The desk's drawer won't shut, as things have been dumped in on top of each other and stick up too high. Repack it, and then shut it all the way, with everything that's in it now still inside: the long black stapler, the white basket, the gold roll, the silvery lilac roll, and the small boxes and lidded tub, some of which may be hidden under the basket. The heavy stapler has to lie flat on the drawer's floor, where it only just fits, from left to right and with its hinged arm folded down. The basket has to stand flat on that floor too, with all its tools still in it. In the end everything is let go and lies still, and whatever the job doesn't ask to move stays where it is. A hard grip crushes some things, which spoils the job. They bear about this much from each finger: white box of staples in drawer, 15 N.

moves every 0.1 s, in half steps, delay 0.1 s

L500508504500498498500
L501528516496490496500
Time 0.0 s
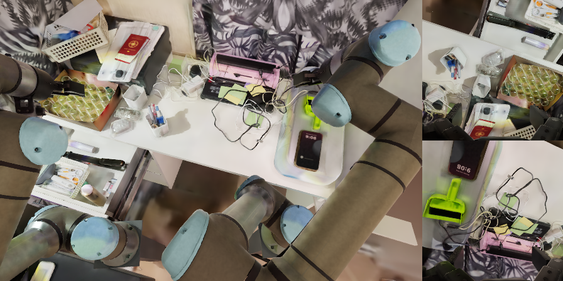C562 R574639373497587548400500493087 L395639364500587549400502498087

L503560532491480493500
L502594546489470489500
L498626552487460485500
L494654551483452483500
L490674543480446482500
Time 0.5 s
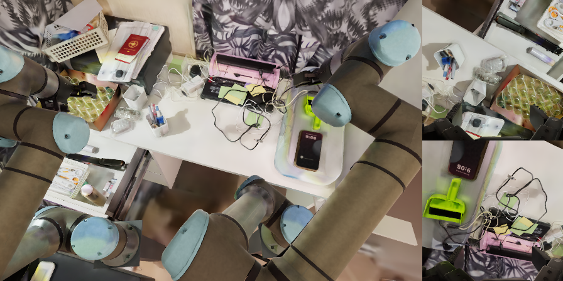C562 R574639373497587548400500493087 L395658372498591542403508476087

L484692529480440482500
L479700512481436484500
L475704492479434486500
L472698472479434488500
L470688452481434490500
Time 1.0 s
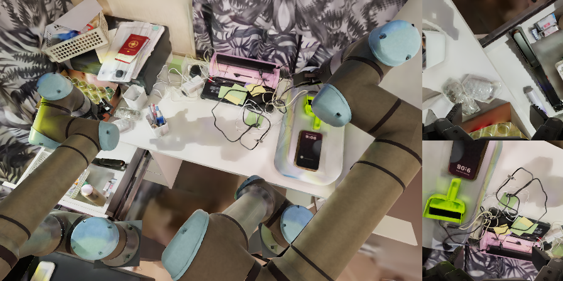C562 R574639373497587548400500493087 L391702376494597525427512432087

L469672438483438491500
L470650432485444493500
L474624432486450495500
L480598435488458497500
L485572447492468497500
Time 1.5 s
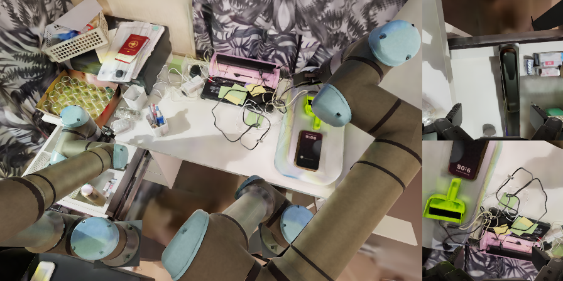C562 R574639373497587548400500493087 L384737362492599509466505406087

L491542467496480498500
L497518486498492500500
L500504496
hold
hold
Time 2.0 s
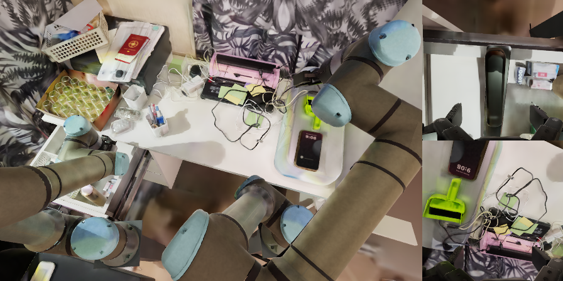C562 R574639373497587548400500493087 L383744356492600505477503403087

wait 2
L498508502500500500485
L496516502500500500485
L496524502500500500470
L496524500500500500483
L496524500500500500470
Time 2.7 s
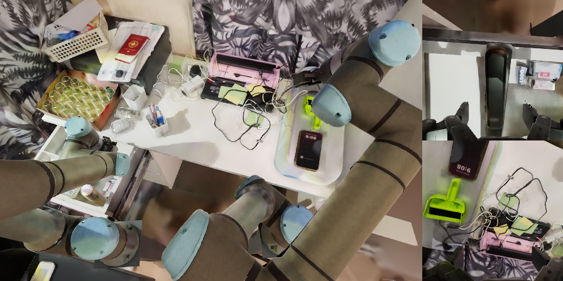C562 R574639373497587548400500493087 L382747357492600505477503403065

L494524501500500500483
L496522500500500500483
L498520500500500500493
L500512500500498498460
L500504500500498498460
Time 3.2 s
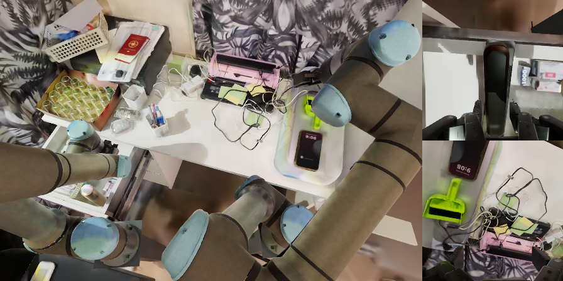C562 R574639373497587548400500493087 L382752357492600505477503403040

L500500500500500500460
L500498500500500500472
L500498502500500500472
L500496502500500500472
L494492504
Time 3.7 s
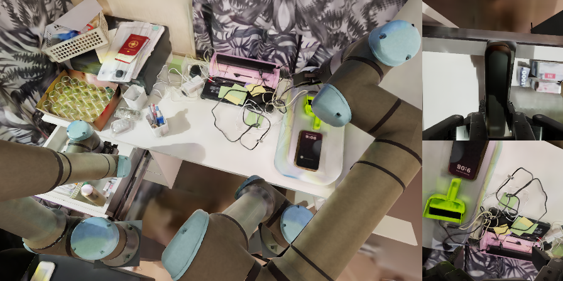C562 R574639373497587548400500493087 L382752356492600504477502403028

L490484505
L482480506500498496490
L478480504499496494490
L472482504499496492490
L474480502497496492490
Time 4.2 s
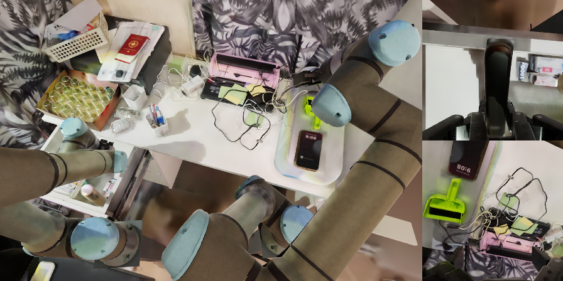C562 R574639373497587548400500493087 L378749357494600504478502402028

L474480504497496492490
L474480504497496492490
L472482504499496492490
L472480502499496492490
L482486502
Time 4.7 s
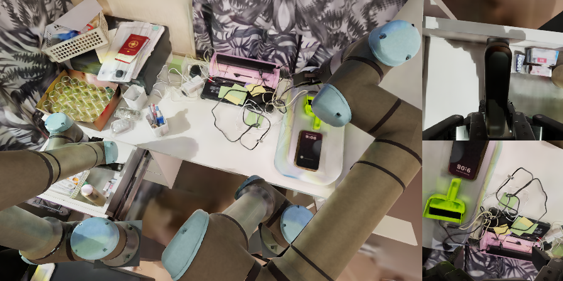C562 R574639373497587548400500493087 L372745357501600502482502402028

L492492503
hold
hold
hold
hold
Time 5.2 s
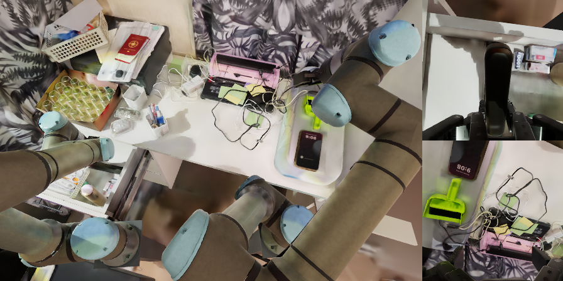C562 R574639373497587548400500493087 L371744357502600502483502402028

L497502494500504502490
L495506486500508504490
L499514484503508508490
L503522488503504510490
L507528491503500512490
L509530493501500512490
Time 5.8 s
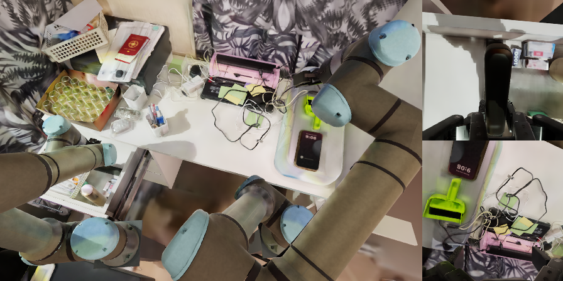C562 R574639373497587548400500493087 L371746356497600504478503402028

L509530491501500512490
L509530493501500512490
L507530493503500512490
L507532493501498512490
L507532493501498512490
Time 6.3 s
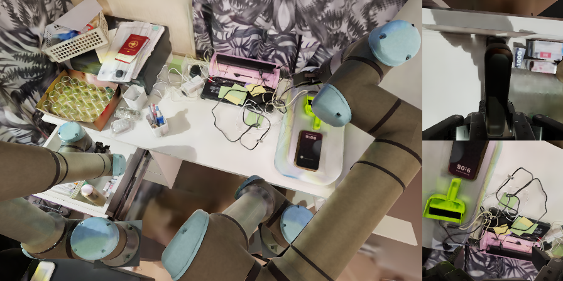C562 R574639373497587548400500493087 L373752355488599506478503402028

L508532495501498514490
L505530494503500514490
L505530494503500512490
L505530494503500512490
L506532496501500512490
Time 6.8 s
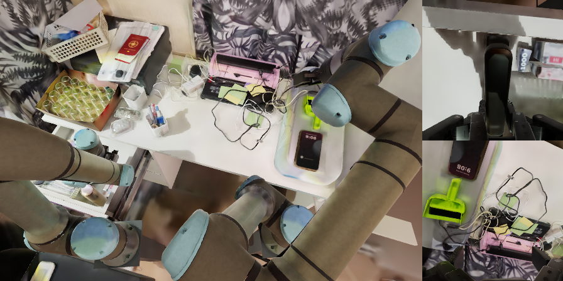C562 R574639373497587548400500493087 L374759355478597509479504402028

L504530496501500514490
L502530496501498512490
L502528496503498512490
L502528496503498512490
L502522496501500510490
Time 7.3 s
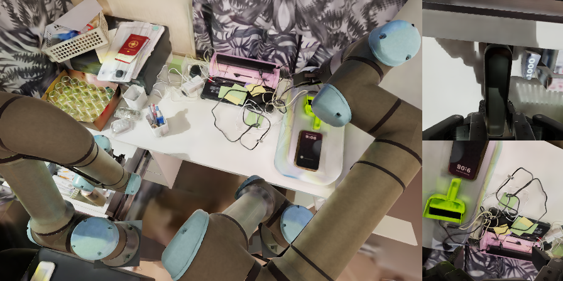C562 R574639373497587548400500493087 L375765355469594511479504402028

L502518496501500508490
L500510496498500502516
L500504496500500502516
L497500494498500500516
L500498496500500500511
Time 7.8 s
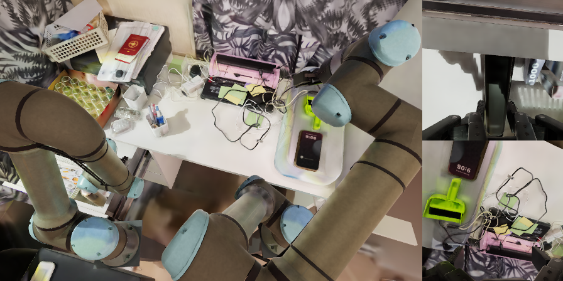C562 R574639373497587548400500493087 L375767355465593511479504402038

L507476493
L517452492
L513430493499502494500
L503424494499502490500
L478420502500506478509
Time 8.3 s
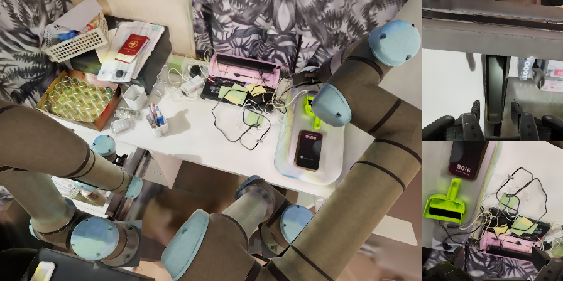C562 R574639373497587548400500493087 L378758354467594511478504403044

L462420507499508470509
L447422513501510464515
L449422512501508464507
L447422513501508464513
L449420510499510464507
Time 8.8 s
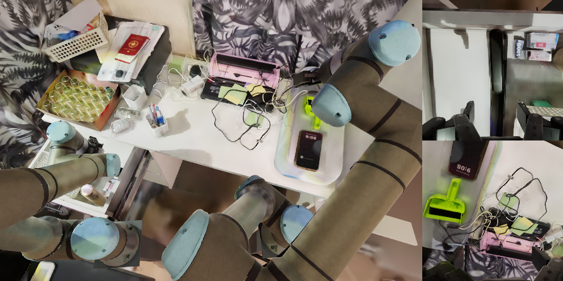C562 R574639373497587548400500493087 L369740357491599513474510404059

L466450505500506478507
L486480501499502490500
L502504498
hold
hold
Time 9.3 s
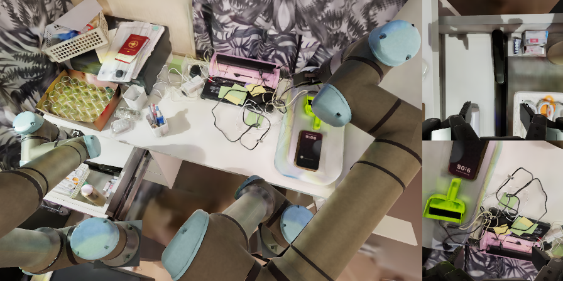C562 R574639373497587548400500493087 L363732358504599513472514405066

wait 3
L496502504
L484502519497502494500
L464502545495506488500
L442506567492508483500
L420516579492510479500
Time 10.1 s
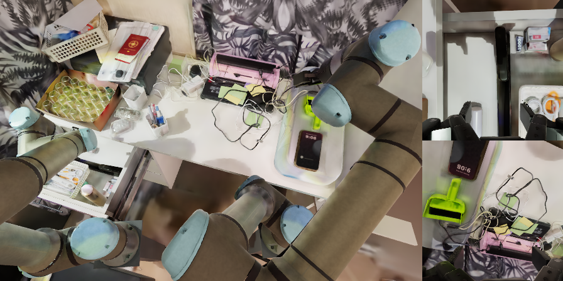C562 R574639373497587548400500493087 L359732363509599511471513405066

L399526583494508472500
L380536580495508468500
L368546572499506468500
L362554558503506470500
L367556541508504471500
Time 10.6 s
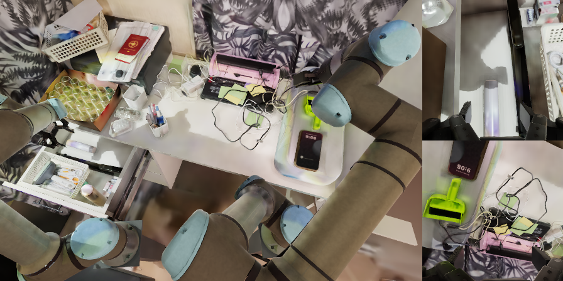C562 R574639373497587548400500493087 L335740380532595506468516407066

L382554526510502475500
L407544514508500481500
L440530505505500490500
L472512502
L492504499
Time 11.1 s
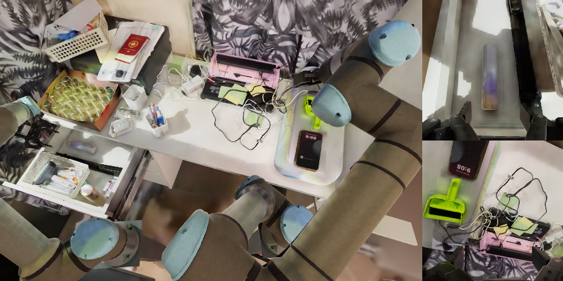C562 R574639373497587548400500493087 L313750385546588510470526408066

hold
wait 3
L504508502
L510518503502498502500
L514524503
L518526502502498502500
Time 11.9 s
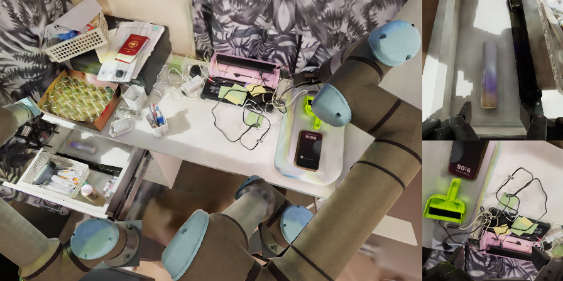C562 R574639373497587548400500493087 L313752385546588511471527408066

L516524503502500502494
L518526502502500502494
L516524503502500500493
L516526503
L516526503502500500500
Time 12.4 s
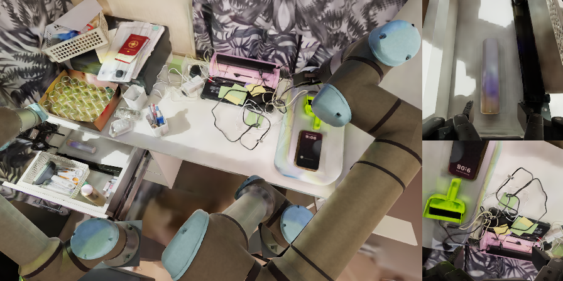C562 R574639373497587548400500493087 L317757386544589513471528409059

L516526503
L516526503
L514526503
L514526503
L514526503
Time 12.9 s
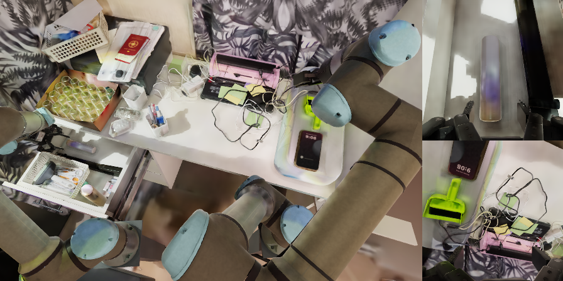C562 R574639373497587548400500493087 L319763387544589514471529409059

L516526505
L516526503
L516526503
L514526503
L514522503
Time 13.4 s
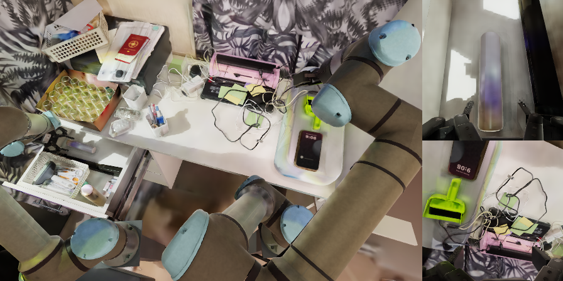C562 R574639373497587548400500493087 L322768388544589514471529409059

L512520503
L508512501500498500460
L504506500500498500460
L502500498500500500460
L502498498500500500460
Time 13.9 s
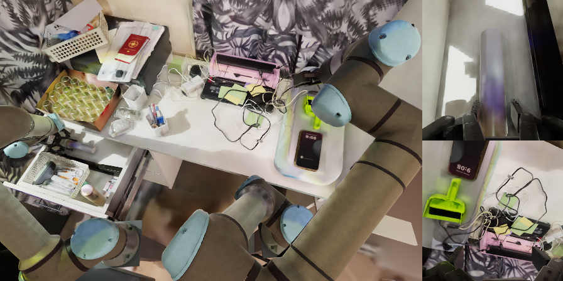C562 R574639373497587548400500493087 L324771389544589515471529409040

L502498498500500500464
L500496500500500500464
L488472497496500502464
L476448496490498503490
L471426492486498505490
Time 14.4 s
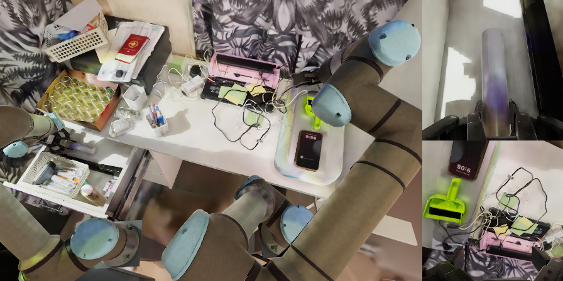C562 R574639373497587548400500493087 L323769388544589513471527408036

L477422490486498505490
L492414481484500505490
L502408478482500506490
L505438486488500505490
L502472496
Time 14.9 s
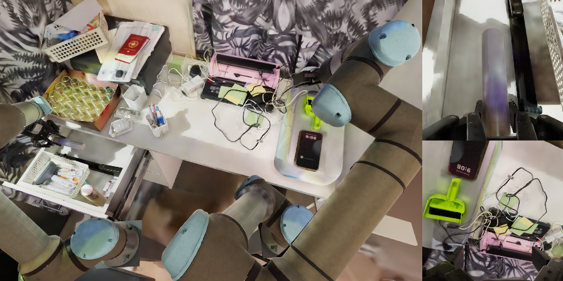C562 R574639373497587548400500493087 L320751384540591502471515406036

hold
hold
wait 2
L508500501500498500490
L530506499498494500490
L562512499496486500490
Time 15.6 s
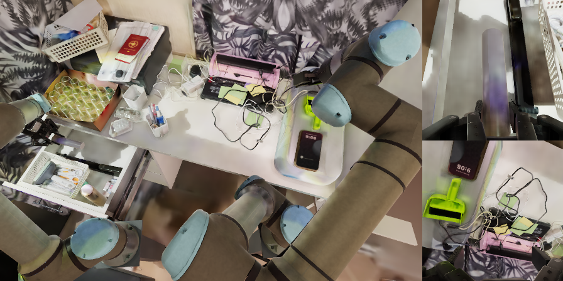C562 R574639373497587548400500493087 L321750384539592501471514405036

L592518494494480503490
L615522486492474503490
L628522475492472503490
L633520465492470501490
L629518457494470499490
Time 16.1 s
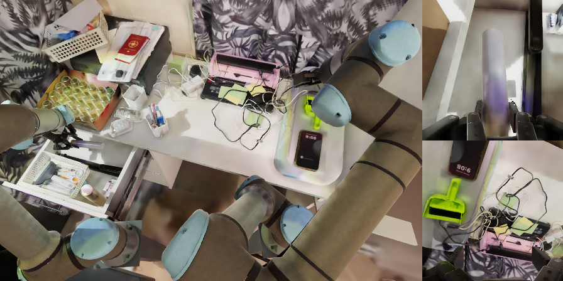C562 R574639373497587548400500493087 L344754380538593503489508401036

L618514452494472499490
L600510453494476499490
L579506457494482499490
L548504472498488498490
L521500488
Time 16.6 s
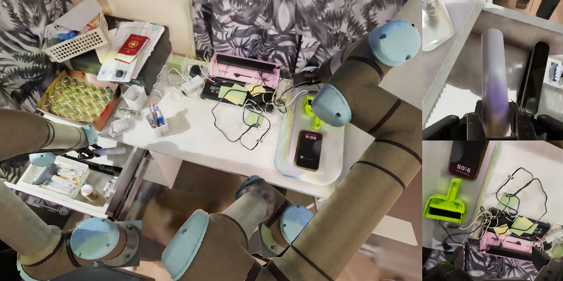C562 R574639373497587548400500493087 L368757370538592506508503400036

L504500498
hold
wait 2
L506508501494492499490
L510516503490484497490
L514524503488478497490
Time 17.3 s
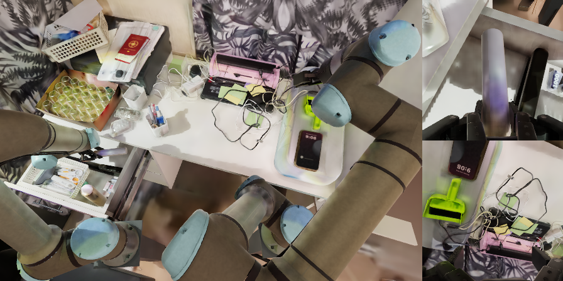C562 R574639373497587548400500493087 L370757370538592506512502401036

L514526505488480497490
L516526503488480497490
L516524503488480495490
L514524503488478495490
L514524503488478495490
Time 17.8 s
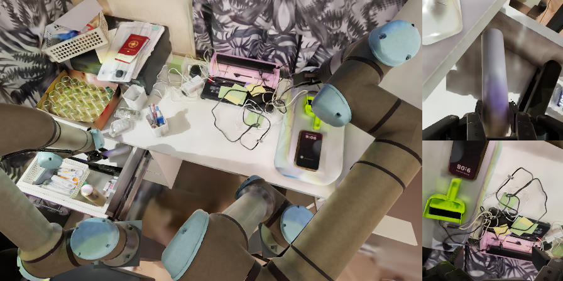C562 R574639373497587548400500493087 L373762370540592504528492404036

L514524505488478495490
L514524505488480495490
L514524505488480497490
L514524505488480497490
L510520505492488499490
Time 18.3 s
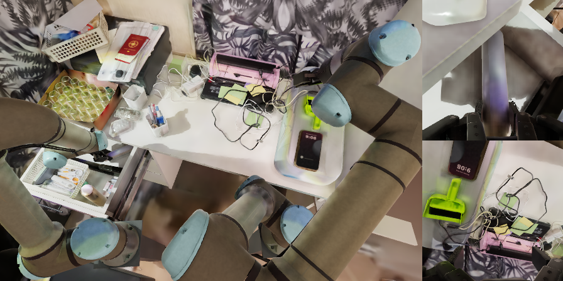C562 R574639373497587548400500493087 L376768371542591502543482412036

L506518501496494498490
L500510504500500500514
L500504500500500500510
L500500500500500500510
L500500500500500500507
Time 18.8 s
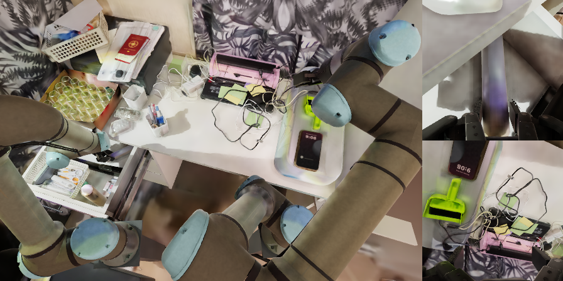C562 R574639373497587548400500493087 L377770371543590501546479414043

L488474499
L476448498
L464422497502502502500
L461420495502504504500
L460414483507516509500
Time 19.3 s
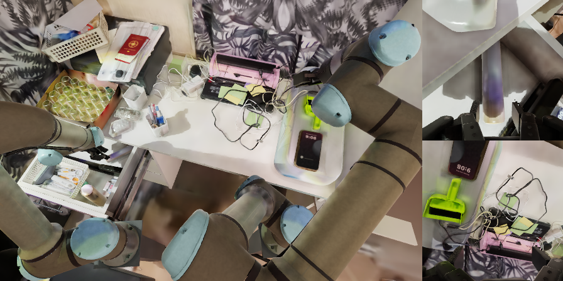C562 R574639373497587548400500493087 L373761371542591501546479413046

L462412473509524515500
L465412463514532521492
L466418459514532523492
L466418459514534523488
L466418459514534521495
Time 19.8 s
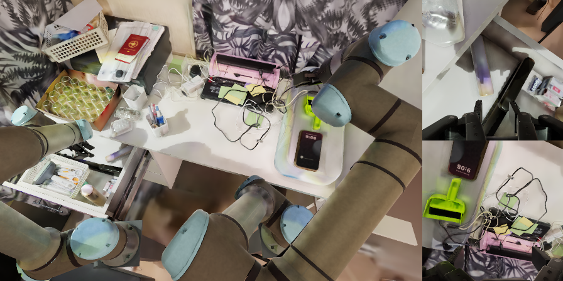C562 R574639373497587548400500493087 L365741364530595502529493405038

L480448474507522513500
L491480489503508506500
hold
hold
hold
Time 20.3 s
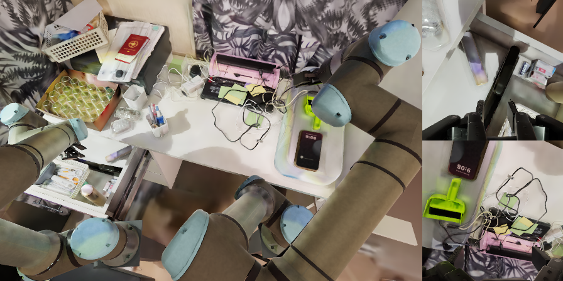C562 R574639373497587548400500493087 L361733360523597503518499402033

hold
L496500498502502500500
L481504492504506502500
L462508479508512505500
L445514463511516509500
L431516450513520511500
L421516441513524513500
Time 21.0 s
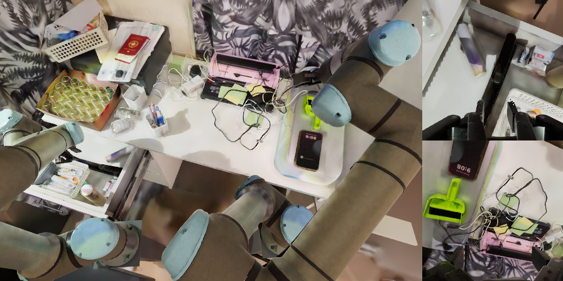C562 R574639373497587548400500493087 L354735356520598506510504401033

L414518431513526517500
L415518423514528519500
L419518417512528519500
L424516414510528519500
L433514415508524519500
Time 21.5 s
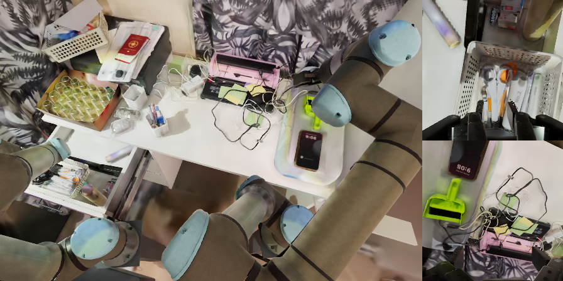C562 R574639373497587548400500493087 L335738340509599514487515402033

L443512421506522518500
L456508431503518516500
L467506447501516512500
L481504465501510508500
L491502485
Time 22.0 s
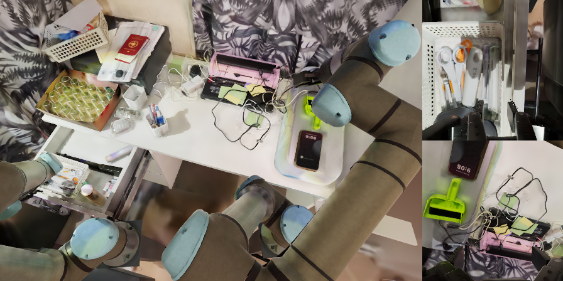C562 R574639373497587548400500493087 L324740324499599517471516406033

L499502494
hold
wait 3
L500508498498498500495
L498514500498498500495
L498520500498498500490
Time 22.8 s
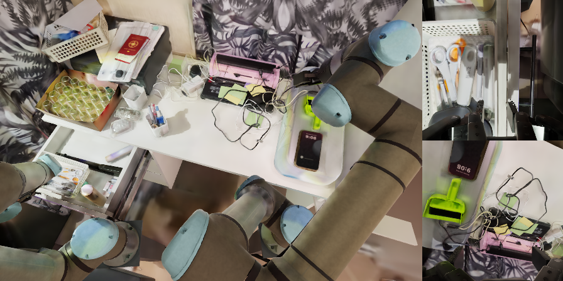C562 R574639373497587548400500493087 L323741323498599516470515406031

L498522502498500500494
L500522502498500500490
L500522504500500500495
L500520502500500500488
L500520504500500500493
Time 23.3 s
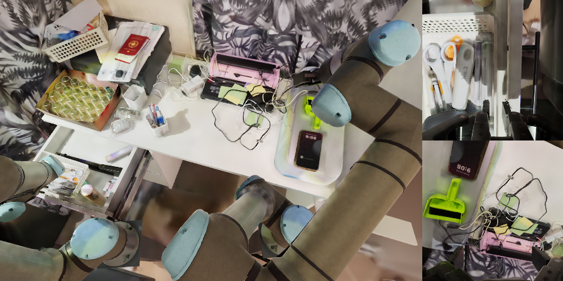C562 R574639373497587548400500493087 L323746323497599516470514406019

L500518502500500500490
L500518504
L500510500500500500488
L502504500500500500491
L502500500500500500491
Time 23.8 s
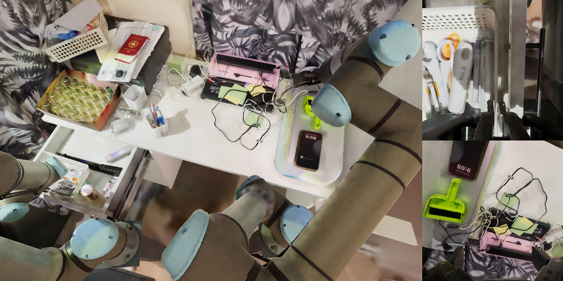C562 R574639373497587548400500493087 L323749324497599516470514406006

hold
L500498500
hold
L500490502
L500482502
L499476510502500496496
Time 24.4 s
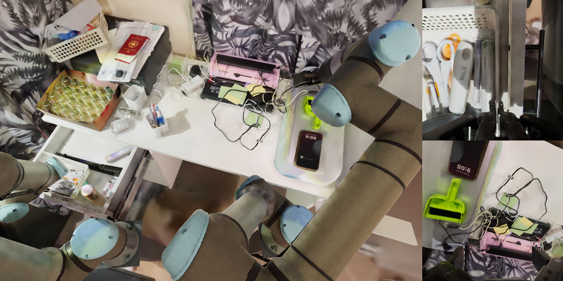C562 R574639373497587548400500493087 L323748324497599516470514406004

L498474518503500492496
L496474524503500490496
L496474522503500490496
L497482514503500494496
L497492506
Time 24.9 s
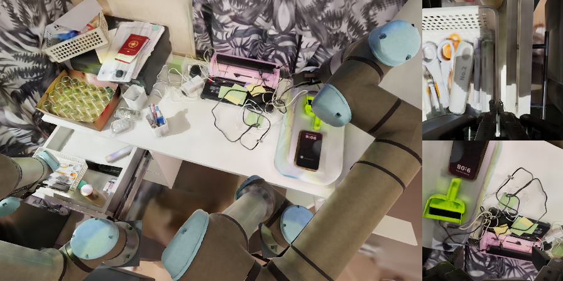C562 R574639373497587548400500493087 L323743327504598517471517406003

hold
hold
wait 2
L499502536498500500496
L502510618492502501496
L515518695488502499496
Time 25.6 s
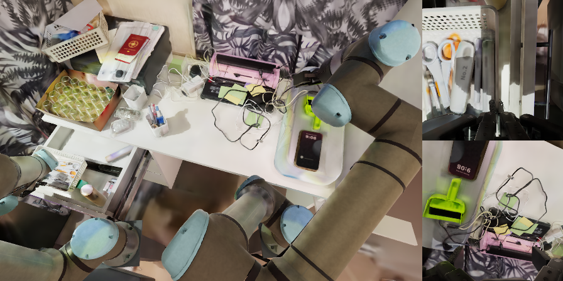C562 R574639373497587548400500493087 L323743332504598517471518406004

L524520685490502499496
L519512601
L506504526
hold
hold
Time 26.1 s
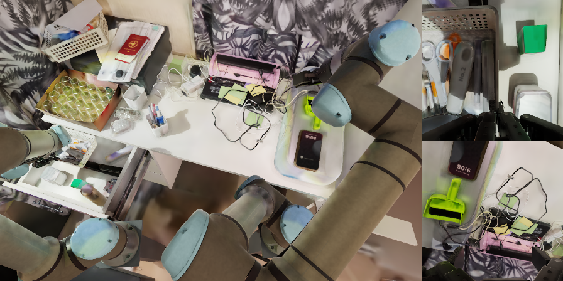C562 R574639373497587548400500493087 L326746358505599512470513405004

hold
L500510502
L500520504498500502496
L501528506
L502530504
L500530504498500500496
L500530504
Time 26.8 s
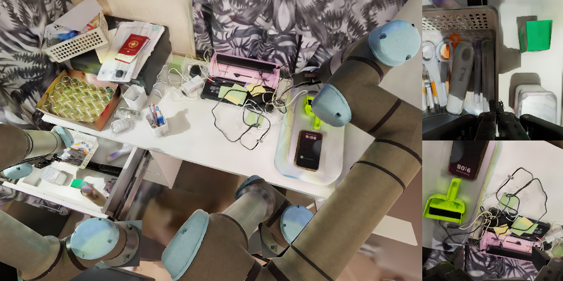C562 R574639373497587548400500493087 L325750359504599511470512405004

L503528510
L503526516498500500496
L506518522
L506512526
L508506527
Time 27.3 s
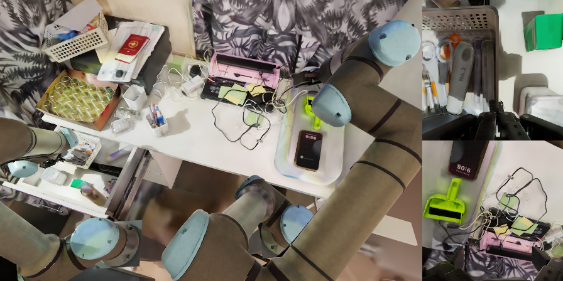C562 R574639373497587548400500493087 L326756361504599510470510405004

L509506529
L509504529
L509504529
L509504529
L509504529
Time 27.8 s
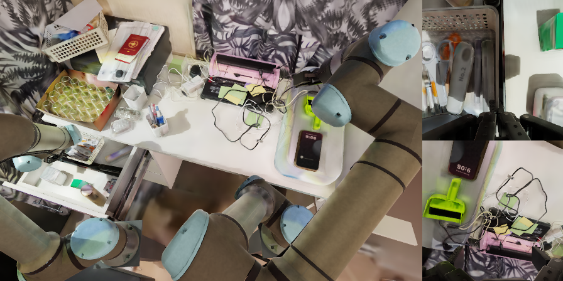C562 R574639373497587548400500493087 L328757368503599510470510405004

L510506527
L510508525
L508516519
L503522516504500500496
L501528508
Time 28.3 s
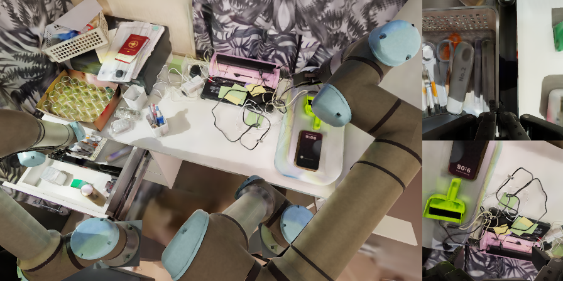C562 R574639373497587548400500493087 L330759373504599510470510405004

L502530504506500497496
L502530498
L502530498506500497496
L500524498
L500520498
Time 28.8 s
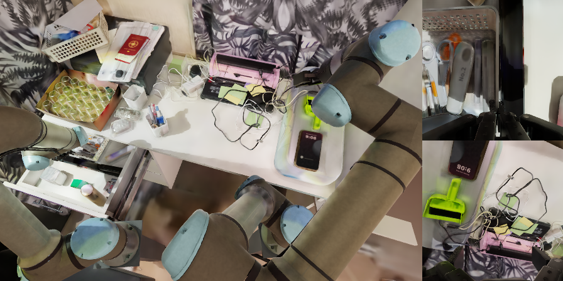C562 R574639373497587548400500493087 L330765374505599514470514406004

L500508498500500500516
L502502500500500500516
L502498500500500500516
L502498500500500500506
L500472496500500500506
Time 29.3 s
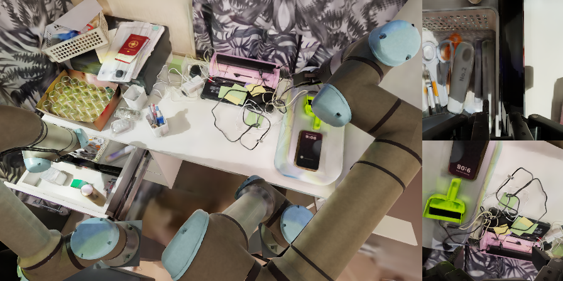C562 R574639373497587548400500493087 L330766374505599514470515406020

L497446492500500500506
L506426475497502490517
L515430463492502481512
L524438452487502471524
L528446451485502467514
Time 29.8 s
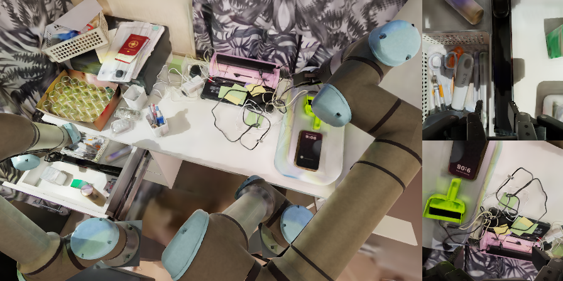C562 R574639373497587548400500493087 L331754369513599511471514405036

L529452445485502465525
L530452447485504465514
L529452445485504465524
L530452447485504465514
L530452447485502463525
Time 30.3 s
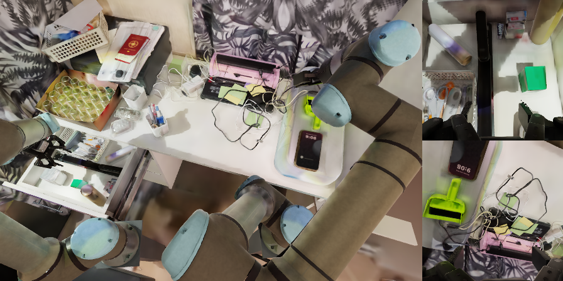C562 R574639373497587548400500493087 L338743356539592498472510405068

L530452447485502465514
L519470468490502477512
L509488485495500490500
hold
hold
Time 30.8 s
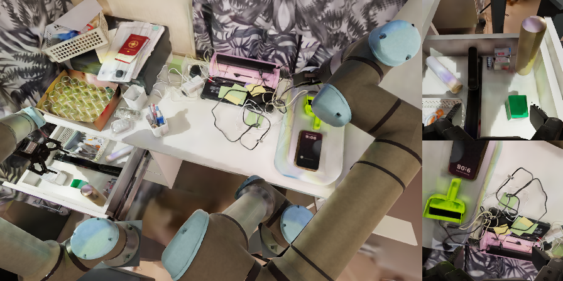C562 R574639373497587548400500493087 L343736348556582490472507404087

hold
L511506487497502494500
L538518453488504479500
L575528409478508458500
L600524381471506442500
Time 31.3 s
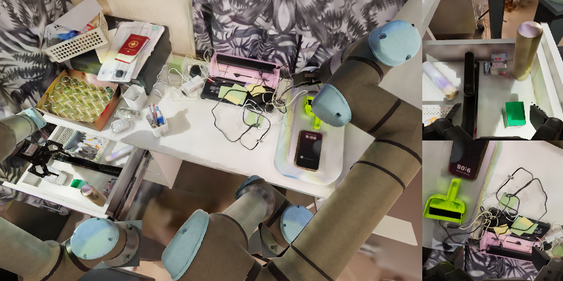C562 R574639373497587548400500493087 L347738343562577486471505404087

L606510381472504436500
L592494402475500444500
L561490437484500459500
L528494472492500481500
L507500491
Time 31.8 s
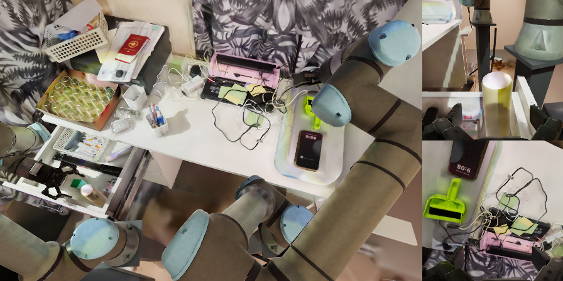C562 R574639373497587548400500493087 L366739322586543473470500404087

hold
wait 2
L510504497
L518508494
L525510492500500500492
L523510492500500502492
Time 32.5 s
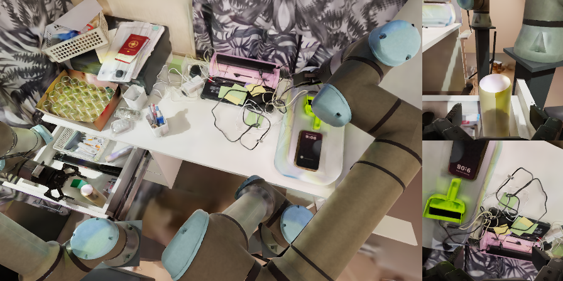C562 R574639373497587548400500493087 L368740321587542473470500405087

L523510492500500502488
L523510492500500500495
L523508492500500500491
L523508492500500500495
L521508492500500500489
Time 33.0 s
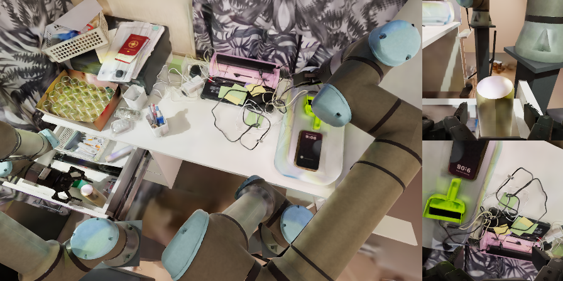C562 R574639373497587548400500493087 L374742319587542473470500405073

L518508494500500500493
L510504497500500500460
L504500500500500500460
L500498502500500500460
L500498502500500500460
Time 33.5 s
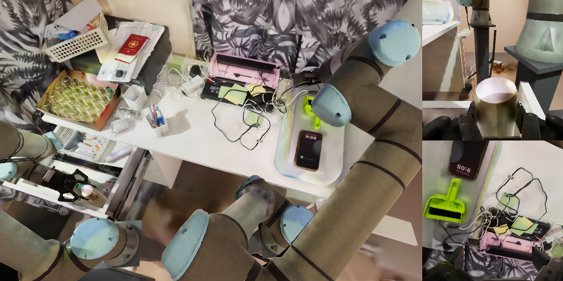C562 R574639373497587548400500493087 L377744318587542473470500405050

L498498502500500500460
L498498502500500500460
L494490503502500502490
L492480503
L487472511507500515490
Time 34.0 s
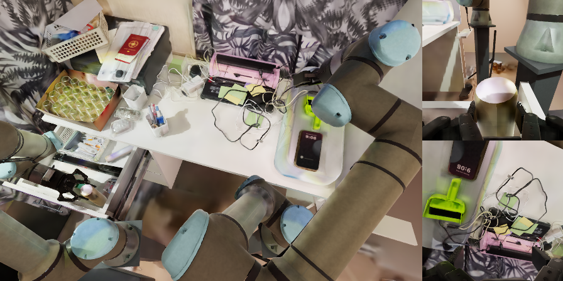C562 R574639373497587548400500493087 L376743318587542473470500405050

L484470519510502527490
L484468527515502539490
L487468531515504537490
L496464545517504535490
L501460556515506533490
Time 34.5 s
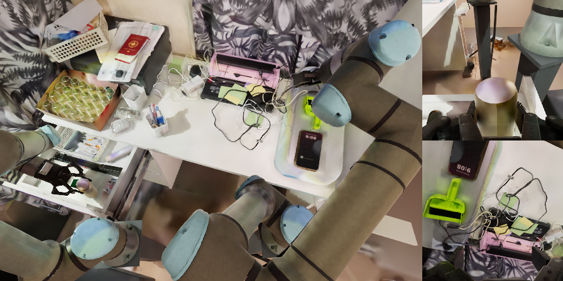C562 R574639373497587548400500493087 L373736324574563477469502405050

L507458564517506533490
L508458566517506533490
L506474542510504519490
L502488518503502508490
hold
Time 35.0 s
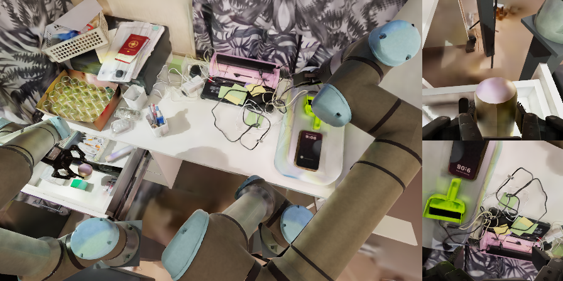C562 R574639373497587548400500493087 L374728336558580482464505407050

hold
hold
L496510504507500513490
L493520511516502525490
L491526515521504534490
L491524517519504535490
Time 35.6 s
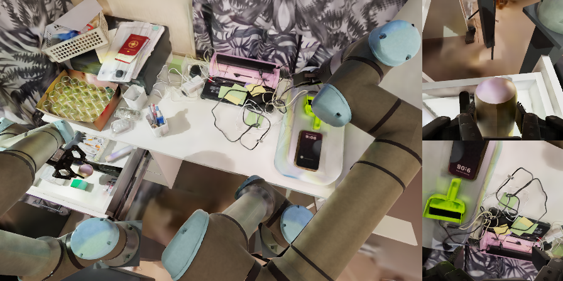C562 R574639373497587548400500493087 L373730337549586486463507408050

L491524515519502535490
L491524515519502535490
L491526511519500533490
L493526511519500531490
L493528509518496527490
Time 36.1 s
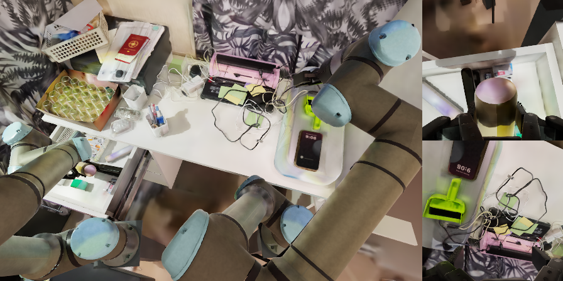C562 R574639373497587548400500493087 L371735340524597500459510409050

L493528509518496525490
L493528507518494525490
L492528505518494525490
L492528505516494523490
L492530503516494523490
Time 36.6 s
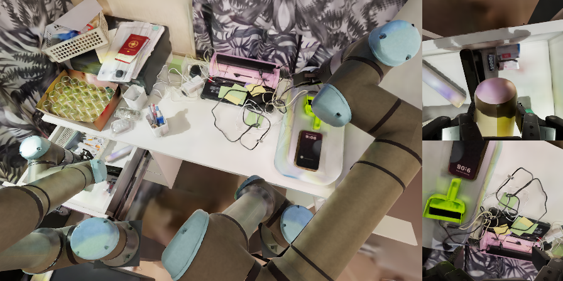C562 R574639373497587548400500493087 L369742342504599515460515410050

L494530503516494521490
L494530503516494521490
L494528503516494519490
L494528503514494519490
L496528500513494517490
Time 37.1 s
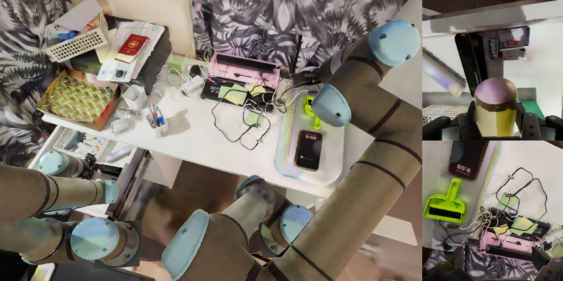C562 R574639373497587548400500493087 L367748344487595527461520410050

L496530500511496515490
L498520498507498507490
L498510498
hold
hold
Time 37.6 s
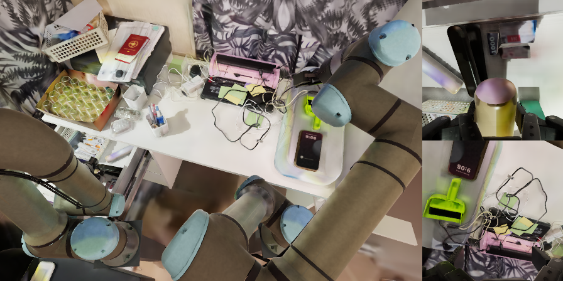C562 R574639373497587548400500493087 L366752344479592533461523411050

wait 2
L494508501499500506490
L488516501495502510490
L484522499493502513490
L484522499493502513490
L486522499495502512490
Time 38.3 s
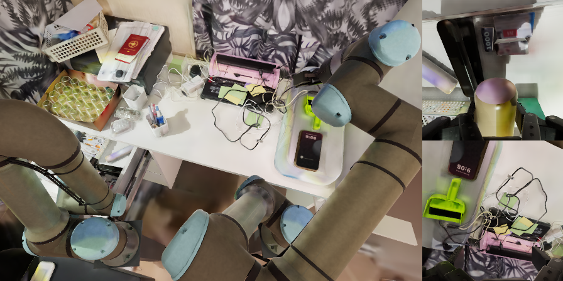C562 R574639373497587548400500493087 L364755344474592530459518410050

L488522501495502510490
L490524501497502508490
L492526501497502506490
L494528499
L496526500498500504490
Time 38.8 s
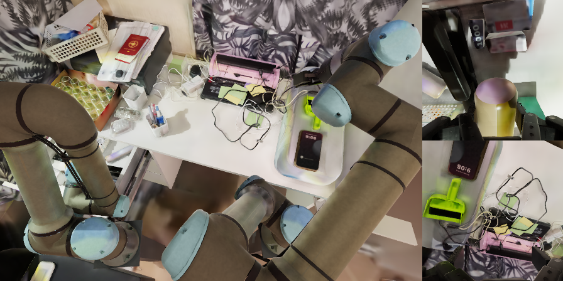C562 R574639373497587548400500493087 L362761344468591528457512411050

L496526500
L498526500
L498526498
L498526498498500502490
L498522498
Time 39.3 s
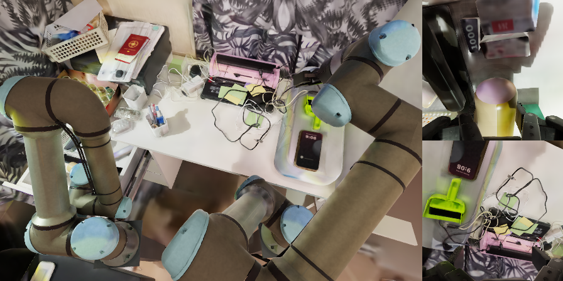C562 R574639373497587548400500493087 L361766344466590527457511410050

L498518500
L500510500500500500514
L500504500500500500507
L500498500500500500507
hold
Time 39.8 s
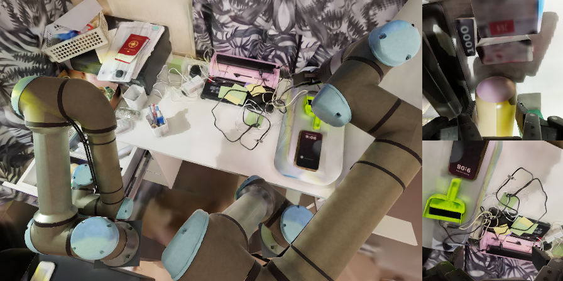C562 R574639373497587548400500493087 L361769344466590527457510410057

L500464496
L497432492
L485404487501500494495
L474406482501500490495
L454410476504500480484
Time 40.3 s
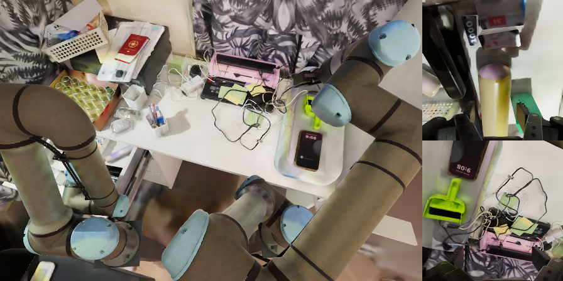C562 R574639373497587548400500493087 L359758342467591527457511410055

L444414475506500475488
L433416472506500471478
L435414471506500471488
L458444481504500482489
L481476492501500492500
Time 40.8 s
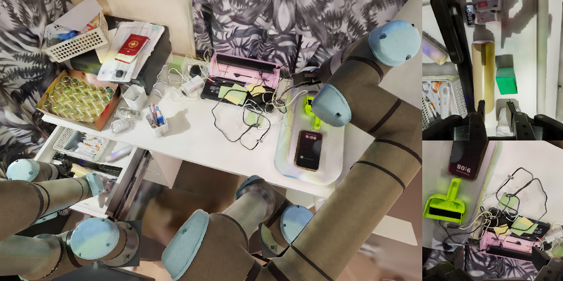C562 R574639373497587548400500493087 L347738336486594530460522411030

hold
hold
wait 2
L498502496
L486508481498500496500
L471516460495500490500
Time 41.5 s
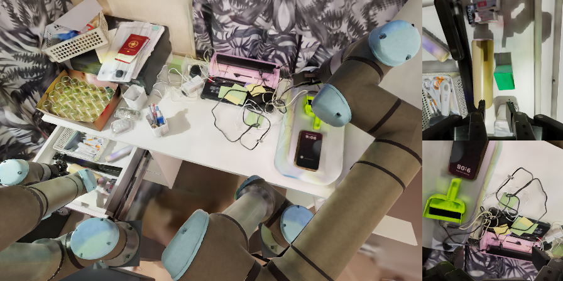C562 R574639373497587548400500493087 L345737335488595530461523411030

L457522439494498482500
L450524426498498478500
L447524414502498476500
L446522408506498475500
L448520406510496477500
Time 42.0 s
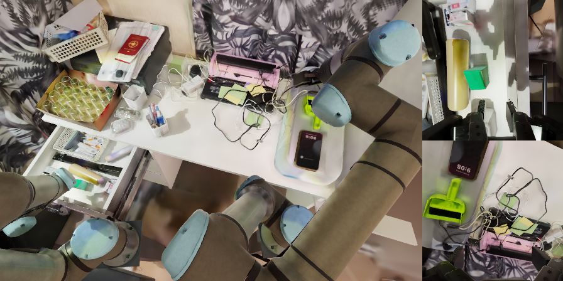C562 R574639373497587548400500493087 L335742320501596529465527410030

L454514412514494481500
L461510421517494485500
L470506436515494489500
L480504460511496493500
L492502481
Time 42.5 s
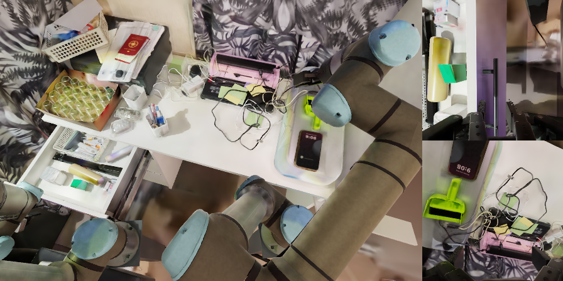C562 R574639373497587548400500493087 L326745302512591539473541413030

L500500496
hold
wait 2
L500508500500500500493
L500516500500500500493
L500520500500500500493
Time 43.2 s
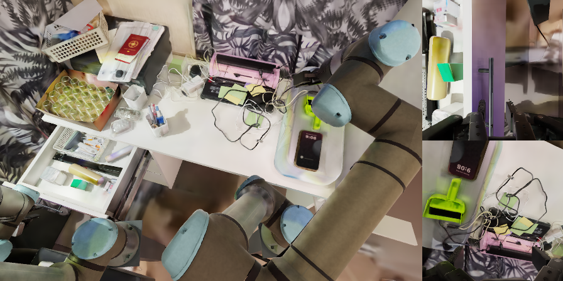C562 R574639373497587548400500493087 L325745301513590541474543413026

L502520500498500500493
L502522500498500500493
L502522500500500500493
L500522500500500500493
L500520500500500500493
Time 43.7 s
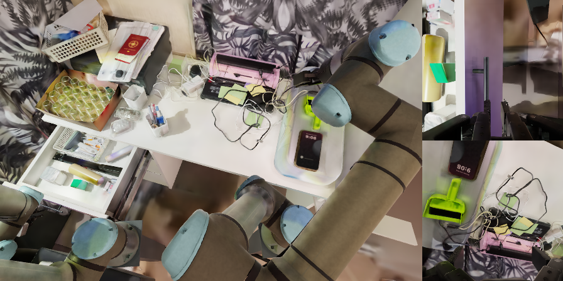C562 R574639373497587548400500493087 L325750301512591540473542413016

L500520500500500500493
L502520500500500500493
L502522500500500498494
L502520500500500498494
L503516506
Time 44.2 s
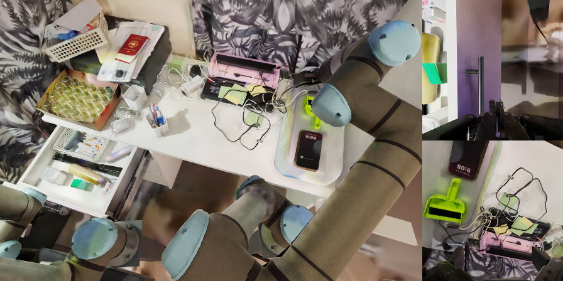C562 R574639373497587548400500493087 L325754301513591540474542413003

L503512512
L505510514
L505506514500500500490
L505502516
L508502517
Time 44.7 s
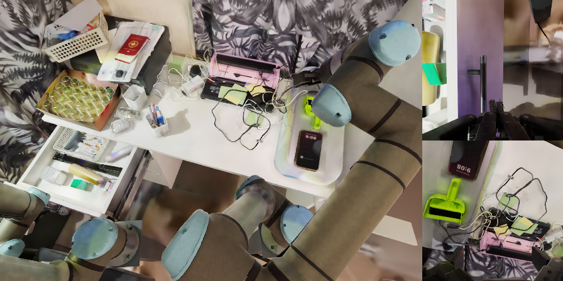C562 R574639373497587548400500493087 L326756304513591541473542413002

L508502519
L508502521
L508500521
L508500521
L508500519
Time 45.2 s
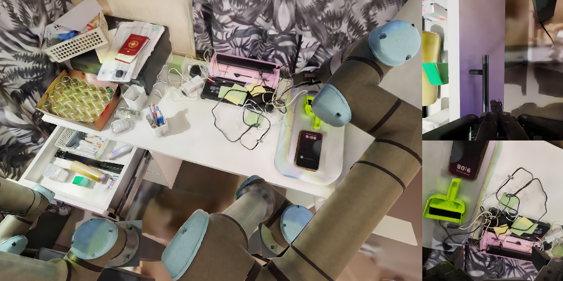C562 R574639373497587548400500493087 L327756308512591540474542413000

L508502521
L508502521
L508502521
L508500519
L508502519
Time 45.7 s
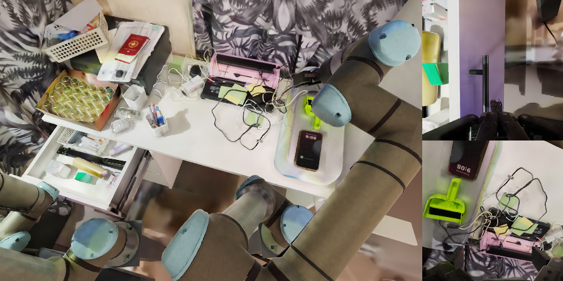C562 R574639373497587548400500493087 L329756313512591540473542413000

L508502521
L508502521
L508500521
L508500521
L508502521
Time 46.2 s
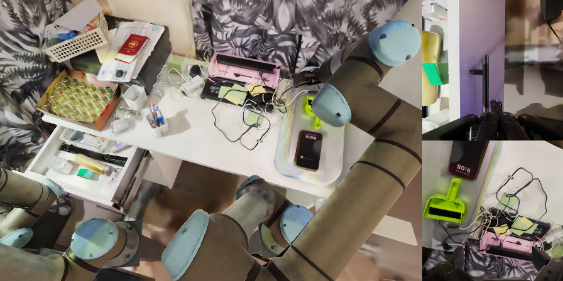C562 R574639373497587548400500493087 L330756318512591540473542413000

L508502521
L508502519
L508500519
L508502519
L508502519
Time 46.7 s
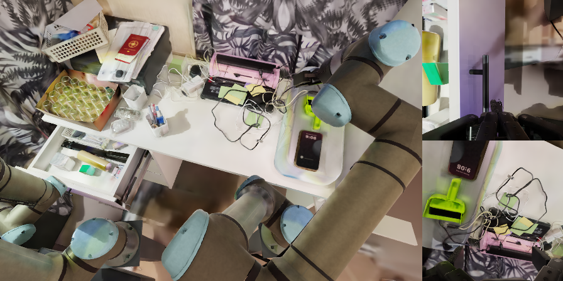C562 R574639373497587548400500493087 L332756322512591540473542413000

L508502521
L508500521
L510500521
L508502519
L508502521
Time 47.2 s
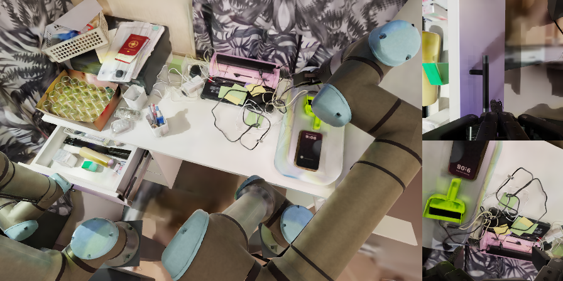C562 R574639373497587548400500493087 L333756327512591540473542413000

L508502521
L506500522
L506500522
L506500522
L506500522
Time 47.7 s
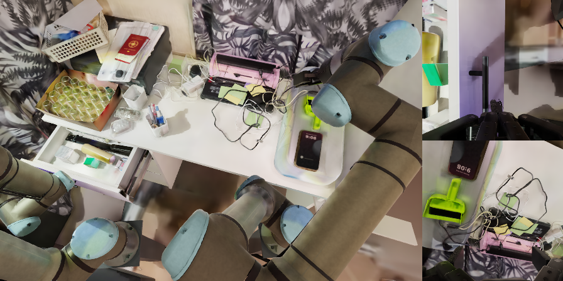C562 R574639373497587548400500493087 L335756332513591540474542413000

L506502522
L506502522
L506500524
L506500522
L506500524
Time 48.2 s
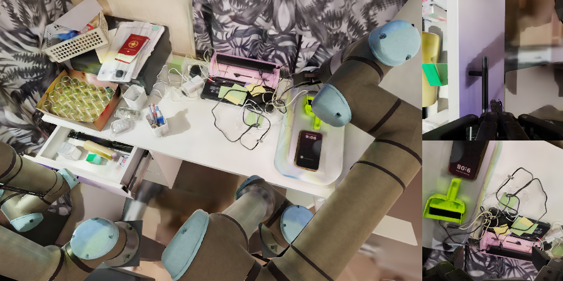C562 R574639373497587548400500493087 L336756336513591540474542413000

L506500522
L506500524
L506500524
L506500524
L506500522
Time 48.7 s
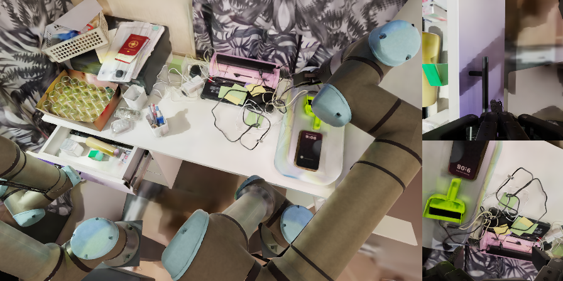C562 R574639373497587548400500493087 L338756341513591540474542413000

L506500522
L506500522
L506502522
L506502522
L506500524
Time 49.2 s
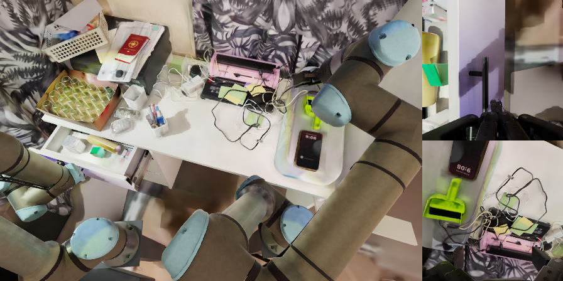C562 R574639373497587548400500493087 L339756346513591540474542413000

L506500524
L506500524
L506500522
L506500522
L506500522
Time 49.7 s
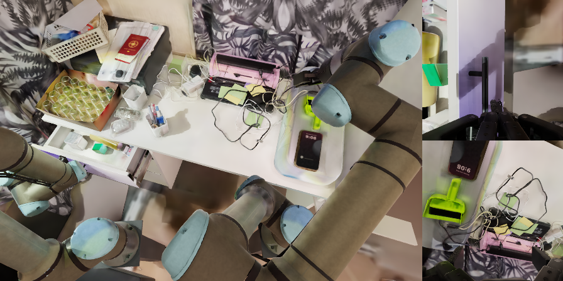C562 R574639373497587548400500493087 L341756350513591540474542413000

L504500524
L504500522
L506500524
L508502521
L508502523
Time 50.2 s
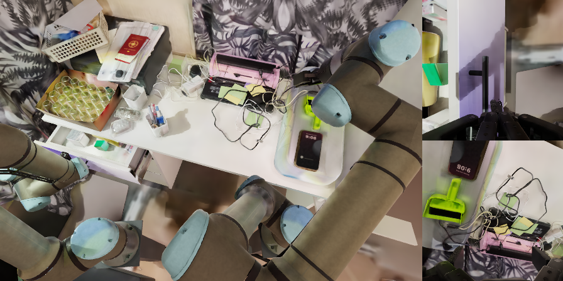C562 R574639373497587548400500493087 L342756355513591540474542413000

L506502522
L506500524
L506500522
L506500524
L506500522
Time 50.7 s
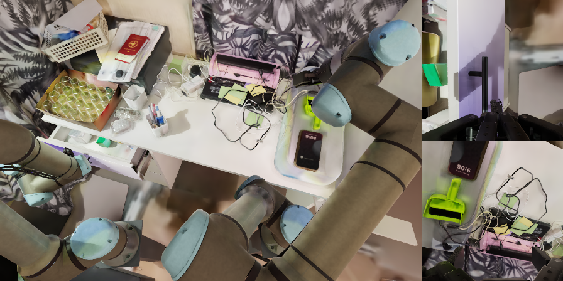C562 R574639373497587548400500493087 L344756360513591540474542413000

L506500524
L506500522
L506500522
L506500522
L506500524
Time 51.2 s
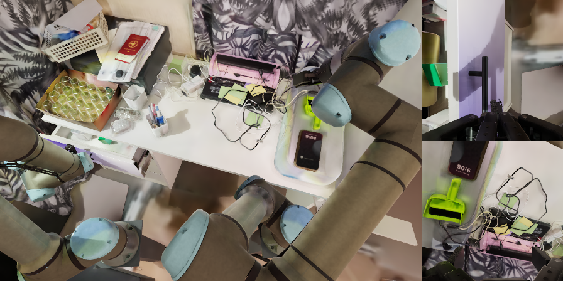C562 R574639373497587548400500493087 L345756365513591540474542413000

L506502524
L506502522
L506502522
L506500524
L506500524
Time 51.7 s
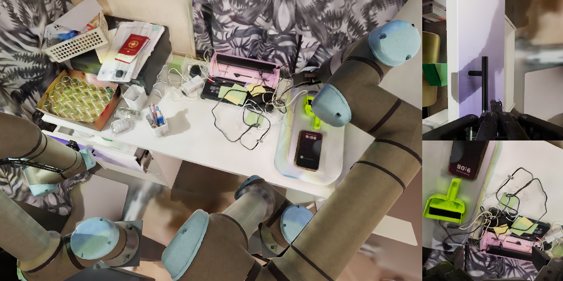C562 R574639373497587548400500493087 L346756369513591540474542413000

L506500522
L506500522
L508500521
L508500523
L508502521
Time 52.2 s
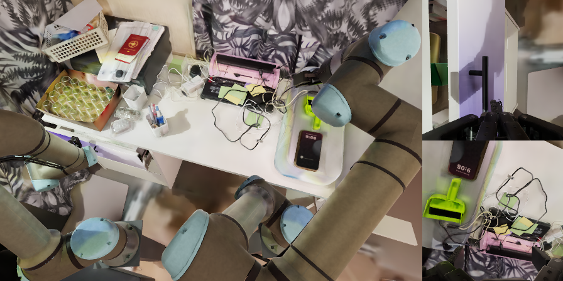C562 R574639373497587548400500493087 L348756374512591540474542413000

L506502524
L506502522
L506500524
L506500522
L506502522
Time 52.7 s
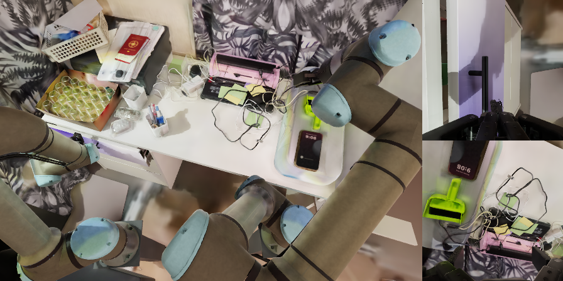C562 R574639373497587548400500493087 L349756379512591540474542413000

L506502518
L505502516
L503500512
L503500510
L503500508
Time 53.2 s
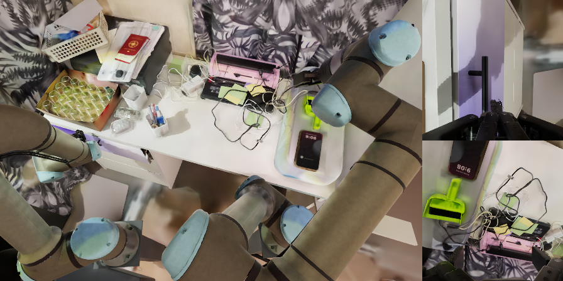C562 R574639373497587548400500493087 L350756382512591540474542413000

L503500508
L503502508
L503502506
L503502506
L501500506
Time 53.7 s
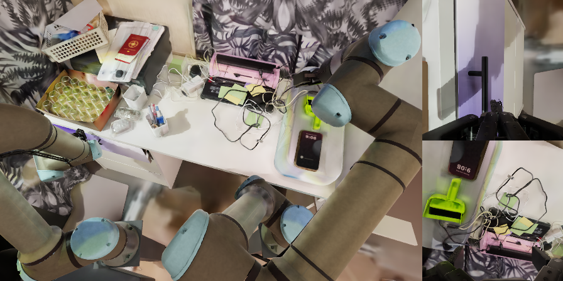C562 R574639373497587548400500493087 L351756383513591540474542413000

L501500508
L501500508
L503500510
L503498510
L500500500
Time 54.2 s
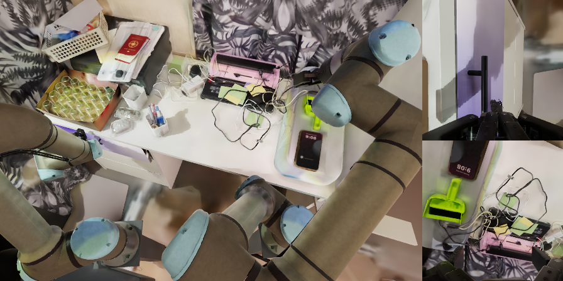C562 R574639373497587548400500493087 L351757384512591540474542413000

L500500500500500500500
L500500498
hold
L495492488
L492484477
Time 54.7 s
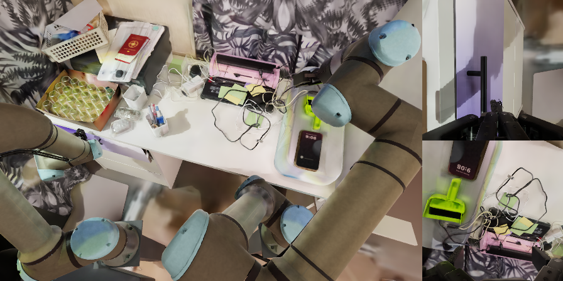C562 R574639373497587548400500493087 L351757384512591540474541413000

L484466453500500500520
L481456437500500500520
L475446424500500500540
L477446422500500500540
L478452432500500500540
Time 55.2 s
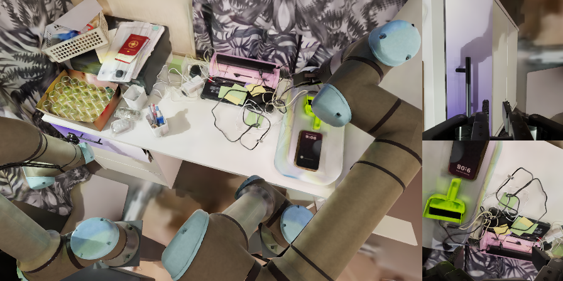C562 R574639373497587548400500493087 L347749371512591539474541413024

L483458441500500500540
L489478467500500500540
L497490484500500500536
L500502498500500500525
L500500500500500500513
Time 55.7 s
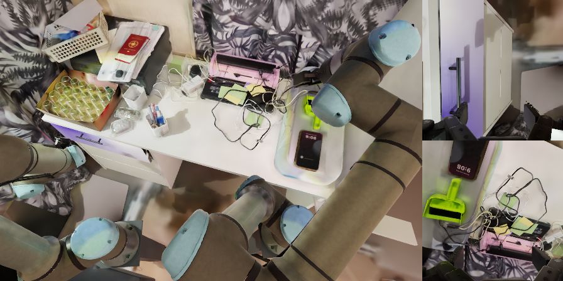C562 R574639373497587548400500493087 L344742362512591540474541413080

hold
hold
hold
hold
hold
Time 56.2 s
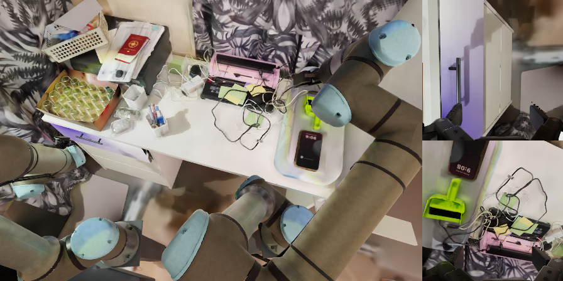C562 R574639373497587548400500493087 L344742362512591540474541413087

hold
hold
hold
hold
hold
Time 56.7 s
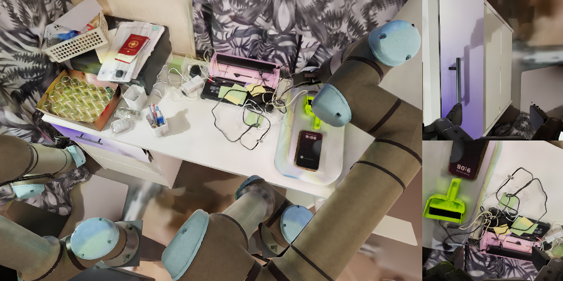C562 R574639373497587548400500493087 L344742362512591540474541413087

hold
hold
hold
hold
hold
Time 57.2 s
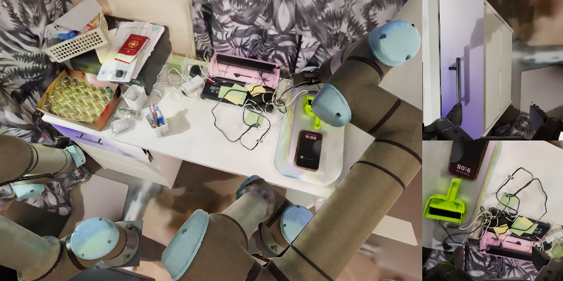C562 R574639373497587548400500493087 L344742362512591540474541413087

done
